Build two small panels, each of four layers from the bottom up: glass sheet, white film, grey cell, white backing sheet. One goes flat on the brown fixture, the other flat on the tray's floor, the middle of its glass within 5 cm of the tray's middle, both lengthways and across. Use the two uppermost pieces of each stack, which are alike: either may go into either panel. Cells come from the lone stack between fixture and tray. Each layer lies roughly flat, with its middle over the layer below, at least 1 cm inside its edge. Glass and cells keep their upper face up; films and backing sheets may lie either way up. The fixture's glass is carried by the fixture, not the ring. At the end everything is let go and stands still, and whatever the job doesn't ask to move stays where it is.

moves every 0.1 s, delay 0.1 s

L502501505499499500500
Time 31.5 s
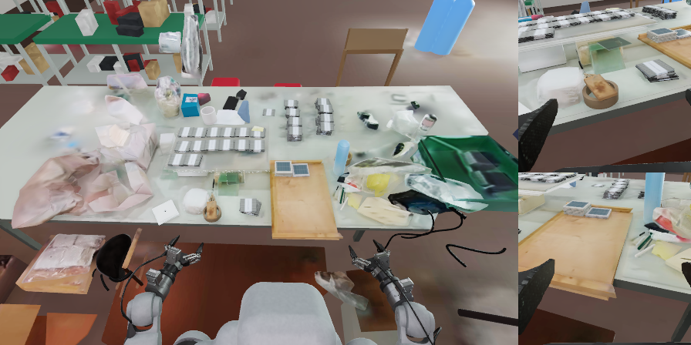C549 R594743366478525594597500523101e598755210 L429744372528527592596500471101e416756219

L505502511497498500500
L512502522495498501500e472499526
L517502531493497501500e460495540
L524506542490496501500
L529506551489495501500
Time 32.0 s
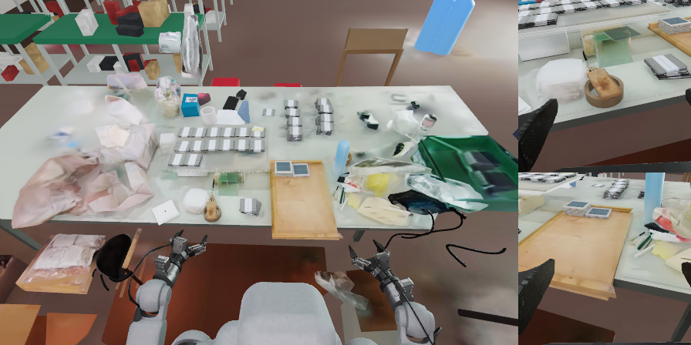C549 R594743366478525594597500523101e598755210 L432746383522536591597497478101e405755232

L530511556486494503500e431449606
L530512558485494503500e459457617
L528509561486493504500e487468617
L528508563486493503500e508473614
L529506567485492503500e523471613
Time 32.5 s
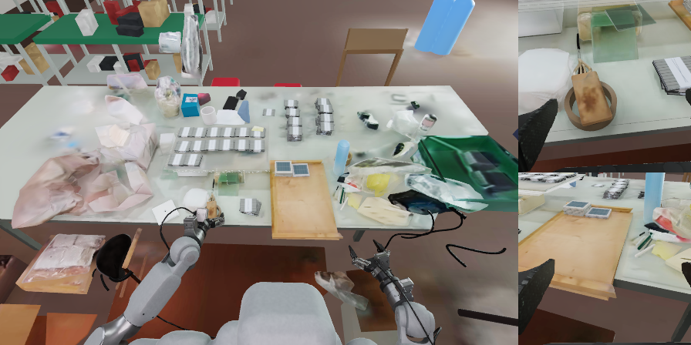C549 R594743366478525594597500523101e598755210 L446752409511557582599494491101e384738279

L529505570485491504500e537469608
L528504569486492504500e545467596
L524503563487492503500
L517506554488492502500
L516506549489493502500e544459551
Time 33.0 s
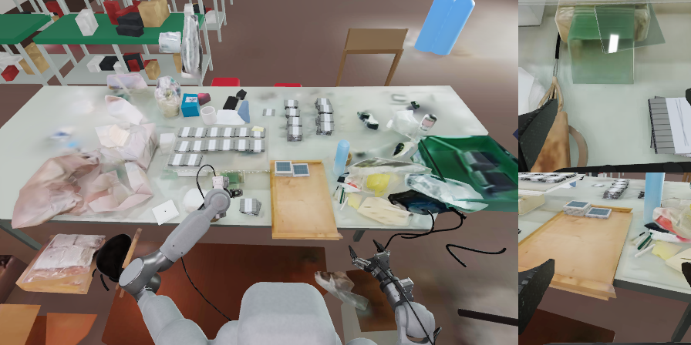C549 R594743366478525594597500523101e598755210 L460757440499576565600497506101e401725324

L509506539491493502500e537460539
L504505533493494502500
L500510525496496501500
L499514520e515483511
L497514512e505483506
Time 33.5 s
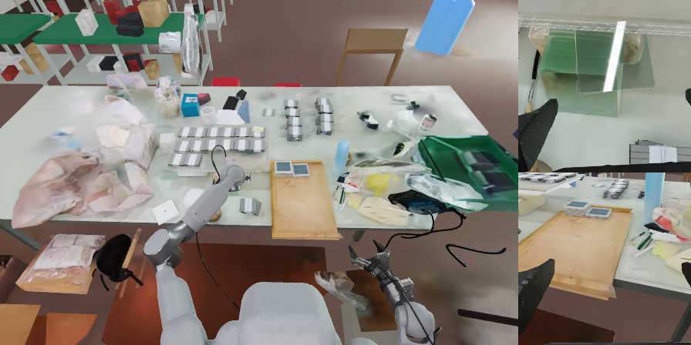C549 R594743366478525594597500523101e598755210 L466761456494584554599499514101e418711341

L494508508
L497503503
L499502501
hold
hold
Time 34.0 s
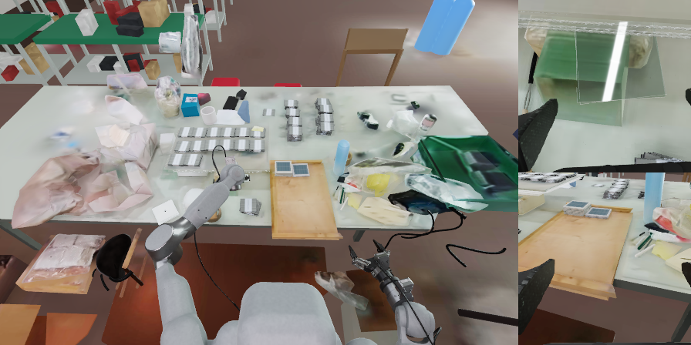C549 R594743366478525594597500523101e598755210 L465764459492584554599499515101e420707342

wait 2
L500504503
L500508505
L499512507
L499515508499501501500e507488505
L499513507e505484505
L495506506
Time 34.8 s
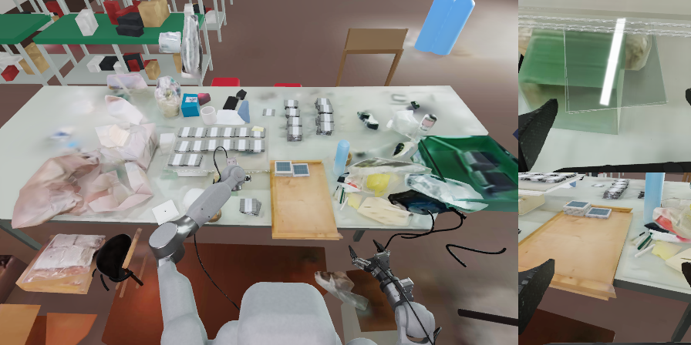C549 R594743366478525594597500523101e598755210 L466769462493584553599499513101e422706343

L497502503
hold
hold
hold
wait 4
L500500500500500500481
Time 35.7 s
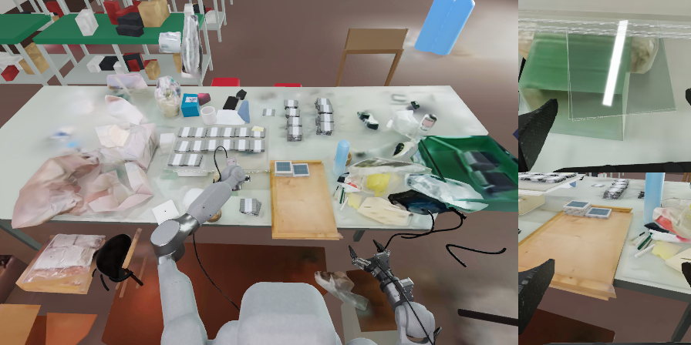C549 R594743366478525594597500523101e598755210 L465770463492584554599500514101e423704344

L500500500500500500481
L500500500500500500486
L500500500500500500494
L500500500500500500494
L500500500500500500494
L500500500500500500504
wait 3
L500497500
L500494500
L502494494
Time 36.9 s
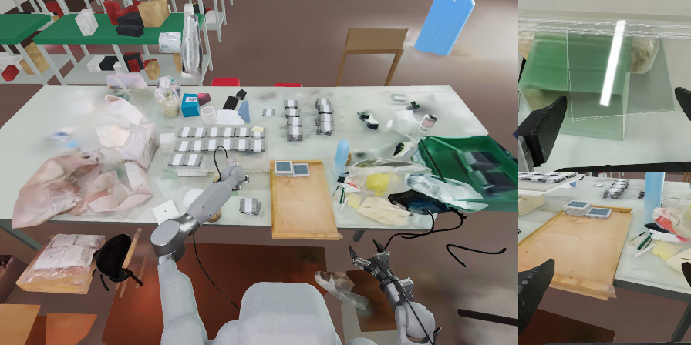C549 R594743366478525594597500523101e598755210 L465770463492584553599501514088e422704344

L504496487e489488497
L512497478e485487495
L515496471
L533497475500506500500
L546497482500511499500
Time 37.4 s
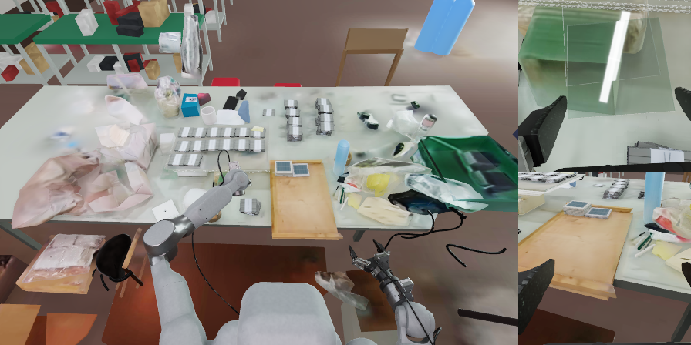C549 R594743366478525594597500523101e598755210 L470768454492584554599501514088e419701343

L559499485500513500500
L567500486500513500500
L572504486500516500500
L568508487500518500500e525494509
L565513487500518500500e527494509
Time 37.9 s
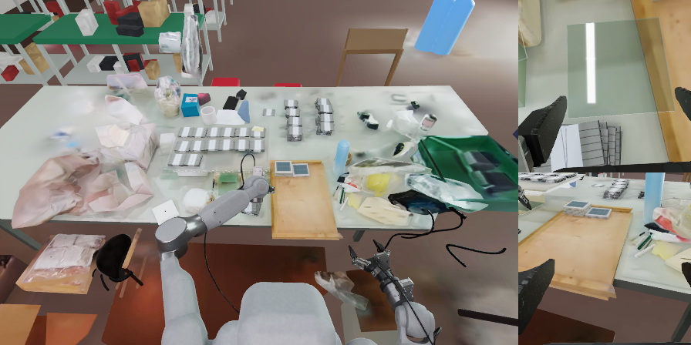C549 R594743366478525594597500523101e598755210 L502769447507584554599499489088e428701346

L562513488501517501500
L558513489500515501500
L553513489499513501500
L542513492500511500500
L534513493500511500500e522491503
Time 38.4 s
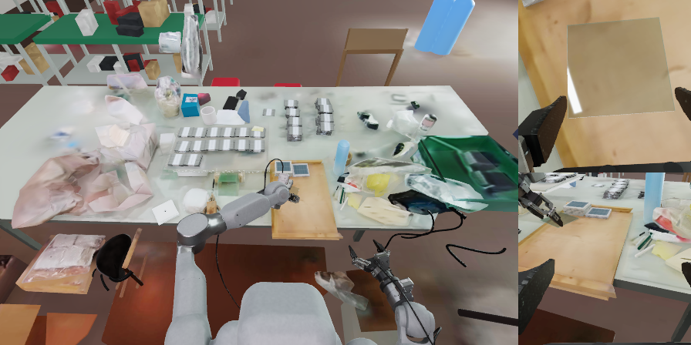C549 R594743366478525594597500523101e598755210 L533775441521584550592500461088e442700350

L520519496499506501500e519491503
L510520501
L503517501
L500514499
L499507500500499500514e502496500
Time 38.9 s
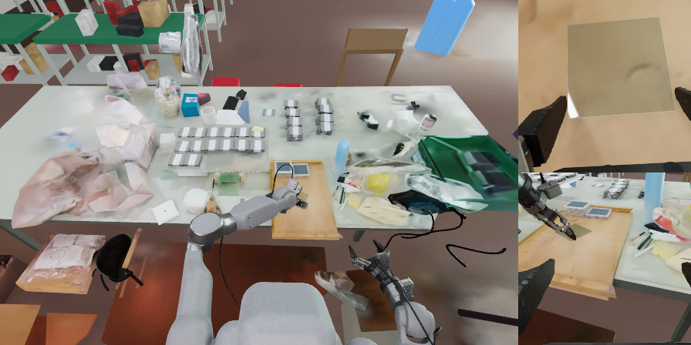C549 R594743366478525594597500523101e598755210 L541783440525584548589500454088e450700351

L500502500500500500513e502494501
L500499500500500500510
hold
hold
hold
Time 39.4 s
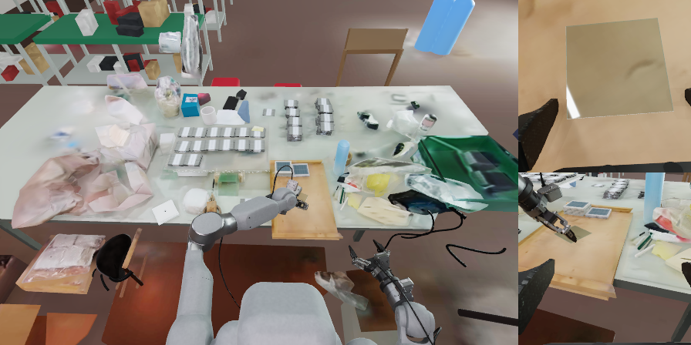C549 R594743366478525594597500523101e598755210 L541785440525584548589500455100e450699351

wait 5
L499494500
L498487501
L489481504501498500500
L480480507501495500500
L463483512500491500500e482483499
L453484516500488500500e478484497
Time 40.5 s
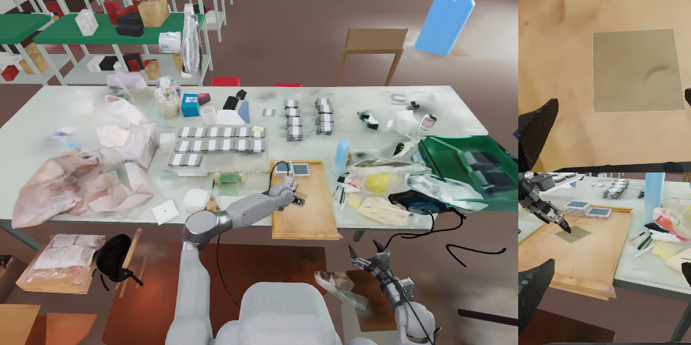C549 R594743366478525594597500523101e598755210 L535778441522584549592499460100e445696351

L439483521501486502500
L437484520500485501500
L437482520500485500500
L437482521501484500500
L437482521501484500500
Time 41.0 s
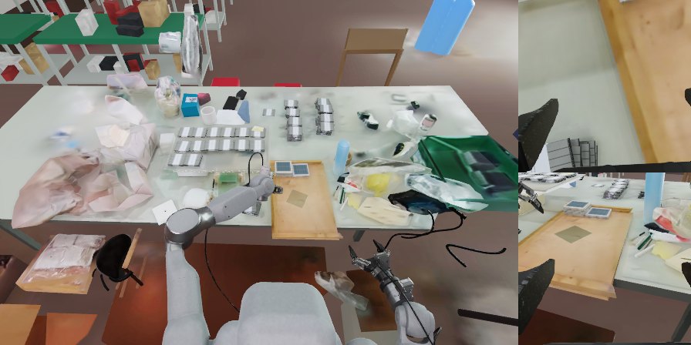C549 R594743366478525594597500523101e598755210 L504770451507584553599500486100e433691348

L438483521500485500500
L442483521501486500500
L446484519501487500500
L458489514500488499500
L465491513500488500500
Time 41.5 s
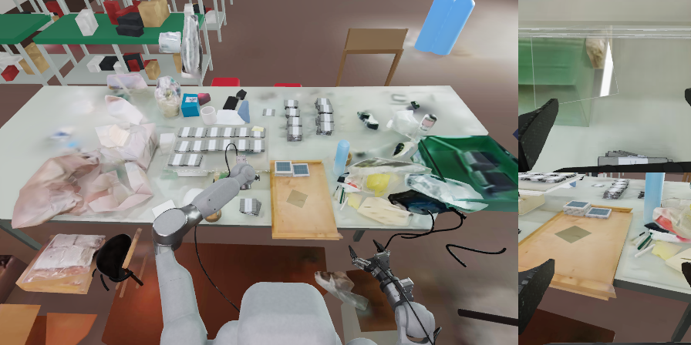C549 R594743366478525594597500523101e598755210 L475763460494584554599500511100e426688346

L476500514500493500500
L484507515
L490512510
L494513506
L499507503
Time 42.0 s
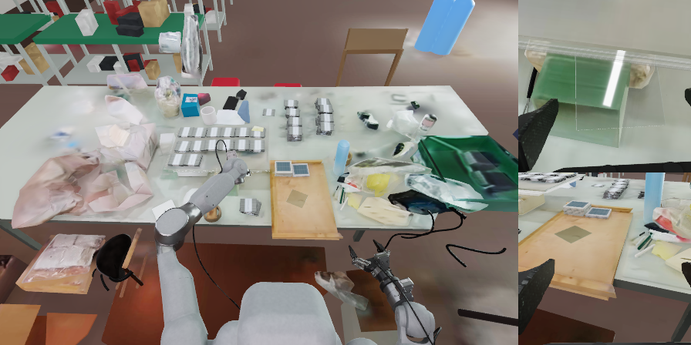C549 R594743366478525594597500523101e598755210 L465764466490584553598499520100e427689346

L499503501e502496500
hold
hold
hold
hold
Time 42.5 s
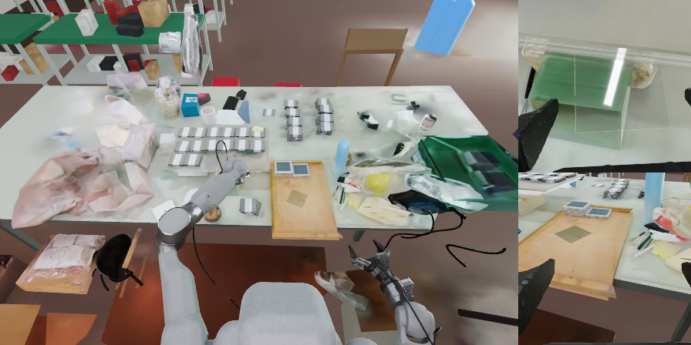C549 R594743366478525594597500523101e598755210 L465765466489584553598500520100e429689347

hold
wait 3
L500503502
L500507504
L498512506
L497515506
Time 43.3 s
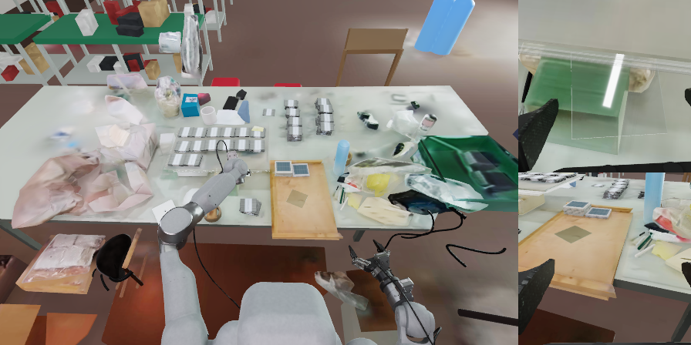C549 R594743366478525594597500523101e598755210 L465766468490584553598499519100e430690347

L497513504
L497509503
L498506501e502497500
L499504499e500496500
L499500500
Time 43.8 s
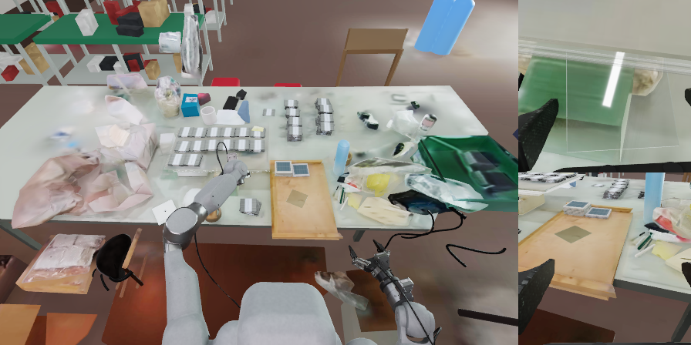C549 R594743366478525594597500523101e598755210 L464771470490584553598500520100e433691348

hold
hold
hold
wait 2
L499500499500501500482
L499500500500501500482
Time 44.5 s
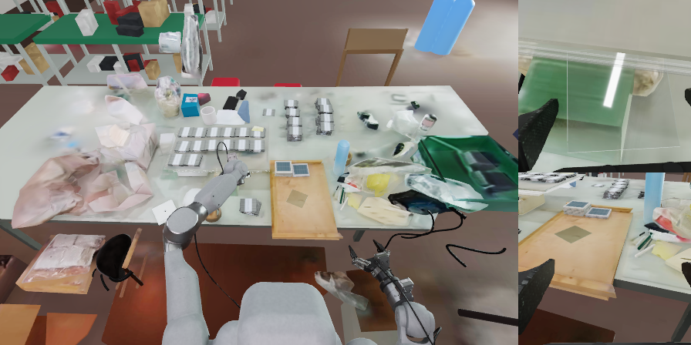C549 R594743366478525594597500523101e598755210 L465771470490584553598500519098e433691348

L499500500500500500486
L500500500500500500494
L500500500500500500494
L501500500501500500494
L501500500501500500504
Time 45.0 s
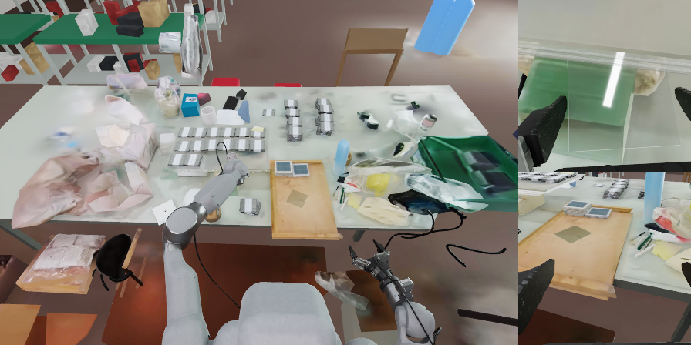C549 R594743366478525594597500523101e598755210 L464770470490584553598500519088e433691348

hold
hold
hold
hold
hold
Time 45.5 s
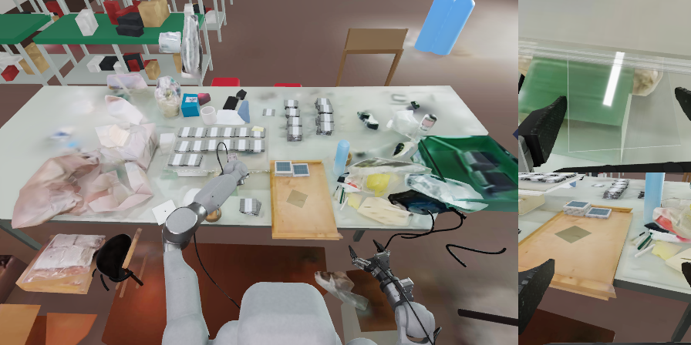C549 R594743366478525594597500523101e598755210 L464770470490584553598500519088e432690348

hold
L500498500
L500495500
L498495495
L497496489
L492498476
L490497466
L483497455499497499500
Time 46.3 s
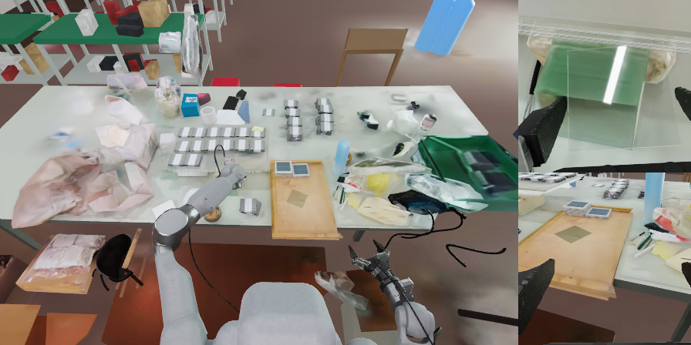C549 R594743366478525594597500523101e598755210 L460769463488584554598501520088e423689345

L478496447499493499500
L476497444500491499500
L476498444500490499500
L478503448499486499500
L480505453500482500500e481511486
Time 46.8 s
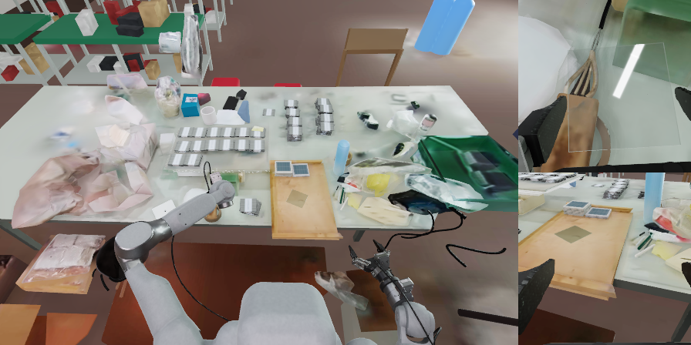C549 R594743366478525594597500523101e598755210 L445768437479584550592500538088e403686333

L487508465500484500500e491513494
L494512475499486499500
L495515485499492499500
L498519490
L498518494
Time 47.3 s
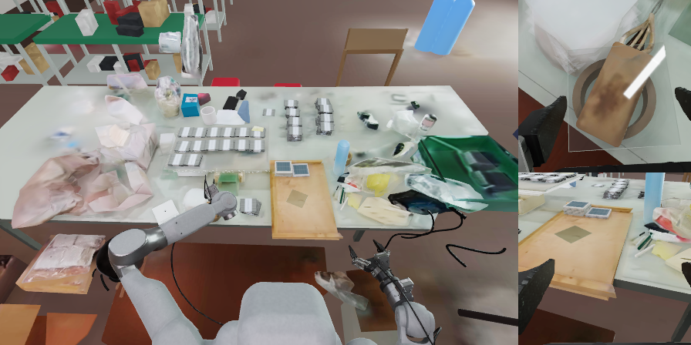C549 R594743366478525594597500523101e598755210 L438773423468584544581500559088e398690330

L499514496
L501506499500501500514
L501502500500501500513
L501501500500500500510
hold
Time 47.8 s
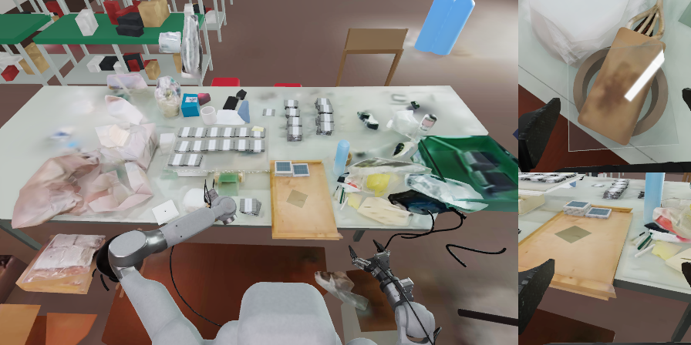C549 R594743366478525594597500523101e598755210 L438777422468584544581500559098e398691329

hold
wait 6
L499494500
L499488501
L496483505500503499500
L493481509501505499500
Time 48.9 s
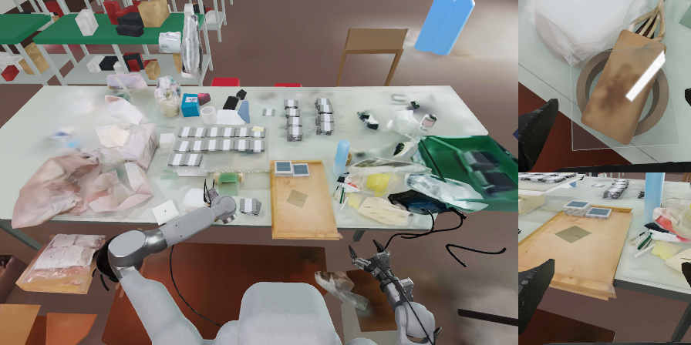C549 R594743366478525594597500523101e598755210 L438776422468584544582501558100e397691328

L487485512501512500500
L487491514501520500500
L478494516500524500500
L474495519500527500500
L469493522500526500500
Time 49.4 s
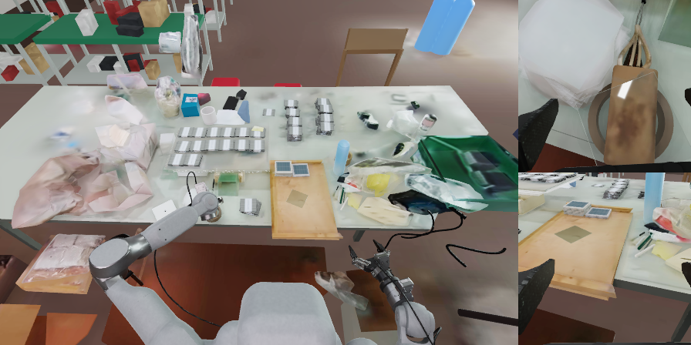C549 R594743366478525594597500523101e598755210 L432771430485584552596500527100e389688320

L469494521500525500500
L472494519500521499500
L472495517500518500500
L477495515500516500500
L481496512500514500500
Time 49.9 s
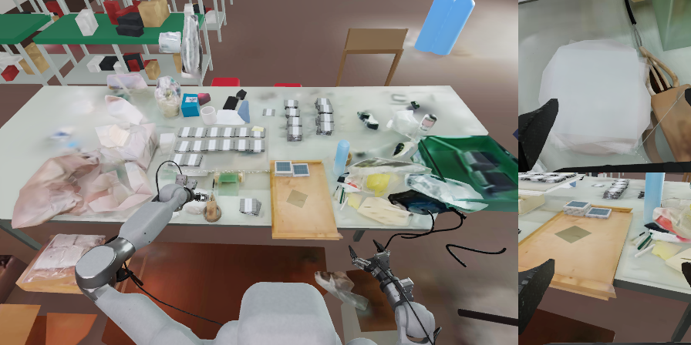C549 R594743366478525594597500523101e598755210 L420769439510584553599499483100e384686313

L486497509500509501500
L489500506500504500500
L495503504e507487506
L496506503e507486506
L496504501
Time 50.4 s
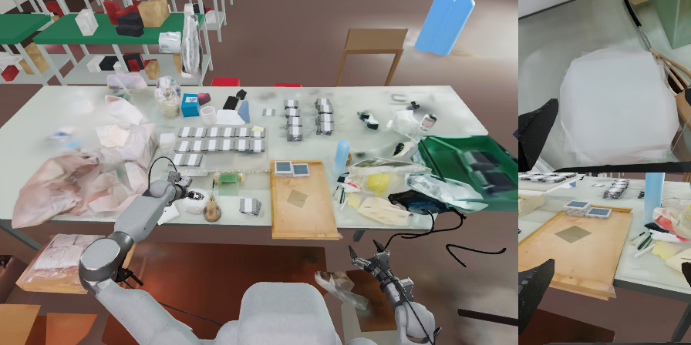C549 R594743366478525594597500523101e598755210 L416770442517584552596499471100e386682316

hold
L500498501
L501497501
L501497501
L501498500
hold
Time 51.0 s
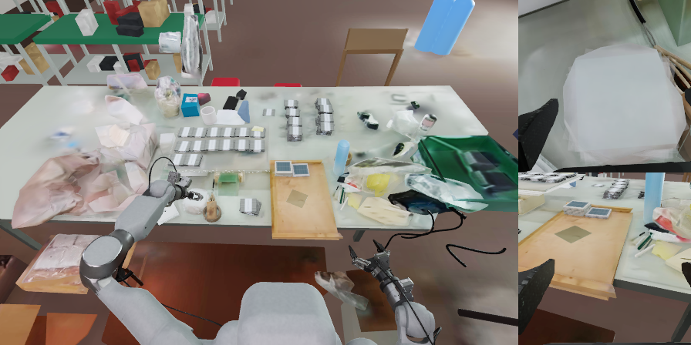C549 R594743366478525594597500523101e598755210 L415770442516584552596500471100e387680317

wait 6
L499507500
L499513500
L499517499500499501500
L499516499e505496505
L502509498e505494505
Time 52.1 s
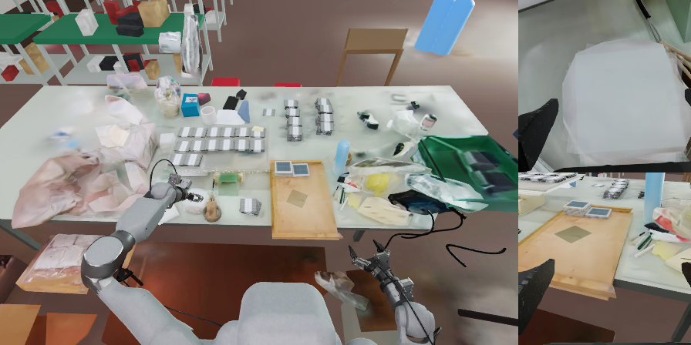C549 R594743366478525594597500523101e598755210 L414774443515584553596500472100e388681317

L500503498
L500499501
hold
hold
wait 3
L500501500500499500484
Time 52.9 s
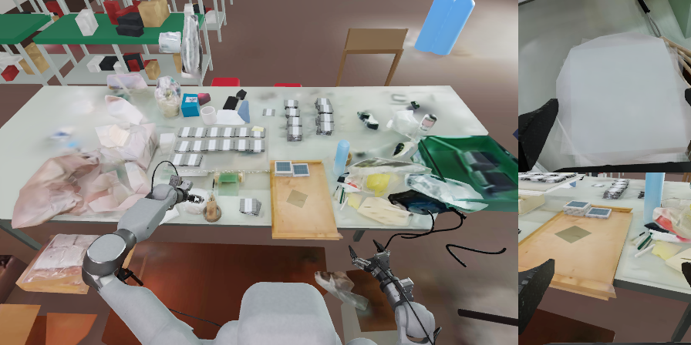C549 R594743366478525594597500523101e598755210 L415776442515584552596500472100e389680318

L500501500500499500484
L501501499500500500488
hold
hold
hold
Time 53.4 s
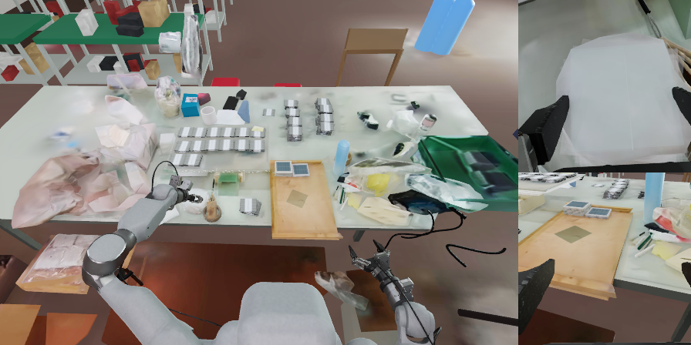C549 R594743366478525594597500523101e598755210 L415776442515584552596500472084e389680318

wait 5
L499497500
L499495500
L500495500
L500496501e503494502
L500497501500500500516e503494502
L500498502500500500516
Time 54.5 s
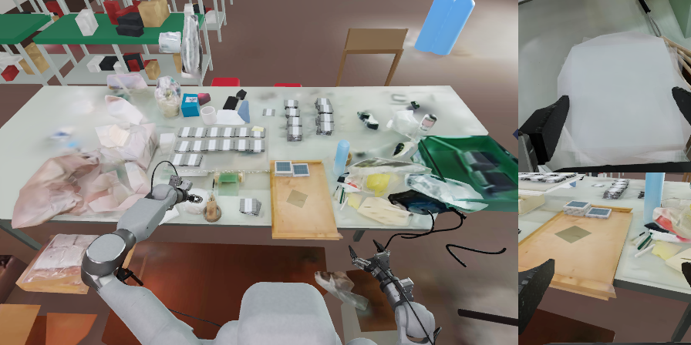C549 R594743366478525594597500523101e598755210 L415775442515584552596500473086e389679318

L501497502500500499511
L500498501
hold
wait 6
L501502501500501500500
L501505502500502500500
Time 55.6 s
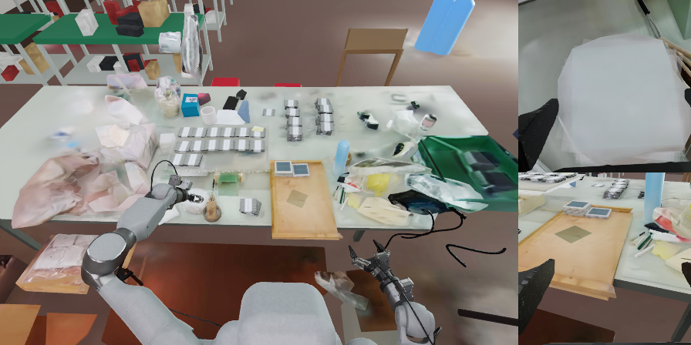C549 R594743366478525594597500523101e598755210 L415775442516584552596499472099e389678319

L500505501
L498505499e503497502
L499503499e502496501
hold
hold
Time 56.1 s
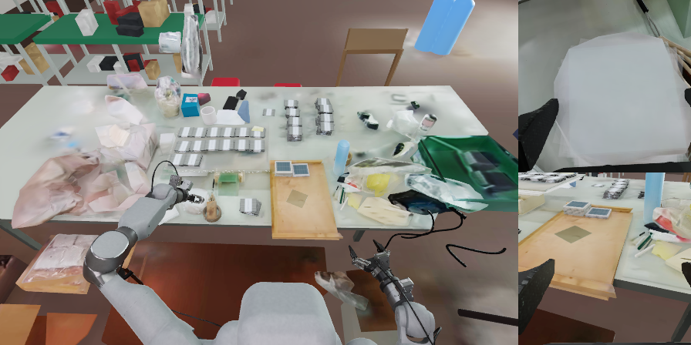C549 R594743366478525594597500523101e598755210 L415776443516584552596499471099e390678320

hold
hold
hold
L500500500
L500499501
L500499501
L500500500
hold
Le502495501
Le502495501
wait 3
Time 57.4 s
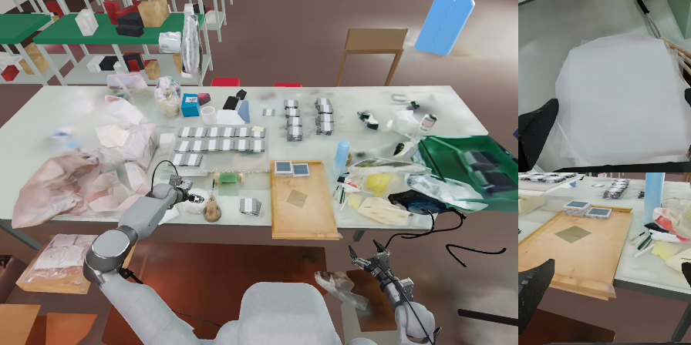C549 R594743366478525594597500523101e598755210 L415776443516584552596500471099e391677320

hold
hold
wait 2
Le502495501
Le502495501
hold
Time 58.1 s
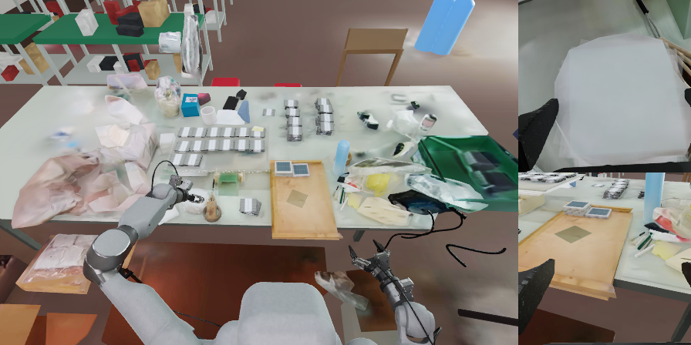C549 R594743366478525594597500523101e598755210 L415776443516584552596499471099e391676320

hold
hold
hold
hold
hold
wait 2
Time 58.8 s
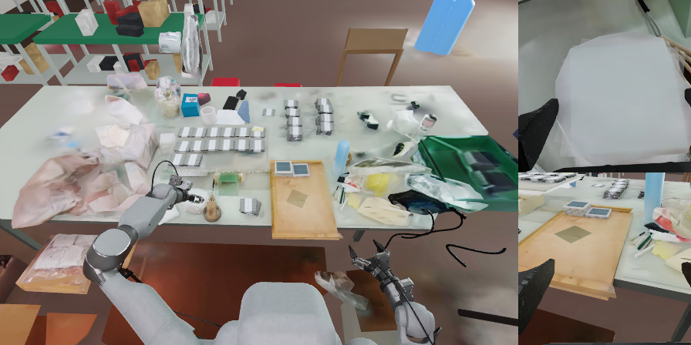C549 R594743366478525594597500523101e598755210 L415776443516584552596500471099e391676320

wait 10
L500500500500500500484
L500500500500500500484
L500500500500500500488
L500500500500500500495
L500500500500500500495
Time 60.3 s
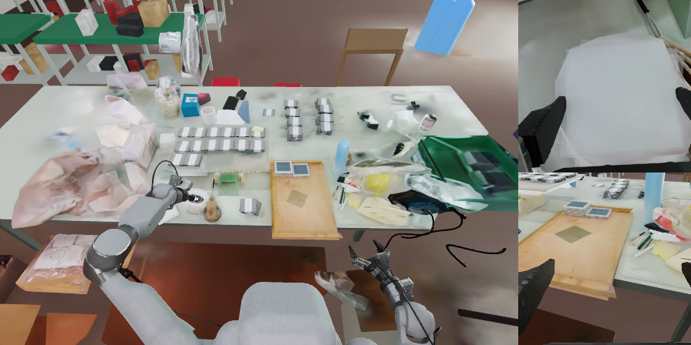C549 R594743366478525594597500523101e598755210 L415776443516584552596500471089e391675320

L500500500500500500495
L500500500500500500505
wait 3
L500493500
L501487499
L505485496501497500500
L507488493501494500500
L515494487500487500500e499487494
L518497486500480500500e502487497
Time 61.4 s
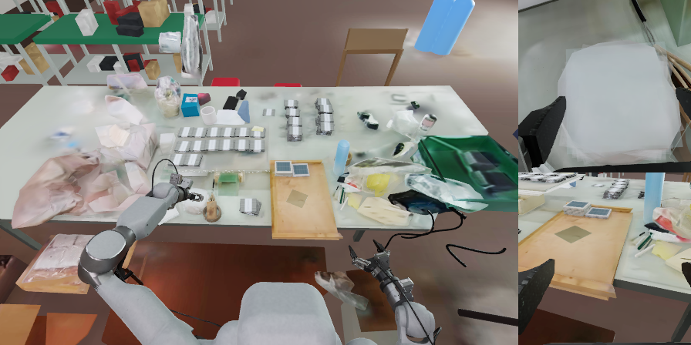C549 R594743366478525594597500523101e598755210 L416771441511583554598500480089e390673318

L526501478499476501500
L530502474499473500500
L536501474499474499500
L534501475499475500500
L528503478499477500500e514514519
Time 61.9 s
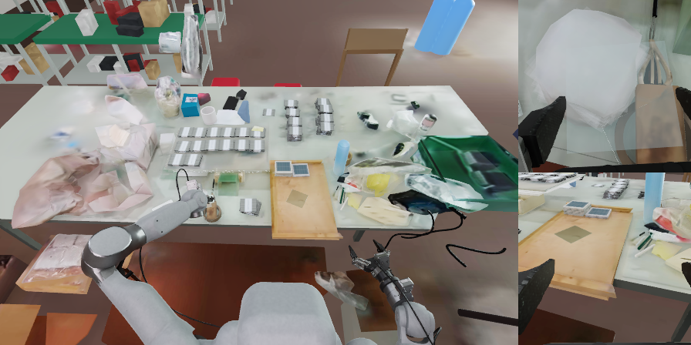C549 R594743366478525594597500523101e598755210 L427770431484584552596500529089e394670321

L524503482500479500500e512522519
L518505488500483498500
L515506492499487499500
L508511494500492500500e505521509
L509518494e498527505
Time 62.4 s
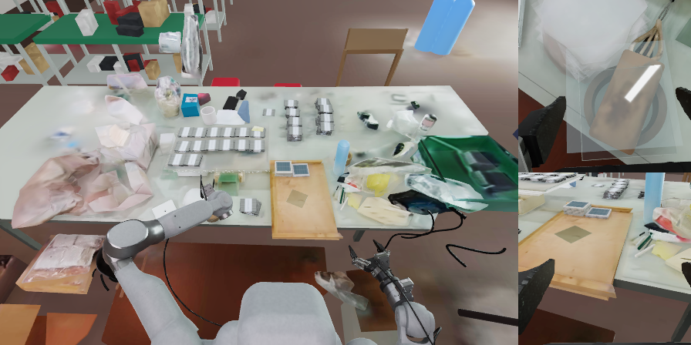C549 R594743366478525594597500523101e598755210 L436771424468584545581500558089e401675329

L506521492
L503515496
L500505500500500500514
L500502500500500500512e498507500
L499500501500500500509e498506499
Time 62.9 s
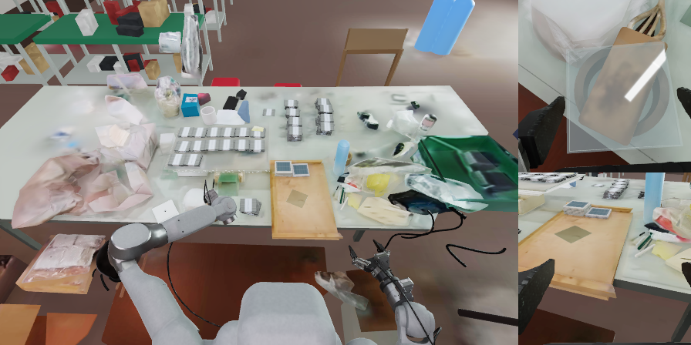C549 R594743366478525594597500523101e598755210 L438777422468584544581500559094e401682331

L499502500
L498501500
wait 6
L499494500
L499488501
L496483505500503500500
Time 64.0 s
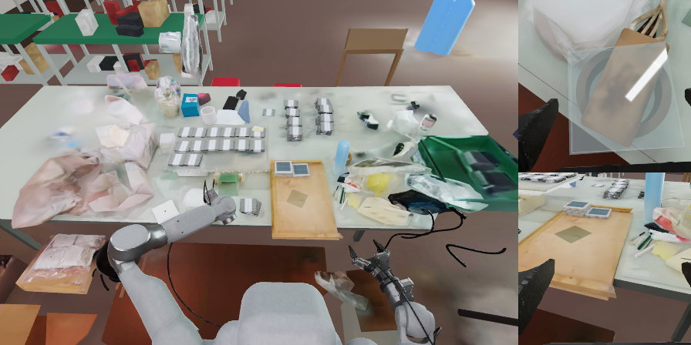C549 R594743366478525594597500523101e598755210 L437777422468584544581500559100e399683330

L494482509500506500500
L489487511501513500500e480506483
L488492513501519500500e474509477
L482498513499524498500
L479497519499528499500
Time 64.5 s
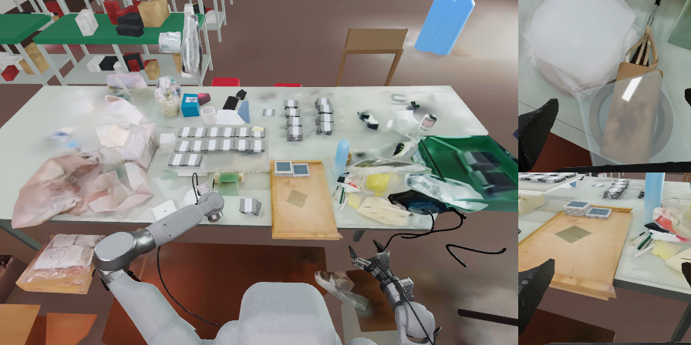C549 R594743366478525594597500523101e598755210 L433771428479584550593500537100e392683323

L470495521500525500500
L471496520500524500500
L474496518500522500500
L475496517500519500500
L480496515500516500500
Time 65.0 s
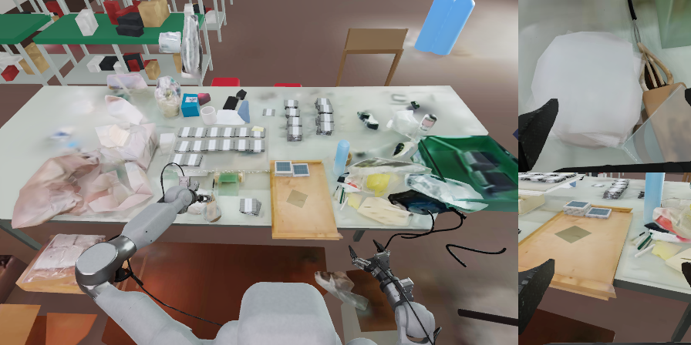C549 R594743366478525594597500523101e598755210 L422769437505584554599500490100e385683314

L483497512500514500500
L489499509500509500500e508485507
L491501507500505500500e509483508
L494503504
L494506503
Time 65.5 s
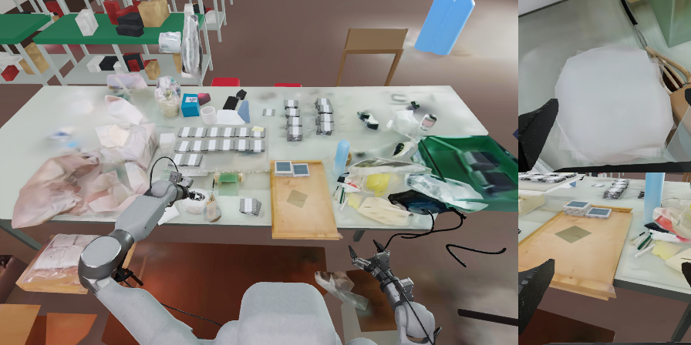C549 R594743366478525594597500523101e598755210 L416769442516584551596500471100e387679316

L499505501
L502503500e503495502
Le503494502
hold
L501498501
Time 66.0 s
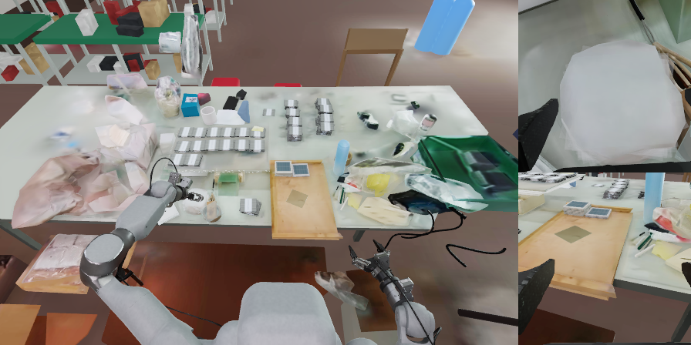C549 R594743366478525594597500523101e598755210 L415771442515584551596500471100e388678318

L502499501
L501499501
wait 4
L500506500
L500513499
L500517498
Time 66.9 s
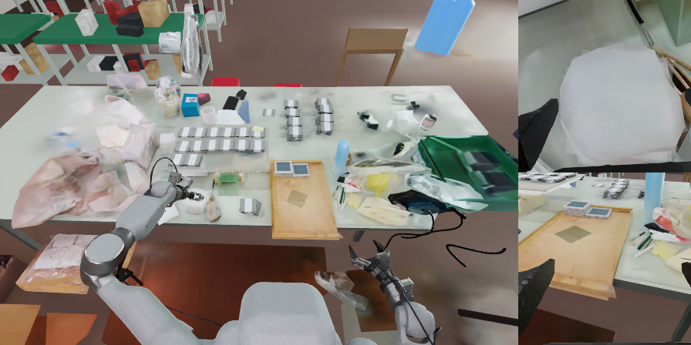C549 R594743366478525594597500523101e598755210 L416772443516584552596500470100e389678318

L499516497
L499509499e504495504
L499505499e504494503
L498501499
hold
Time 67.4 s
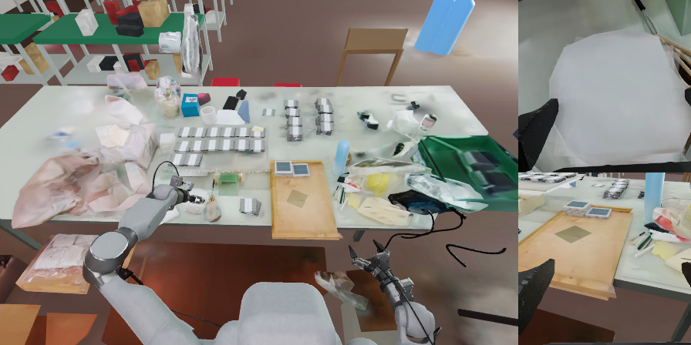C549 R594743366478525594597500523101e598755210 L416777442516584551595500470100e390678319

hold
hold
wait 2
L499500500500500500484
L499500500500500500484
L500500500500500500488
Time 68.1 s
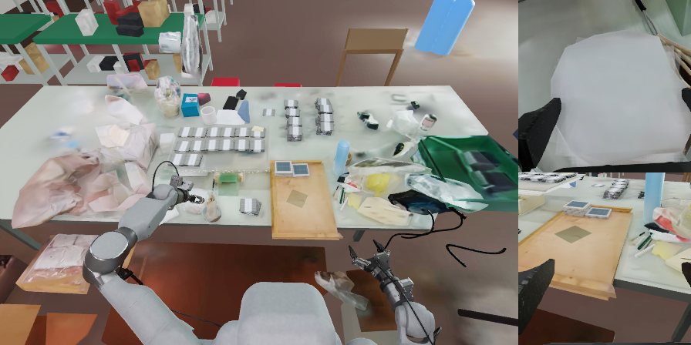C549 R594743366478525594597500523101e598755210 L416776442516584552596500470093e390678319

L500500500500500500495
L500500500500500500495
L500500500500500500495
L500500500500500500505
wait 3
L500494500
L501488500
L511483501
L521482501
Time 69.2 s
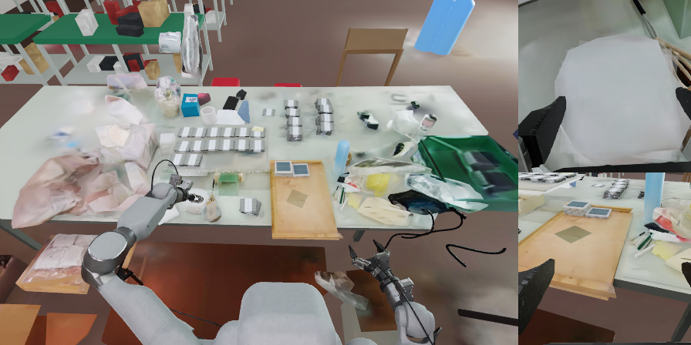C549 R594743366478525594597500523101e598755210 L416774442515584551596500471089e390677319

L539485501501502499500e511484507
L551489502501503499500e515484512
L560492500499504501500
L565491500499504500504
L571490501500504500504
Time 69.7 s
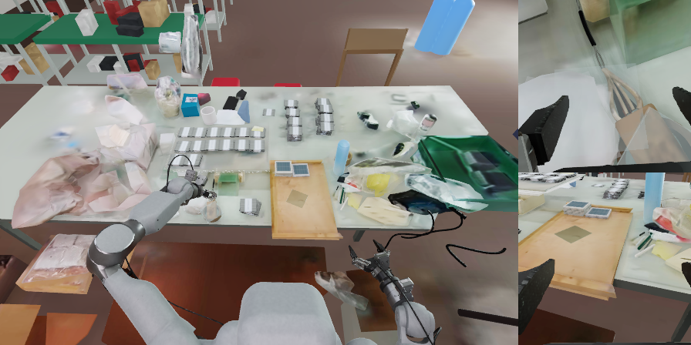C549 R594743366478525594597500523101e598755210 L437768443517584551595500469084e395671323

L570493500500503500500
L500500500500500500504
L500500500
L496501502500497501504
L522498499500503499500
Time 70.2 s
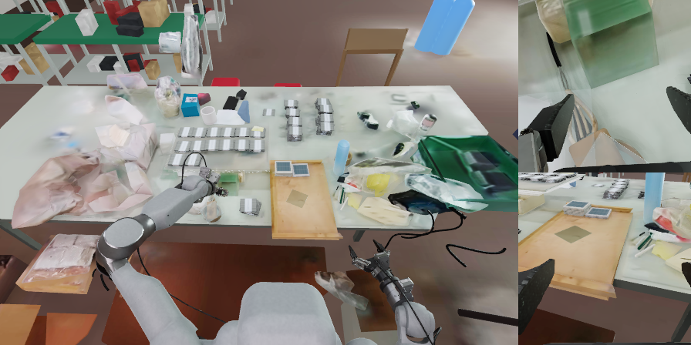C549 R594743366478525594597500523101e598755210 L450765444517584552595501469076e400670327

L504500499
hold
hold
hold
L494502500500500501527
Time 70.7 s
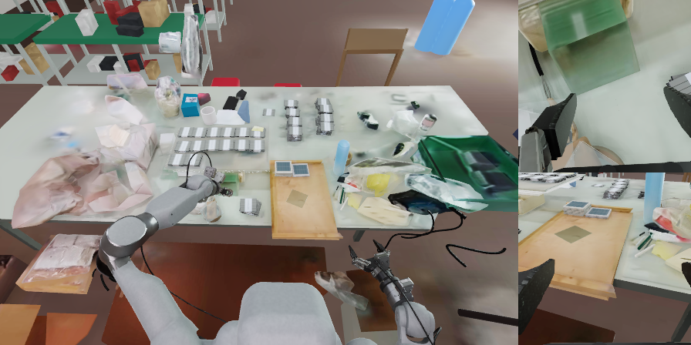C549 R594743366478525594597500523101e598755210 L454765444518584551594500467073e401669328

L488503501500499501527
L474505501500498501519
L463507502501498502505e494495493
L458509502501498502500e494495493
L460508501501498503500
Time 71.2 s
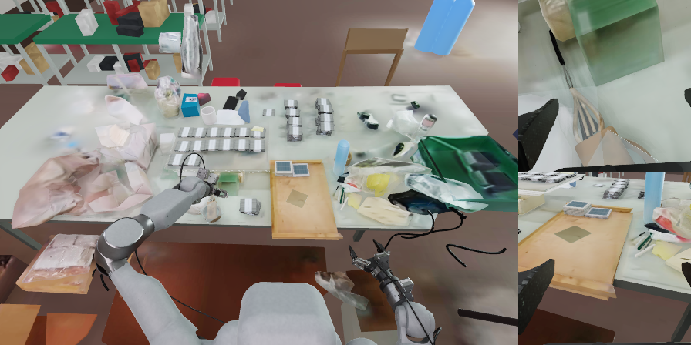C549 R594743366478525594597500523101e598755210 L444767444516584552595502468099e399669326

L467506502501498502500
L474507501
L482506501
L486506500500499501500e503495501
L494503500e505493502
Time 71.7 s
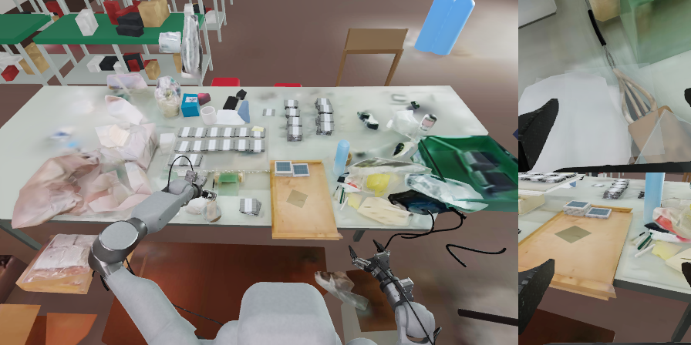C549 R594743366478525594597500523101e598755210 L430771444513584553595504470099e397670324

L498500500
L501498501
L501498501
hold
hold
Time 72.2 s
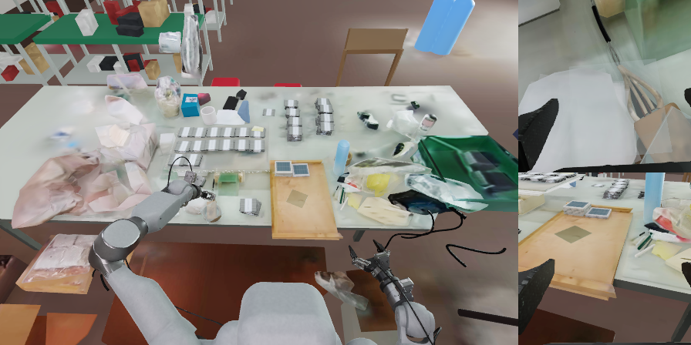C549 R594743366478525594597500523101e598755210 L429771445512584554595505470099e398668324

hold
hold
L500507500
L499514501500499500500
L498517500499498501500
L498516500
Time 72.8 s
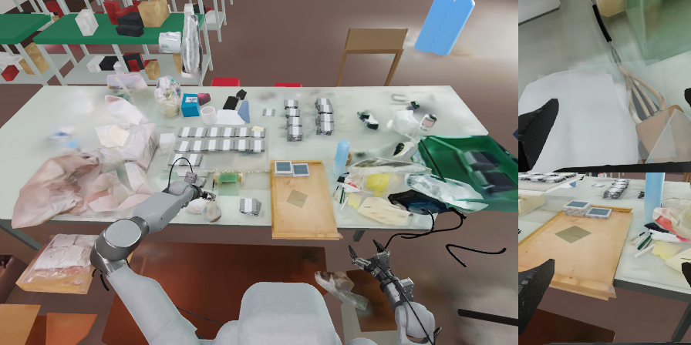C549 R594743366478525594597500523101e598755210 L429774445512584554596505471099e398669325

L500508500
L500504500e504498502
Le503496502
hold
hold
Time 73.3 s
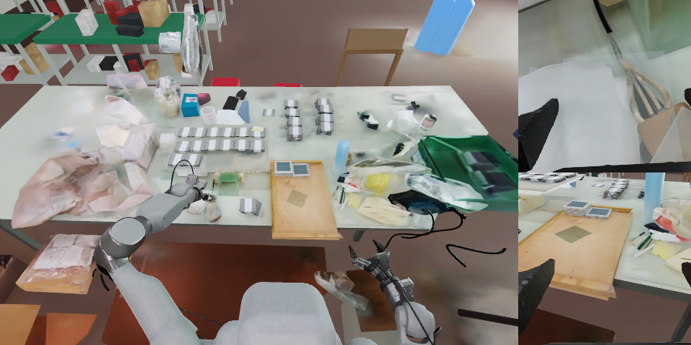C549 R594743366478525594597500523101e598755210 L429777445511584553596506472099e400670327

hold
hold
hold
L499499501
L498499502
L498500501
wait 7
L500501499
L500501498
L500501498
hold
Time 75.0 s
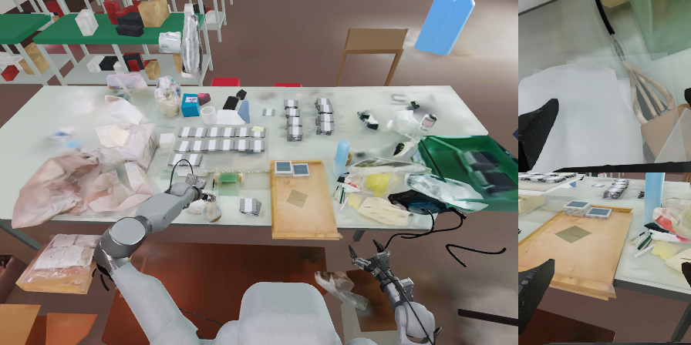C549 R594743366478525594597500523101e598755210 L428776445511584553596506472099e400670327

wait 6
L500499501
L500499502
hold
hold
hold
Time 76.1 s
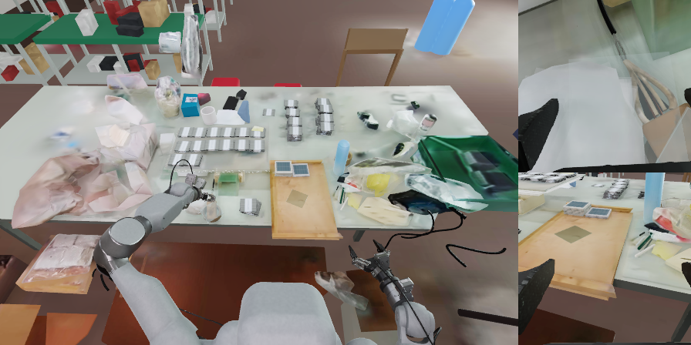C549 R594743366478525594597500523101e598755210 L428776446511584553596506472099e400670327

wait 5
L501500500501500500484
L501500500501500500484
L501501499500500500488
hold
hold
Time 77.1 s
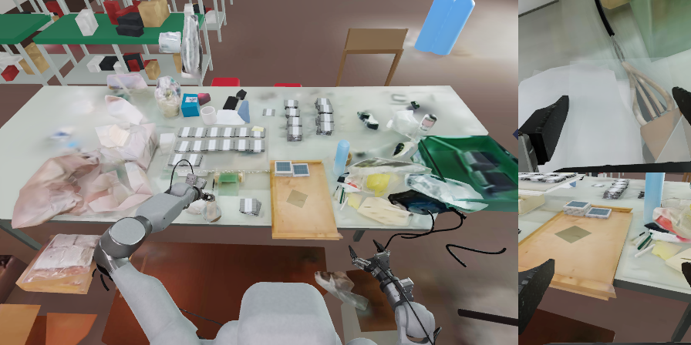C549 R594743366478525594597500523101e598755210 L428776446511584554596506472084e400670327

hold
hold
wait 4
L500497500
L500495500
L500495500
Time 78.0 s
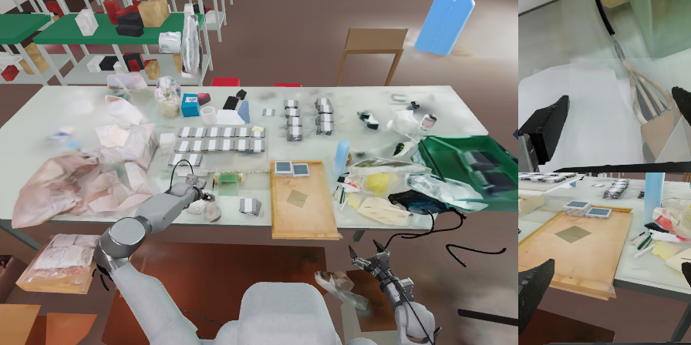C549 R594743366478525594597500523101e598755210 L428776445510584554596506472084e400670327

L499496501
L499498500500500500516
L500498501500500500516
L500498501500500500512
L500498501
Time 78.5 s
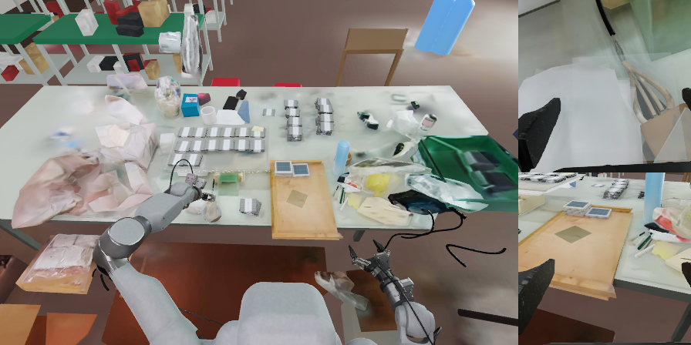C549 R594743366478525594597500523101e598755210 L428776445510584554596506472098e400669327

L500498501
hold
hold
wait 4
L502497499500501500500
L503494499500502500500
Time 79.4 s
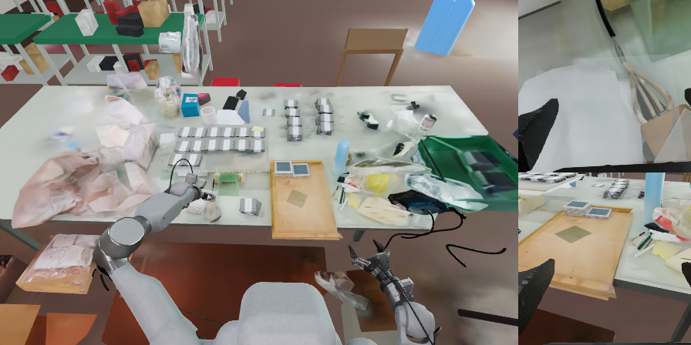C549 R594743366478525594597500523101e598755210 L428775445511584554596506472100e400669327

L503499499
L502506499500502501500
L501510498e506498505
L501511498e507498505
L498506499
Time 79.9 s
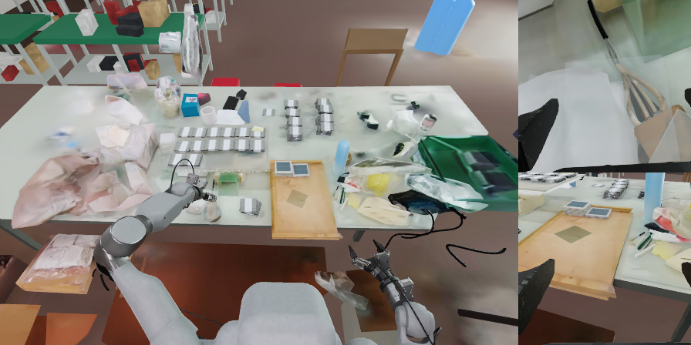C549 R594743366478525594597500523101e598755210 L430776445512584553595506469100e401668327

hold
hold
hold
hold
hold
hold
hold
hold
L500501499
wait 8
L499500501
L498499501
L498499501
hold
hold
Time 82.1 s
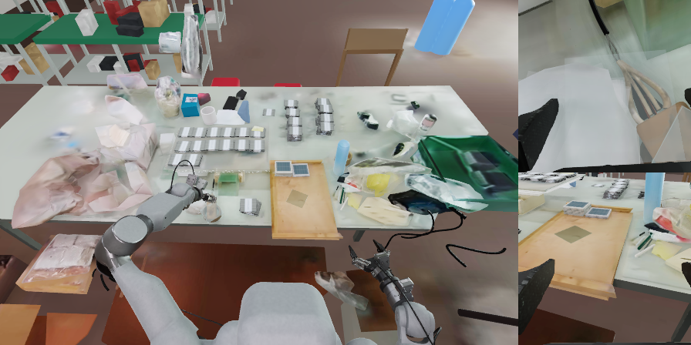C549 R594743366478525594597500523101e598755210 L429777445512584553595506469100e401668328

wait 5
L500500500500500500484
L500500500500500500484
L500500500500500500488
L500500500500500500495
L500500500500500500495
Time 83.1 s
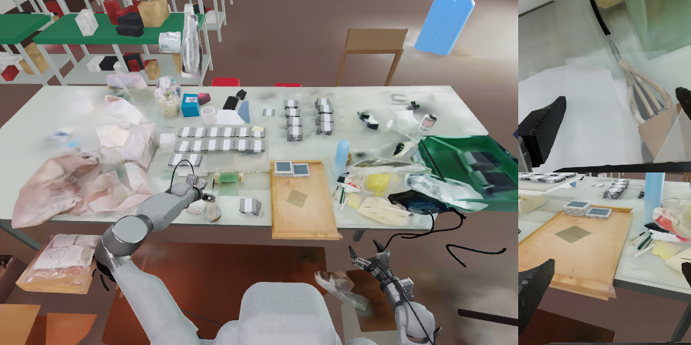C549 R594743366478525594597500523101e598755210 L429777445512584553595506469089e401668328

L500500500500500500495
L500500500500500500505
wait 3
L501494500
L501488500
L511480501
L521477501
L540479501500502499500
L553482502500503498500
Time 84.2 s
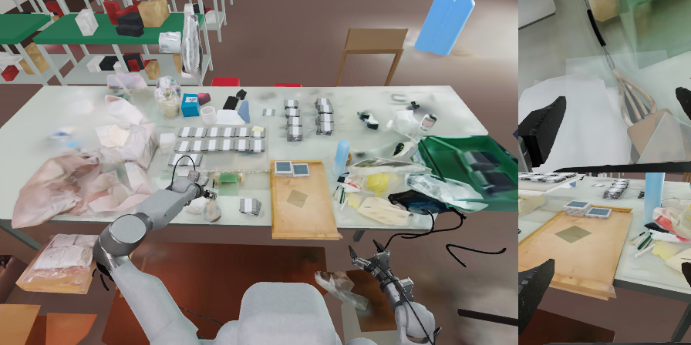C549 R594743366478525594597500523101e598755210 L433770445511584553595507470089e403665327

L564488501500503498500
L568491500500503499500
L572496499499504499500
L572500499499504499500
L570503500500504499500
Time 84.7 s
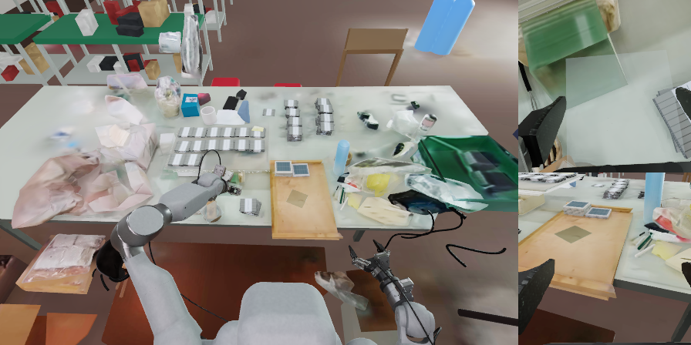C549 R594743366478525594597500523101e598755210 L465765446515584552594505466089e414662334

L569504501500503499500
L569508501499503498500
L569510501500503498500
L567513501500502499500
L568514500499503499500e536527517
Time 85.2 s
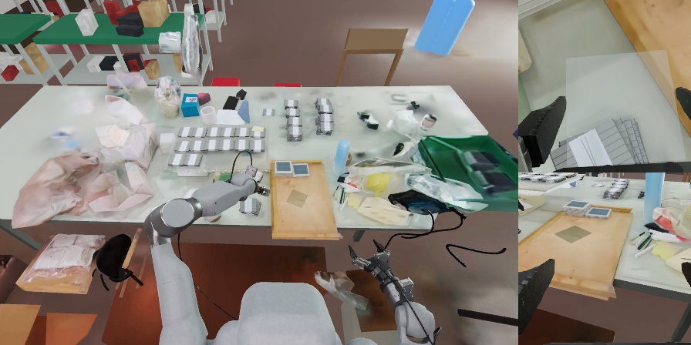C549 R594743366478525594597500523101e598755210 L499768447519584551592503461089e433666343

L567514501500503499500e535531515
L566514502500502498500
L561513500499502498500
L555510501499502498500
L543510503e529528504
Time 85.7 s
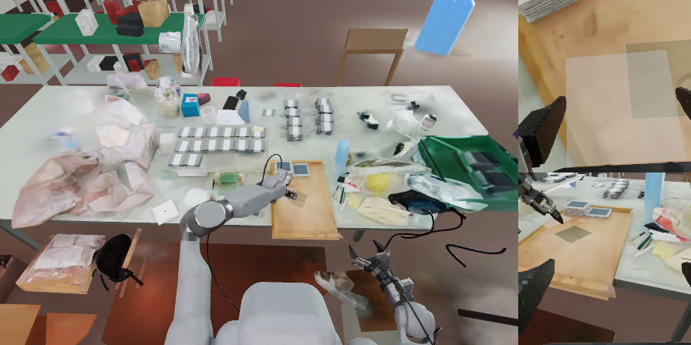C549 R594743366478525594597500523101e598755210 L531775447523584549590501456089e452678350

L538510502500501499500e521535504
L529515499
L519519499
L511518498
L507514497498499497500
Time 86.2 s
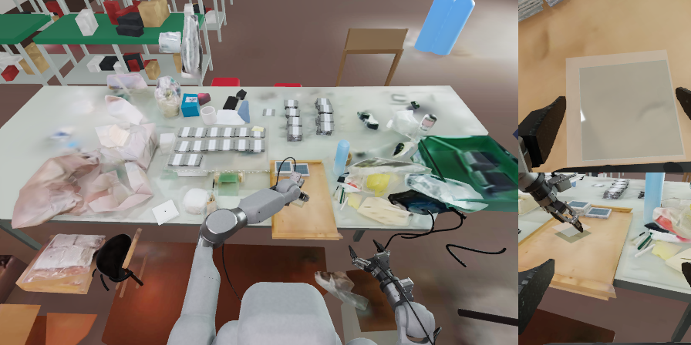C549 R594743366478525594597500523101e598755210 L544781448523584549589502454089e460695351

L503505499499500498514e500506500
L501501500500500499512
L500500500500500500509
hold
hold
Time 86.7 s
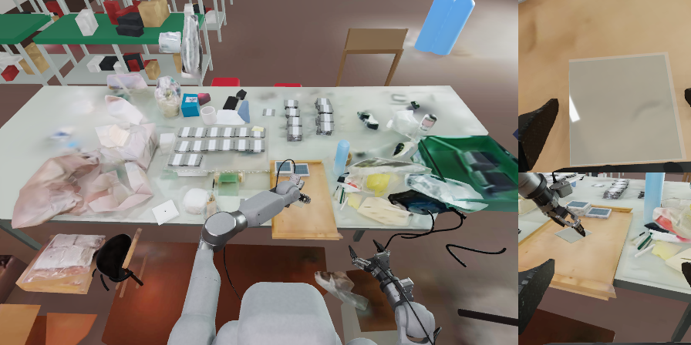C549 R594743366478525594597500523101e598755210 L545784448525584548589500455100e460700351

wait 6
L500494500
L499487500
L490484498501498500490
L480484497501495500490
L465489492500492500492e466487500
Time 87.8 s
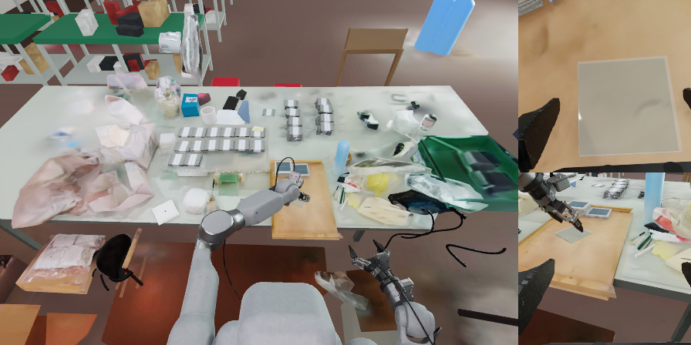C549 R594743366478525594597500523101e598755210 L542779448523584549590501457095e456697351

L456492489500491499500e458487498
L443494487500489500500
L437495484499487500500
L440493482499488500500
L442492483500488500500
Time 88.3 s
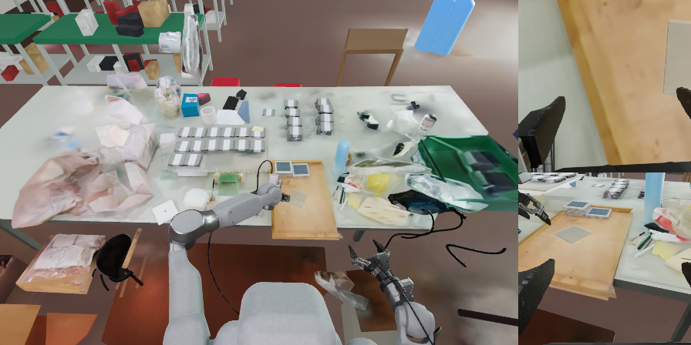C549 R594743366478525594597500523101e598755210 L514776442512584553597500478090e434693348

L448493485500489500500
L453495487500490499500e464504485
L461495489500492499500e470506487
L466497490500493499500
L475500492500494500500
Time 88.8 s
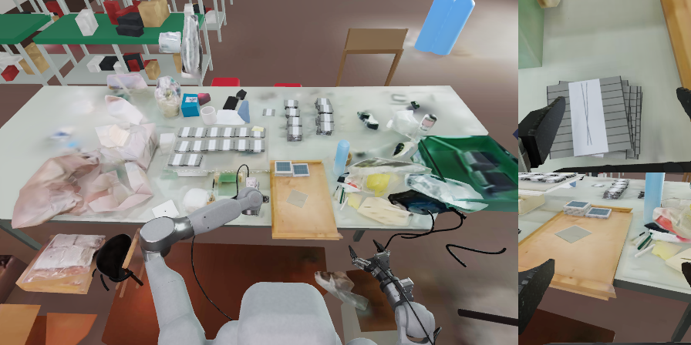C549 R594743366478525594597500523101e598755210 L489772437502584555600500497090e416692342

L481501494500495500500
L490505496
L495509497
L499507498
L499504498
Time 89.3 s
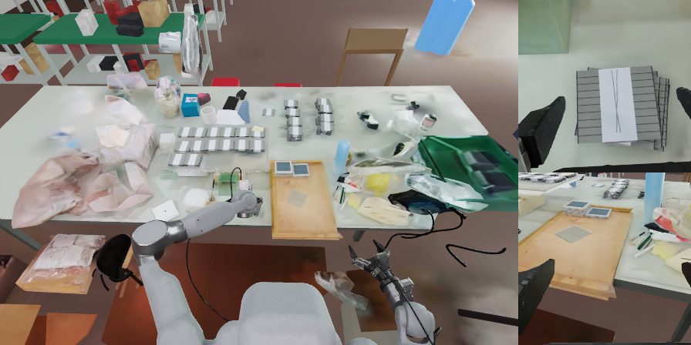C549 R594743366478525594597500523101e598755210 L482774435499584555600500502090e411693339

hold
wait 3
L500508499
L499514498
L499517497
L499514498
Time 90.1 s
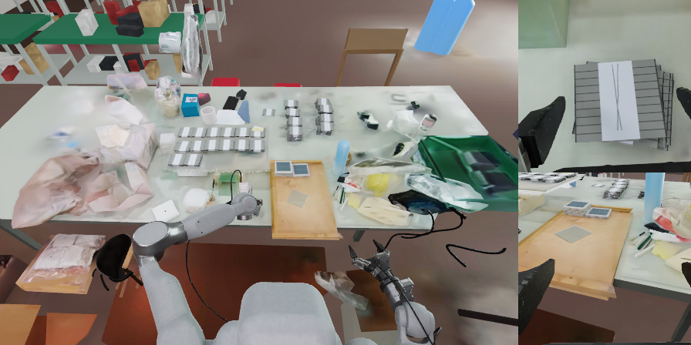C549 R594743366478525594597500523101e598755210 L482777434499584555600499502090e411694339

L499508499
L499503500
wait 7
L501499501
L500499501
L500500500
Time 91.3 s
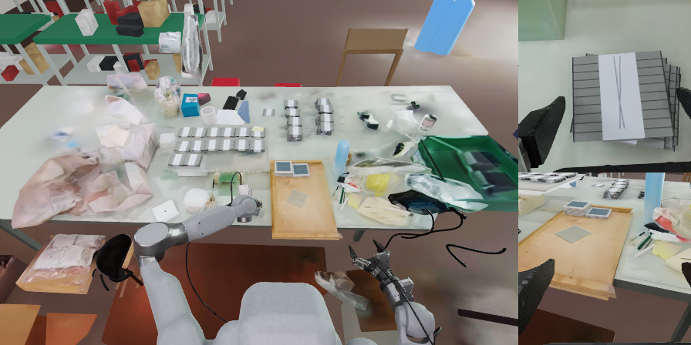C549 R594743366478525594597500523101e598755210 L482780434499584555600500502090e411696339

hold
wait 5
L500500500500501500481
L500500500500501500481
L499500500500500500487
L500500500500500500495
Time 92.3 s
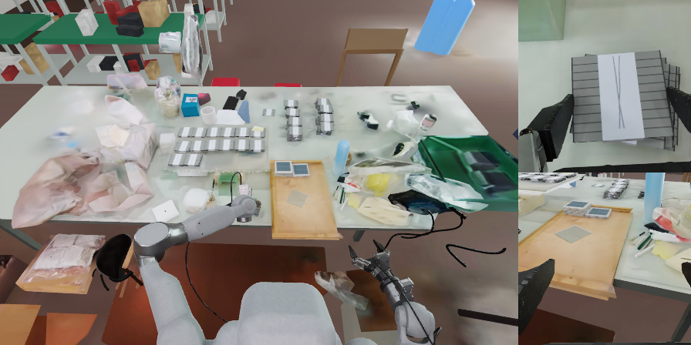C549 R594743366478525594597500523101e598755210 L482780434499584555600500502077e411696339

L500500500500500500495
L500500500500500500495
L500500500500500500505
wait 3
L501493500
L502487500
L511484503500502500500
L519486505500504500500
L536492507501508499500
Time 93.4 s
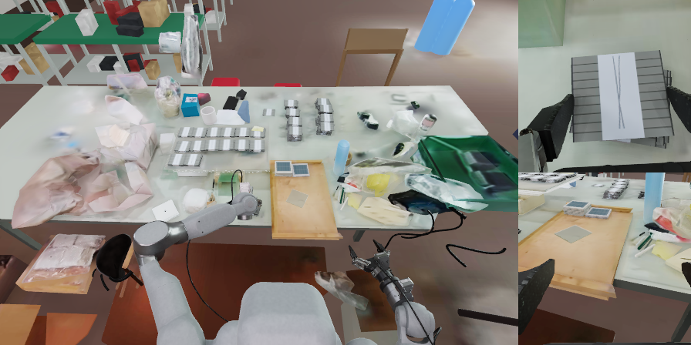C549 R594743366478525594597500523101e598755210 L484776434500584554600500500077e413694340

L547498510501510499500
L558501511500513500500
L564503513500514500500
L564503514500513500500e545509515
L562504513500513500500e547509512
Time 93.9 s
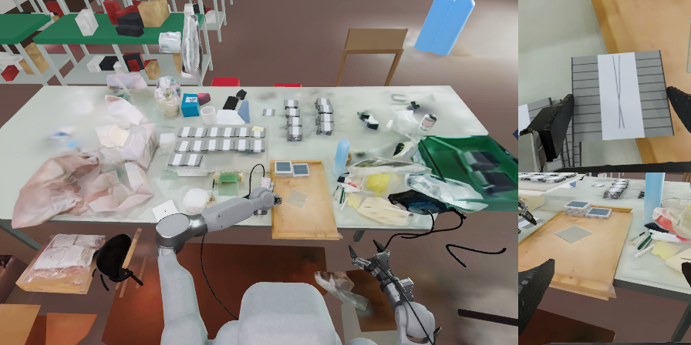C549 R594743366478525594597500523101e598755210 L512775439512584553597500478077e429694347

L556503512500512499500
L549502512500510500500
L539504511500509501500
L533504510500509500500
L520511508500505500500
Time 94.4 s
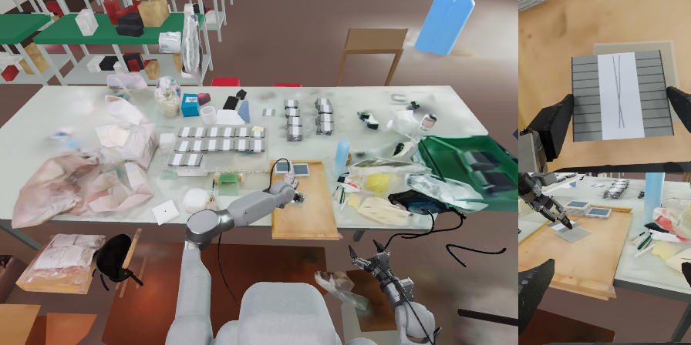C549 R594743366478525594597500523101e598755210 L540777444524584549590499457077e449696351

L511517506e522502500
L506518502e515500500
L501513501
L498504503500499500514
L499502501500499500513
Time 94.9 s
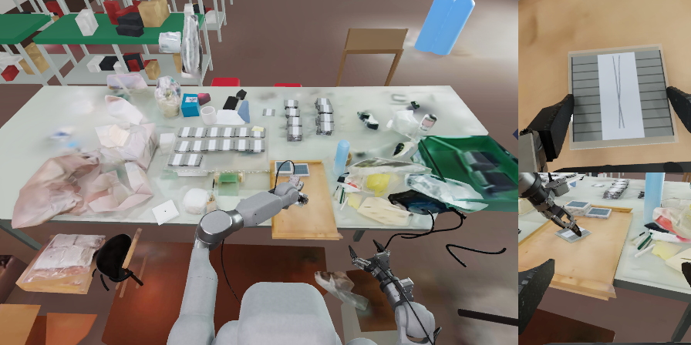C549 R594743366478525594597500523101e598755210 L544783445525584549589500454078e457697351

L500501500500500500510
L501501499
L501501499
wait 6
L500494500
L499488499
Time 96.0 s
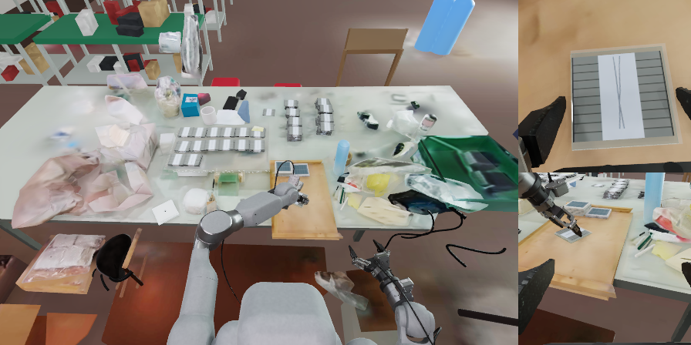C549 R594743366478525594597500523101e598755210 L544783446525584549589500455089e456697351

L491483499500497500500
L481482499500495500500
L467487495500493499500
L456491492500490499500e460488497
L444494488500488500500e453490494
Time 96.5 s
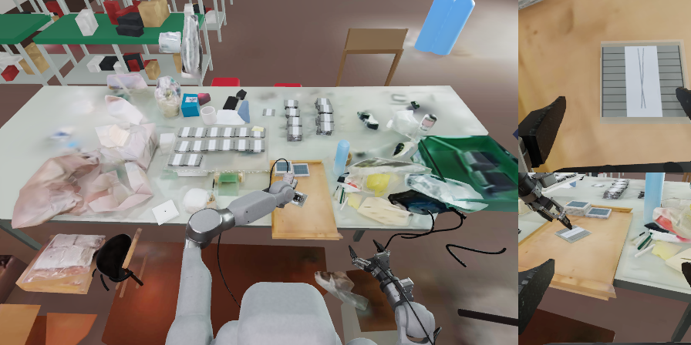C549 R594743366478525594597500523101e598755210 L533777444521584550593499463089e447694351

L439493487501487501500
L439494485500487500500
L442493485500488499500
L448493488500489499500
L453494489500490499500
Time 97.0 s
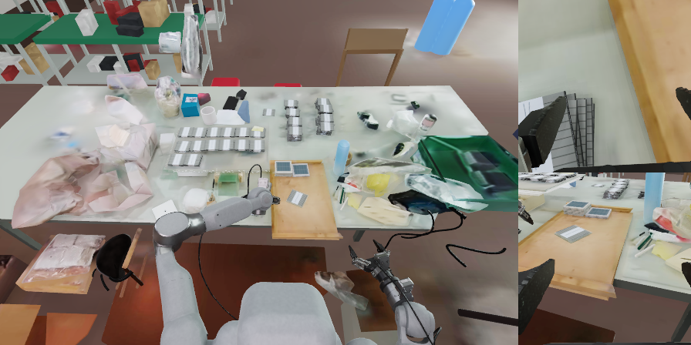C549 R594743366478525594597500523101e598755210 L502775438507584554599500486089e424691345

L461494491500491499500e472504487
L465495492500492500500e476506488
L475498494500494499500
L481501495500495499500
L489504497
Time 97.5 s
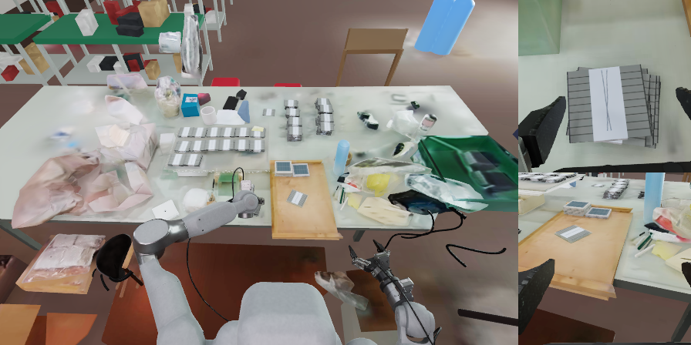C549 R594743366478525594597500523101e598755210 L484774434500584555600500500089e412692340

L496507498
L499505499
L499502499
hold
hold
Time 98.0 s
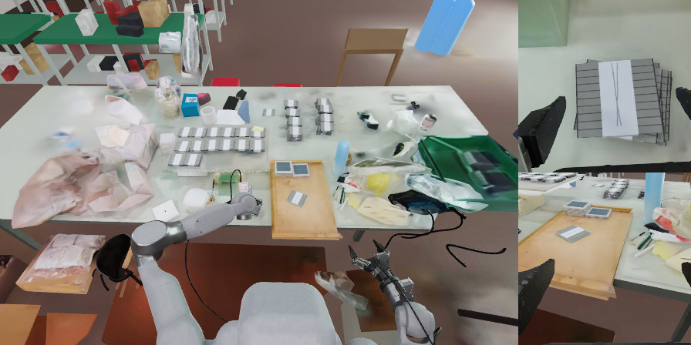C549 R594743366478525594597500523101e598755210 L482775433500584554600499502089e411693339

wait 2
L499506501
L498512501
L498516500
L499514500
L500507501
L500503501
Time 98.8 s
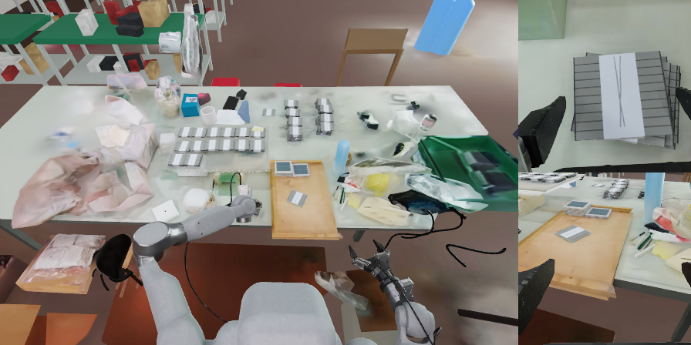C549 R594743366478525594597500523101e598755210 L481780433500584555600499502089e411695339

hold
hold
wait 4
L500500500500500500482
L500500500500500500482
L500500500500500500487
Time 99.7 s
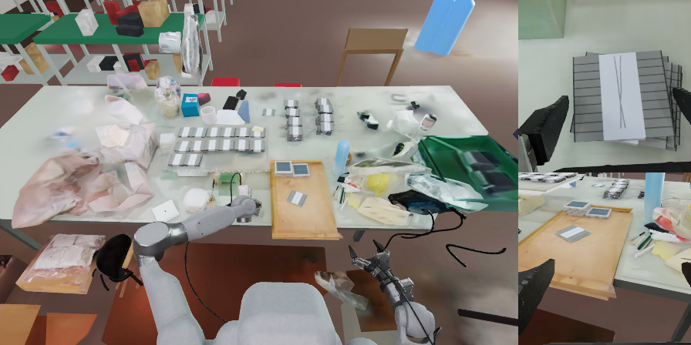C549 R594743366478525594597500523101e598755210 L481781434500584555600499502081e411695339

L500500500500500500495
L500500500500500500495
L500500500500500500495
L500500500500500500505
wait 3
L499494499
L498488499
L490481498500497500500
L483478497500493500500
L468481493500488500500
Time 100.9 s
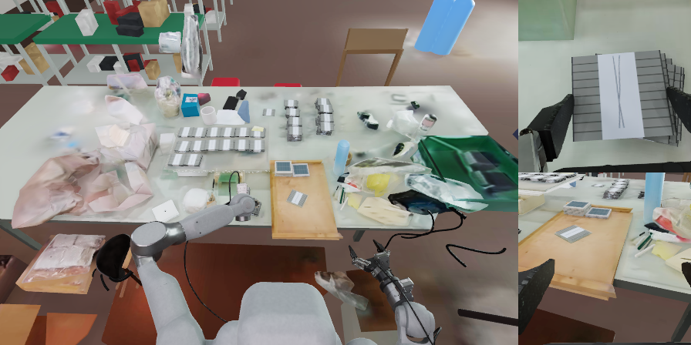C549 R594743366478525594597500523101e598755210 L478777433497584554600500506077e409693338

L457484489500484500500
L447490486500479500500e478507484
L446493485501477499500e480509485
L451498484500479499500
L454499485499482500500
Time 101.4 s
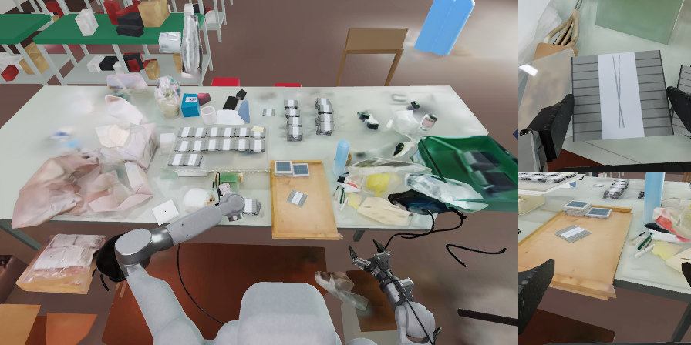C549 R594743366478525594597500523101e598755210 L454771427479584550592500540077e401694332

L466499490500485500500
L473500493500486499500
L483508495499492499500
L486514496e496497496
L492515497e498495498
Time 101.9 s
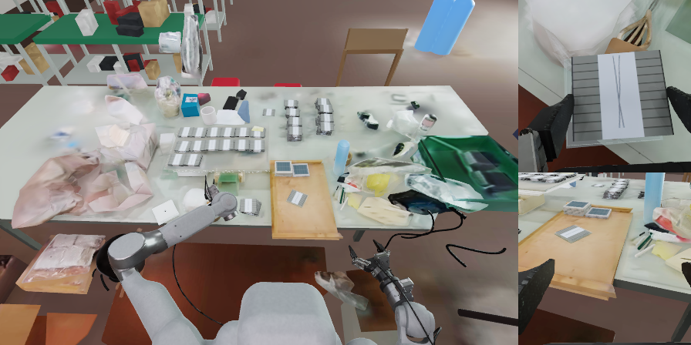C549 R594743366478525594597500523101e598755210 L439773423469584544581499559077e397694329

L495510498
L499503500501500500514
L499501500500500500513
L500501499500500500510
hold
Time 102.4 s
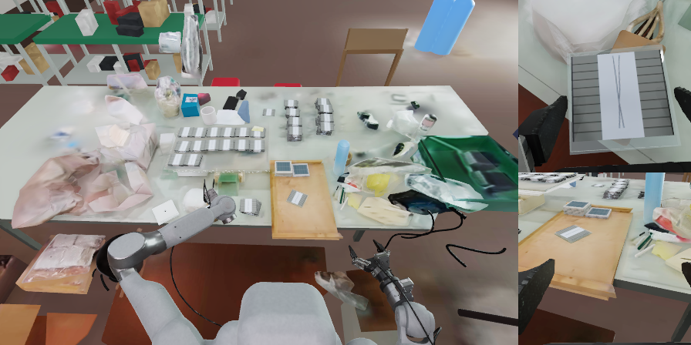C549 R594743366478525594597500523101e598755210 L438776422469584544581499559088e397693328

hold
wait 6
L499493500
L498487500
L490481501500500500460
L482479502500501500460
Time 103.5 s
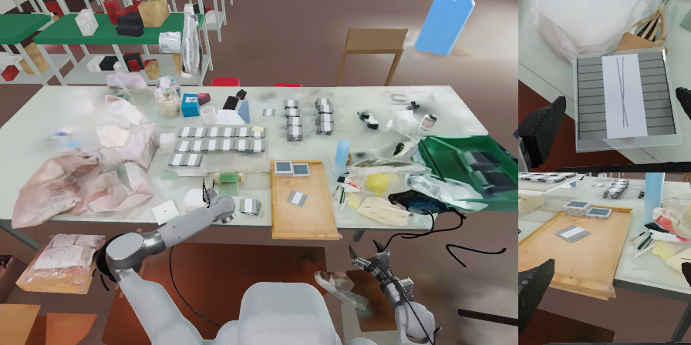C549 R594743366478525594597500523101e598755210 L437774422468584544581500559084e395692327

L465485501500501500460
L454492501501501499468
L439497501501500500480
L433498501500501500490
L430498501
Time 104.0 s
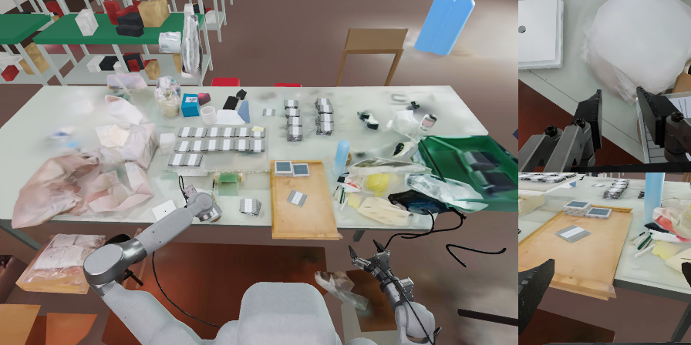C549 R594743366478525594597500523101e598755210 L415770422470584545583500556029e385691316

L428498501501500500500
L435500501
L440502500500500500500e488509478
L450502501e492510484
L455504500500500500500
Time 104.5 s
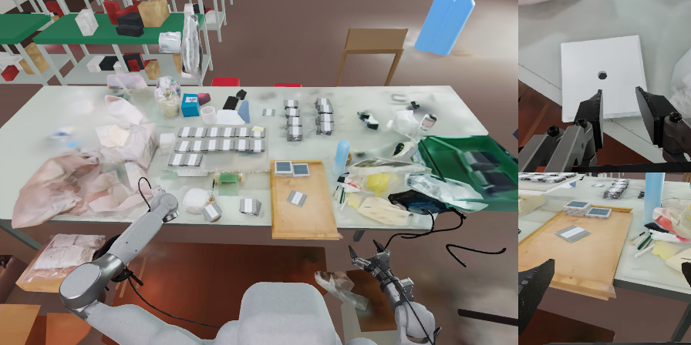C549 R594743366478525594597500523101e598755210 L383770422471584546584500554028e377692302

L465505501
L472505500
L484508499
L492509499
L497506500
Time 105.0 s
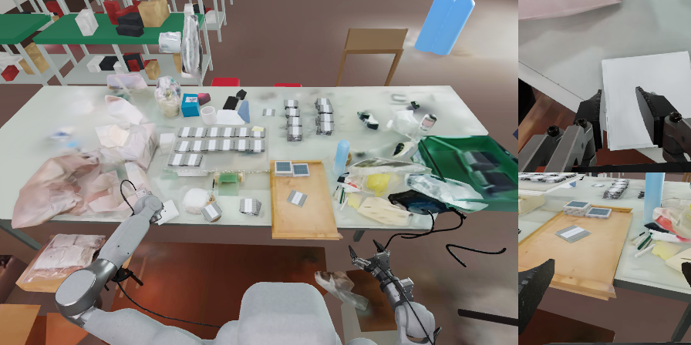C549 R594743366478525594597500523101e598755210 L370773422471584546585500553028e375694298

L498502501
hold
hold
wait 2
L502505499
L504511497500499500500
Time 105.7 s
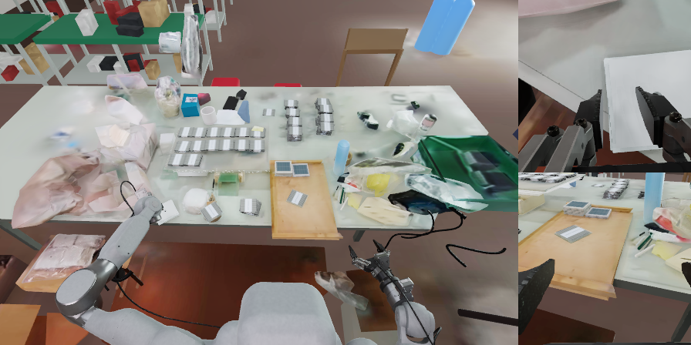C549 R594743366478525594597500523101e598755210 L369775422471584546584500554028e375694299

L504514497
L503514499
L501508500
L499503499
hold
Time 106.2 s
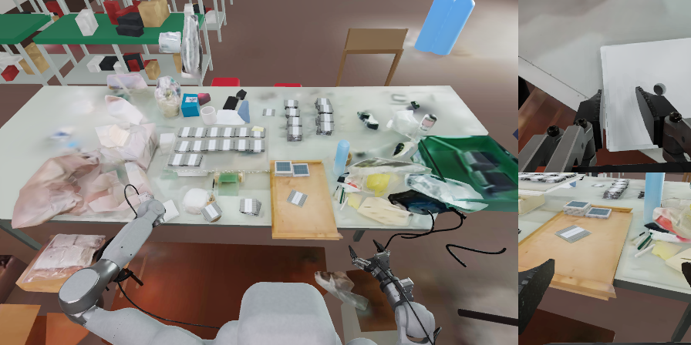C549 R594743366478525594597500523101e598755210 L370780421471584545584500554028e376695299

hold
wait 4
L500499500500500500471
L500499500500500500471
L500500500500500500483
L500500500500500500493
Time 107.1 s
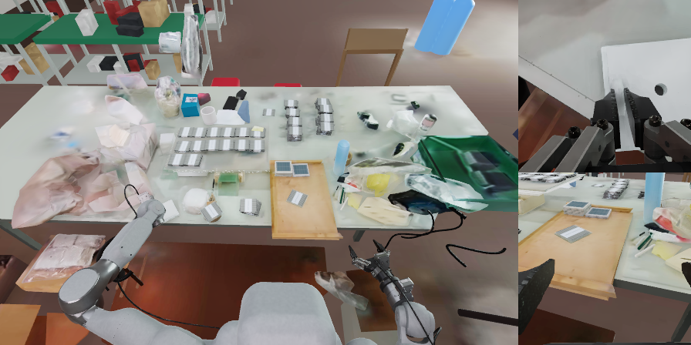C549 R594743366478525594597500523101e598755210 L370780421471584545584500554008e376695299

L500499500500500500493
L500499500500500500493
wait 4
L501495501
L502489501
L505477504
L507469505
L514458510
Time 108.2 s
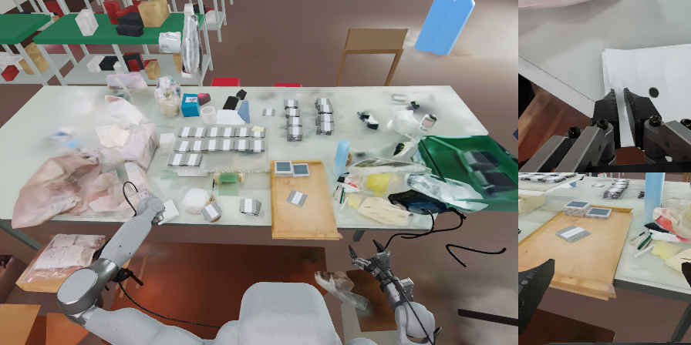C549 R594743366478525594597500523101e598755210 L371774421470584545584501555008e376694300

L519453513
L523452517
L522456516
L520464513
L518469511501499499493
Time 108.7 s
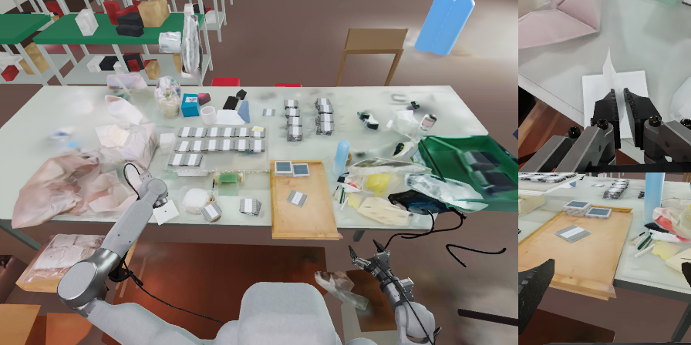C549 R594743366478525594597500523101e598755210 L380753427470584545584500554008e378689304

L523481506
L528488502
L541496498500499500493
L551498496
L564500495
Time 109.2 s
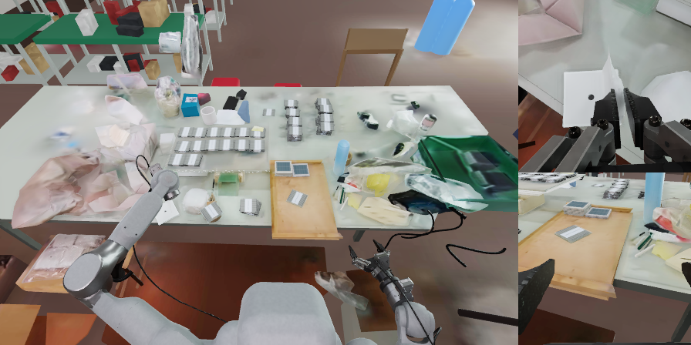C549 R594743366478525594597500523101e598755210 L394745428469584544582500557008e382686310

L568501493500500500493
L570501492
L568502492500500500493
L560503494
L556503495
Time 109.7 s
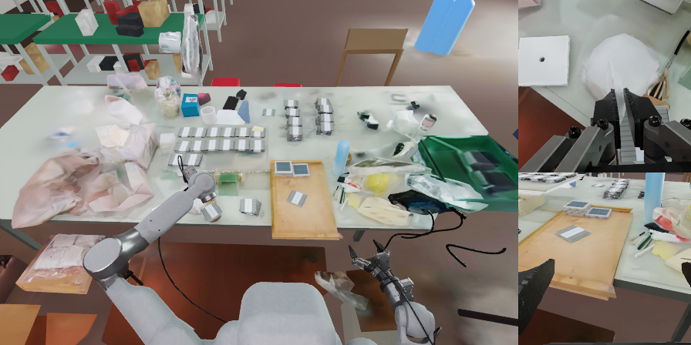C549 R594743366478525594597500523101e598755210 L426745425468584544581500559008e391685322

L547504502
L541505508
L530507512
L524507514e525491518
L517506512e521489513
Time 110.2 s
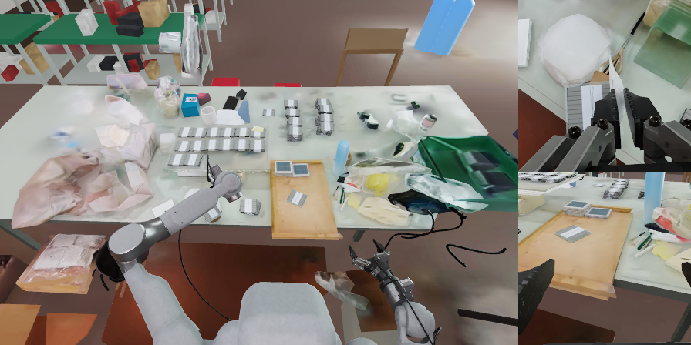C549 R594743366478525594597500523101e598755210 L447747428469584544582499558008e403684333

L510503511
L501507504
L496511498
L484515488
L477517482e480499485
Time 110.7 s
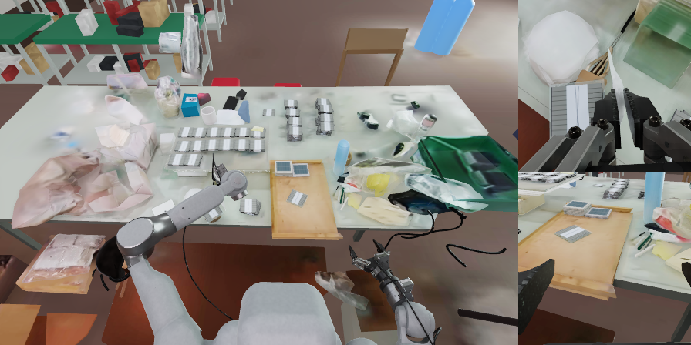C549 R594743366478525594597500523101e598755210 L449750430469584545581499558007e406682334

L471521478e475500481
L470522477
L474523480
L480526483
L487524487
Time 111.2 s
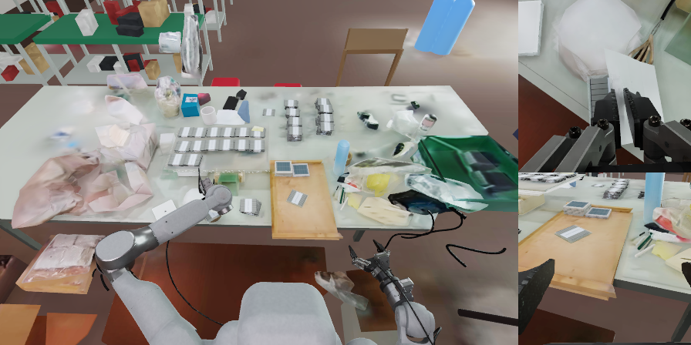C549 R594743366478525594597500523101e598755210 L435759420469584545581499559007e394684325

L490522490
L495516494
L497513496
L498507498e502495501
L498504498e502493501
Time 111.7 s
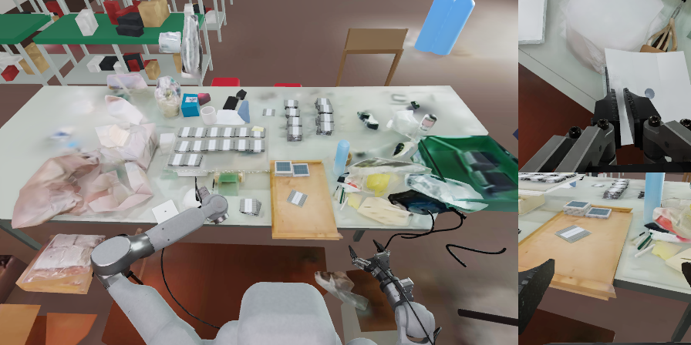C549 R594743366478525594597500523101e598755210 L432767417469584544581499558007e391686322

L497500498500499501515
L498500498500499500515
L498501497499500500512
L497501496
L498501497
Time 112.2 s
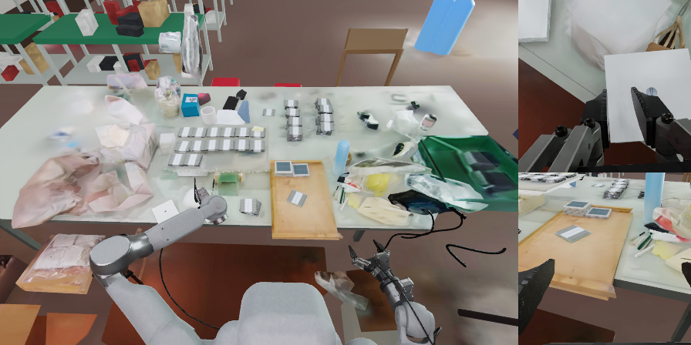C549 R594743366478525594597500523101e598755210 L430768416468584544581500559021e391685322

L499501499
hold
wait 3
L499495500
L498489500
L490487501501500500507
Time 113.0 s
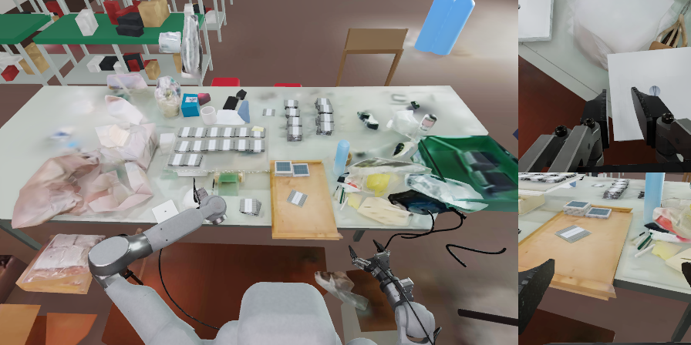C549 R594743366478525594597500523101e598755210 L430767415468584543581501559021e390685321

L484488502501500500507
L470497503
L461503505500501499500
L445509505
L438510506500500500500
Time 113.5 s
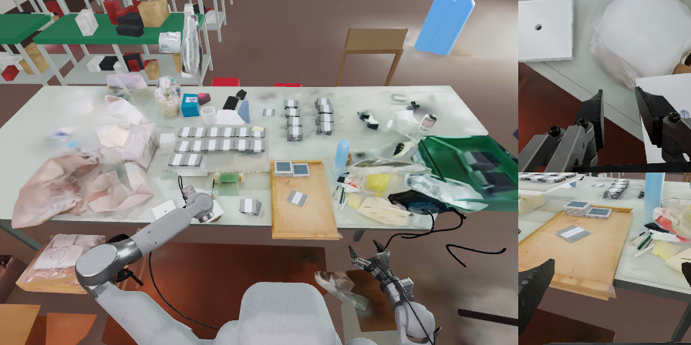C549 R594743366478525594597500523101e598755210 L417765417470584544582500557027e384685313

L435512505500500501500
L436513504500500500500e485515475
L442512503e488516479
L447510503500500500500
L457508504
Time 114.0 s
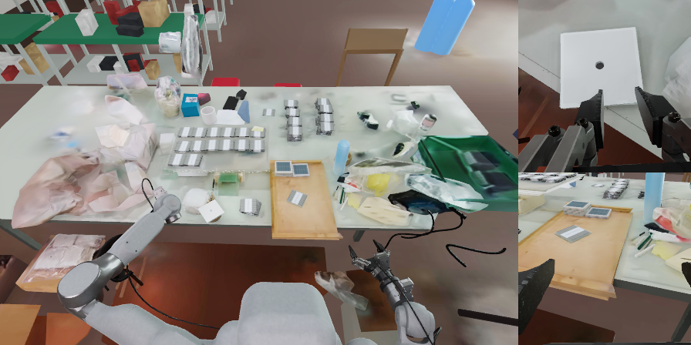C549 R594743366478525594597500523101e598755210 L387770420470584545583500555027e377689302

L461507503
L469509502
L474509501
L485510499
L492510498
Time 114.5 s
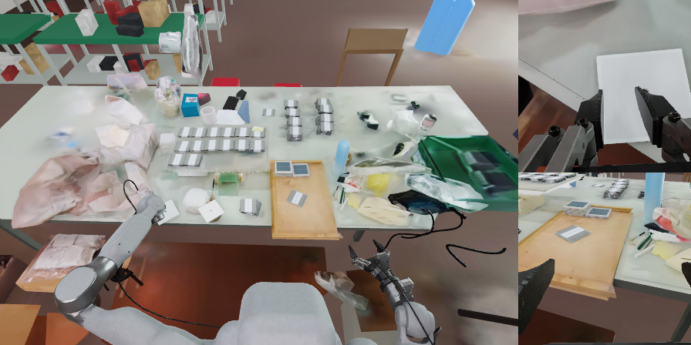C549 R594743366478525594597500523101e598755210 L372773421470584546584500555027e376691299

L498507499
L498504499
hold
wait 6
L500507501
L500514501
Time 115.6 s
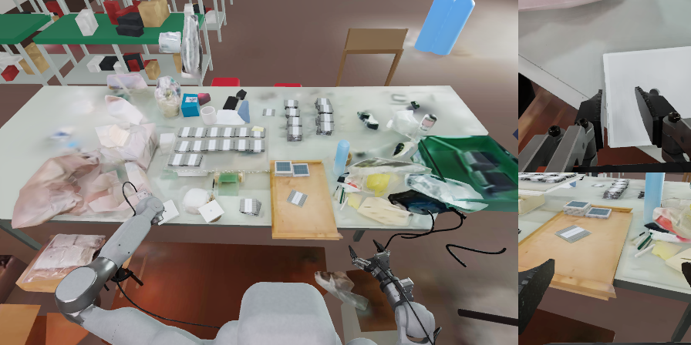C549 R594743366478525594597500523101e598755210 L370775421470584545583500555027e376691299

L500516499
L500514499
L500507500
L501503500
hold
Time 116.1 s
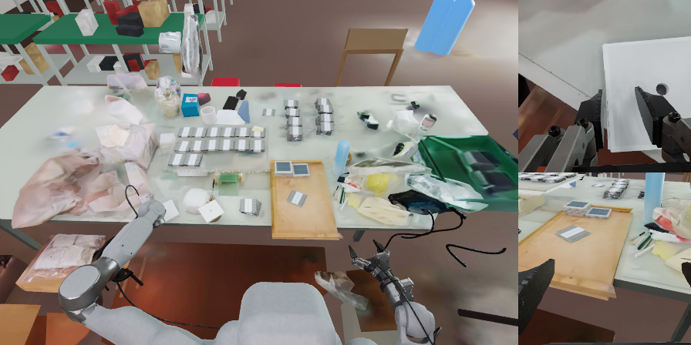C549 R594743366478525594597500523101e598755210 L370781421470584545583500555027e376692300

hold
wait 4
L500500500500501500472
L500500500500501500472
L499500500500500499483
L499500499500500500492
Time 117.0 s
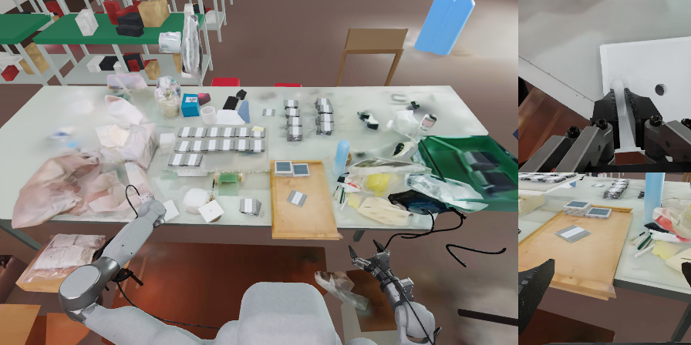C549 R594743366478525594597500523101e598755210 L370781422471584546584500555009e376692300

L499500499500500500492
L500500500500500500492
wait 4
L501495501
L502489501
L505477503
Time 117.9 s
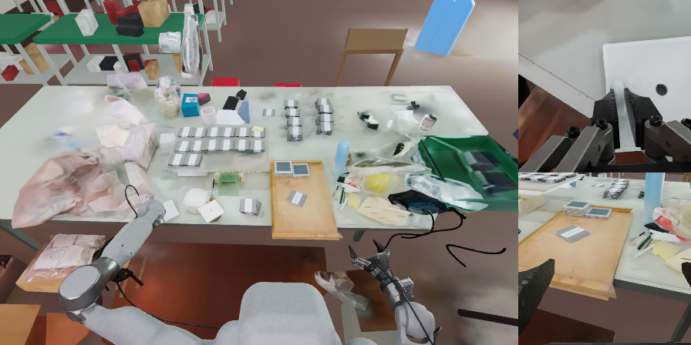C549 R594743366478525594597500523101e598755210 L370780421470584545584500555009e376692300

L507468506
L513457511
L519450513
L524448517502503499492
L522450516502506499492
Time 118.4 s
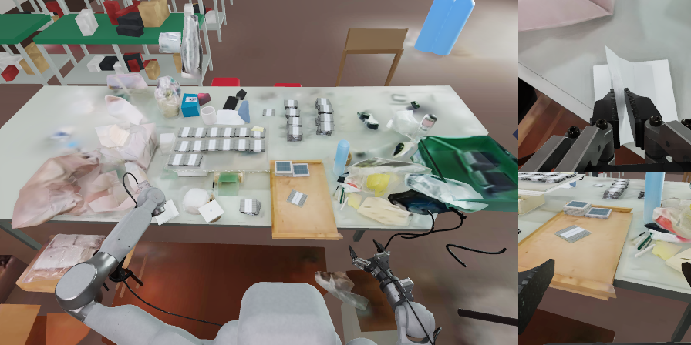C549 R594743366478525594597500523101e598755210 L375763424471585545584500555009e377688301

L518457512501508500492
L516462511501510500492
L521472509501510500492
L525479508501508500492
L538490506500508500492
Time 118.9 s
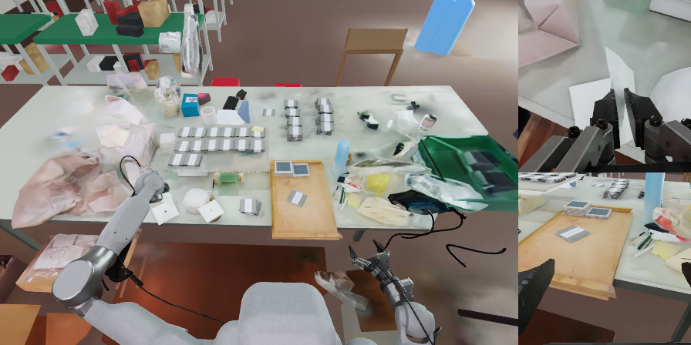C549 R594743366478525594597500523101e598755210 L385745429478584549591500541009e378684303

L548495506500509500492
L559498505501510500492
L565498505501510500492
L569499505500511500492
L570500505500511500492
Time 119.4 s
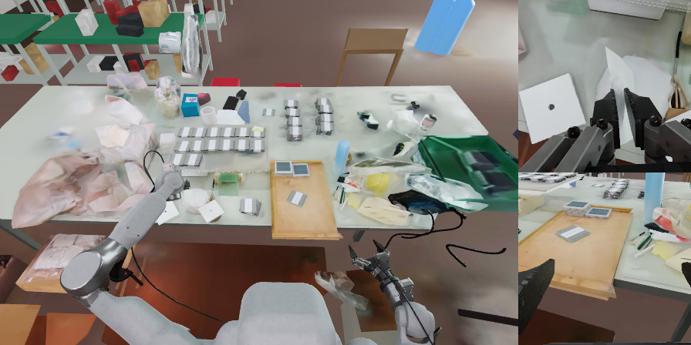C549 R594743366478525594597500523101e598755210 L412743432486584553597499526008e382682310

L569500505500511500492
L569500505500511500492
L569499505500511500492
L569500505500511500492
L569500505500510500492
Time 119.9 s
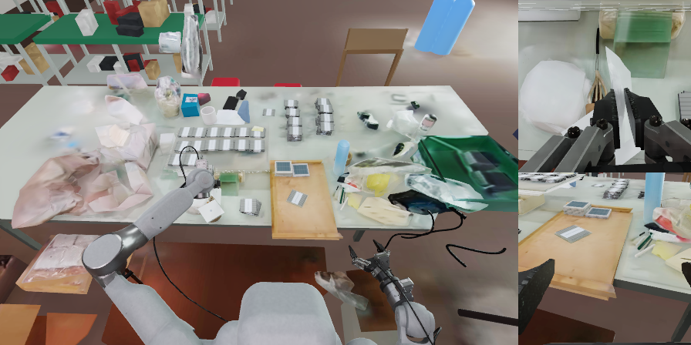C549 R594743366478525594597500523101e598755210 L447743436496584554600500507008e392680322

L567500505500510500492
L567501505500511500492
L566502506500511500492
L566505506500510500492
L566507506500509500492
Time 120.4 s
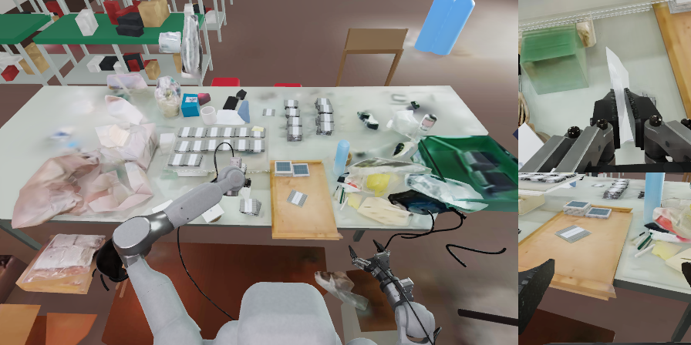C549 R594743366478525594597500523101e598755210 L481744438507584554599500488008e408678335

L566508506500510500492e543496521
L565508506500510500492e545495519
L561508507500509501492
L563508507500509501492
L561509507500509501492
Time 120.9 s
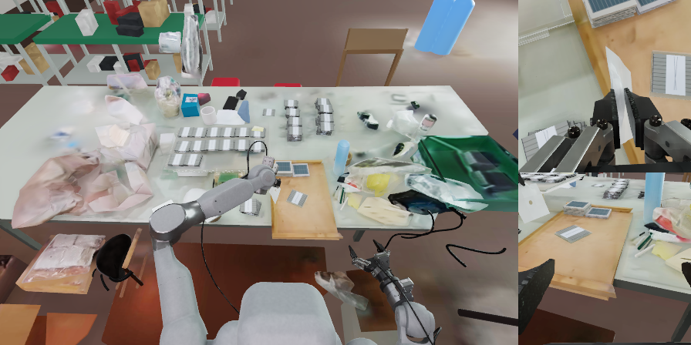C549 R594743366478525594597500523101e598755210 L516748441517584552595500470008e430678346

L559508506500509500492
L552507505500508500492
L547507504500508500492e544491502
L538506500501504501492
L531503498
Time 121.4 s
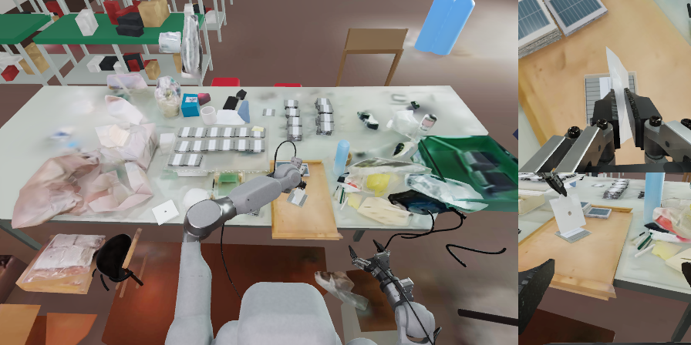C549 R594743366478525594597500523101e598755210 L545753442525584548589499455008e453679350

L528503492
L525504489
L518504491
L517507490
L506508496
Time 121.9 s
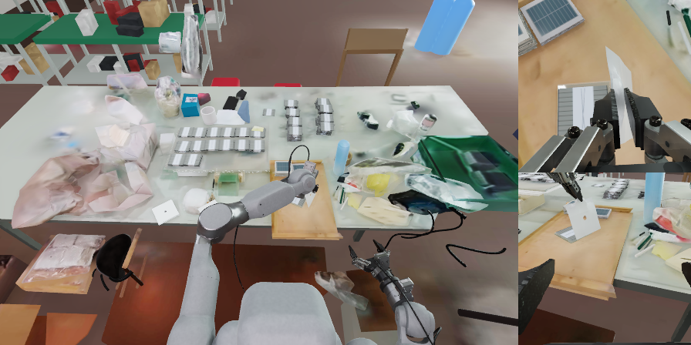C549 R594743366478525594597500523101e598755210 L556754439524583550589501455008e460686351

L497511501
L483512510
L472514515
L464516520
L463520520e482497500
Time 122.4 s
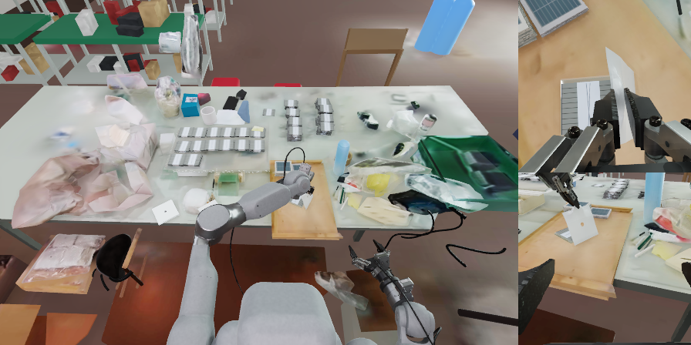C549 R594743366478525594597500523101e598755210 L551760442525584549589500454008e458688351

L470525514e488497500
L474523513
L482518510
L487519506
L492515504
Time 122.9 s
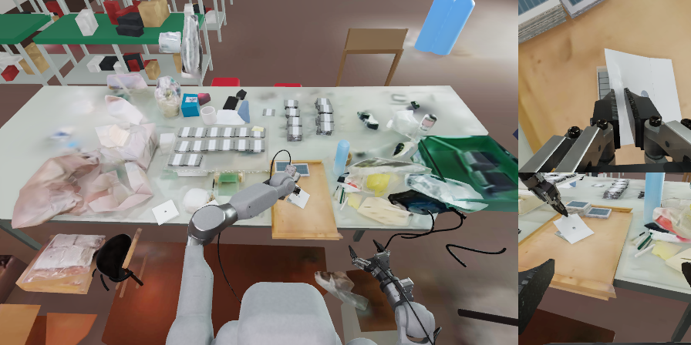C549 R594743366478525594597500523101e598755210 L539770448525584549589500455008e452689351

L494511503e502496500
L496505502e503491500
L496500503
L498497503501500500514
L497498503500500500514
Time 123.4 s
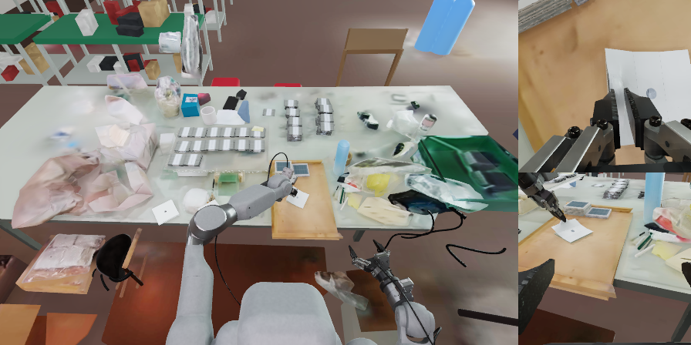C549 R594743366478525594597500523101e598755210 L536775449524584548589500455009e453688351

L495498503500500500511
L494498504
L496498503e501492499
L499498502e502492500
L499498502
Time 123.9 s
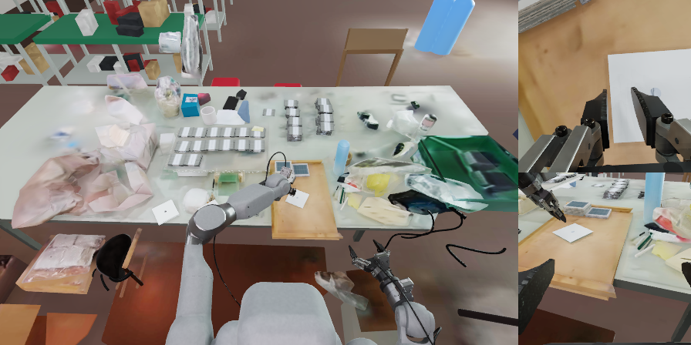C549 R594743366478525594597500523101e598755210 L535775449525584548589500455020e452687351

hold
hold
L500493500
L499488500
L499476498
L498467496
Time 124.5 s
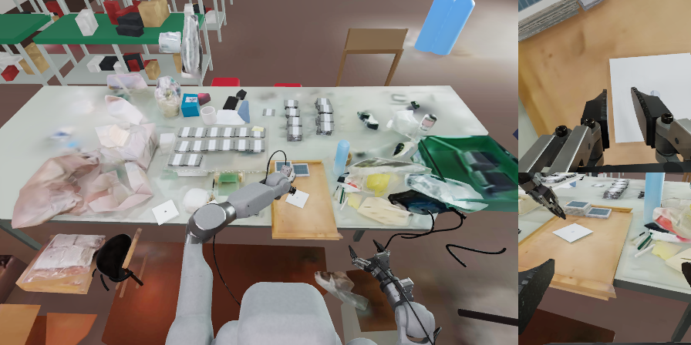C549 R594743366478525594597500523101e598755210 L534771449524584548589500455020e451685351

L497463488500500500540
L496464479500501500540
L495473467500501500540
L493480461500501500540e471473490
L494488460500502500537e475476489
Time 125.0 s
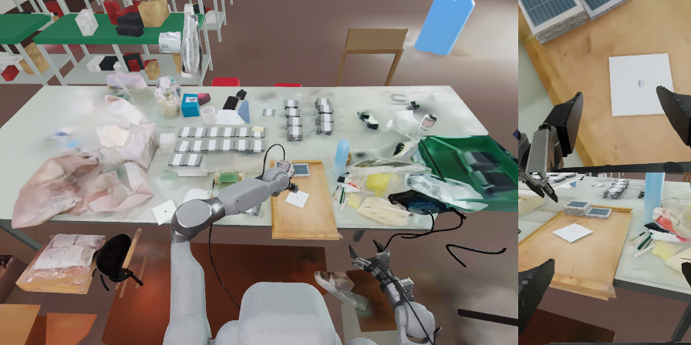C549 R594743366478525594597500523101e598755210 L531756440524584549590500456069e442674348

L493490465500501501524
L494494471500501500510
L496494476
L497496482
L499496488e498486495
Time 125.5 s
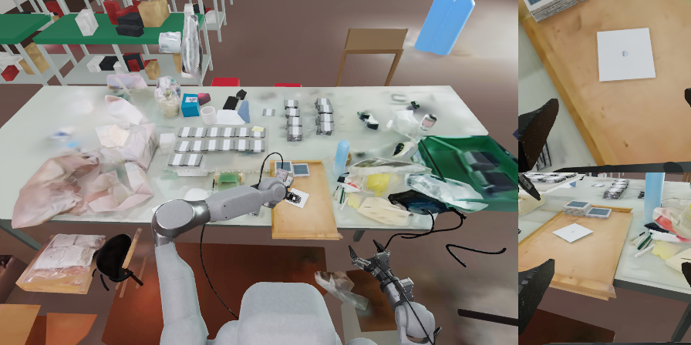C549 R594743366478525594597500523101e598755210 L528751426524584549589500455099e433667344

L500498494e502489496
L498500499
L500502498
L500501498
hold
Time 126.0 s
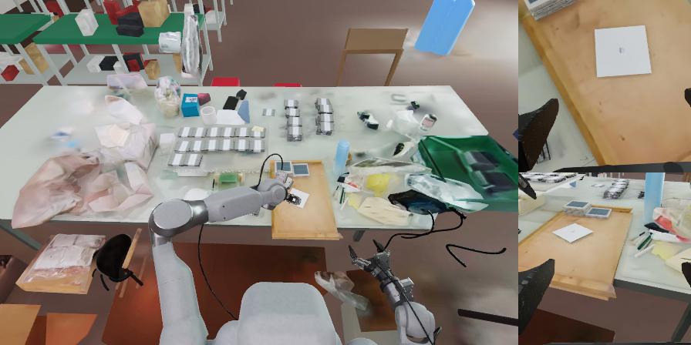C549 R594743366478525594597500523101e598755210 L528750424525584549589500455099e432664343

hold
hold
hold
hold
hold
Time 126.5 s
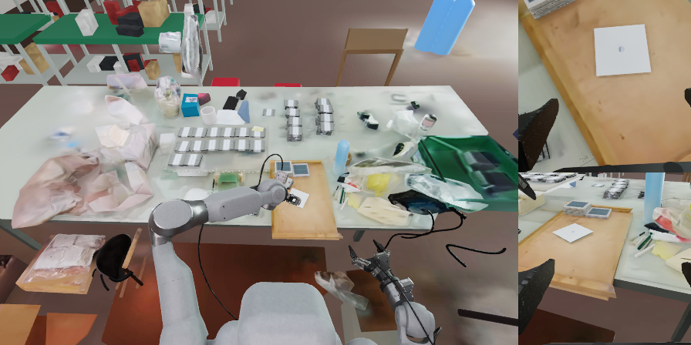C549 R594743366478525594597500523101e598755210 L528751424525584549589500455099e432664343

hold
hold
hold
hold
hold
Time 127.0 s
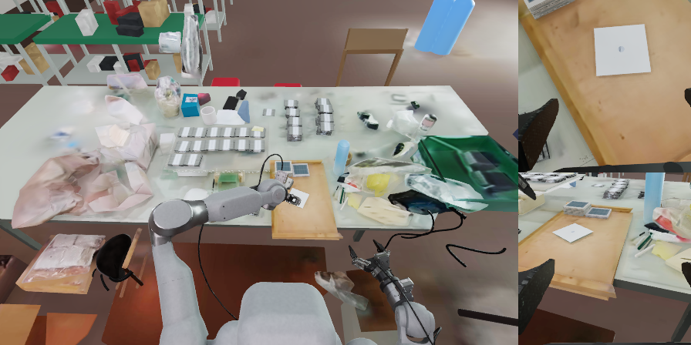C549 R594743366478525594597500523101e598755210 L528751424525584549589500455099e432664343

done
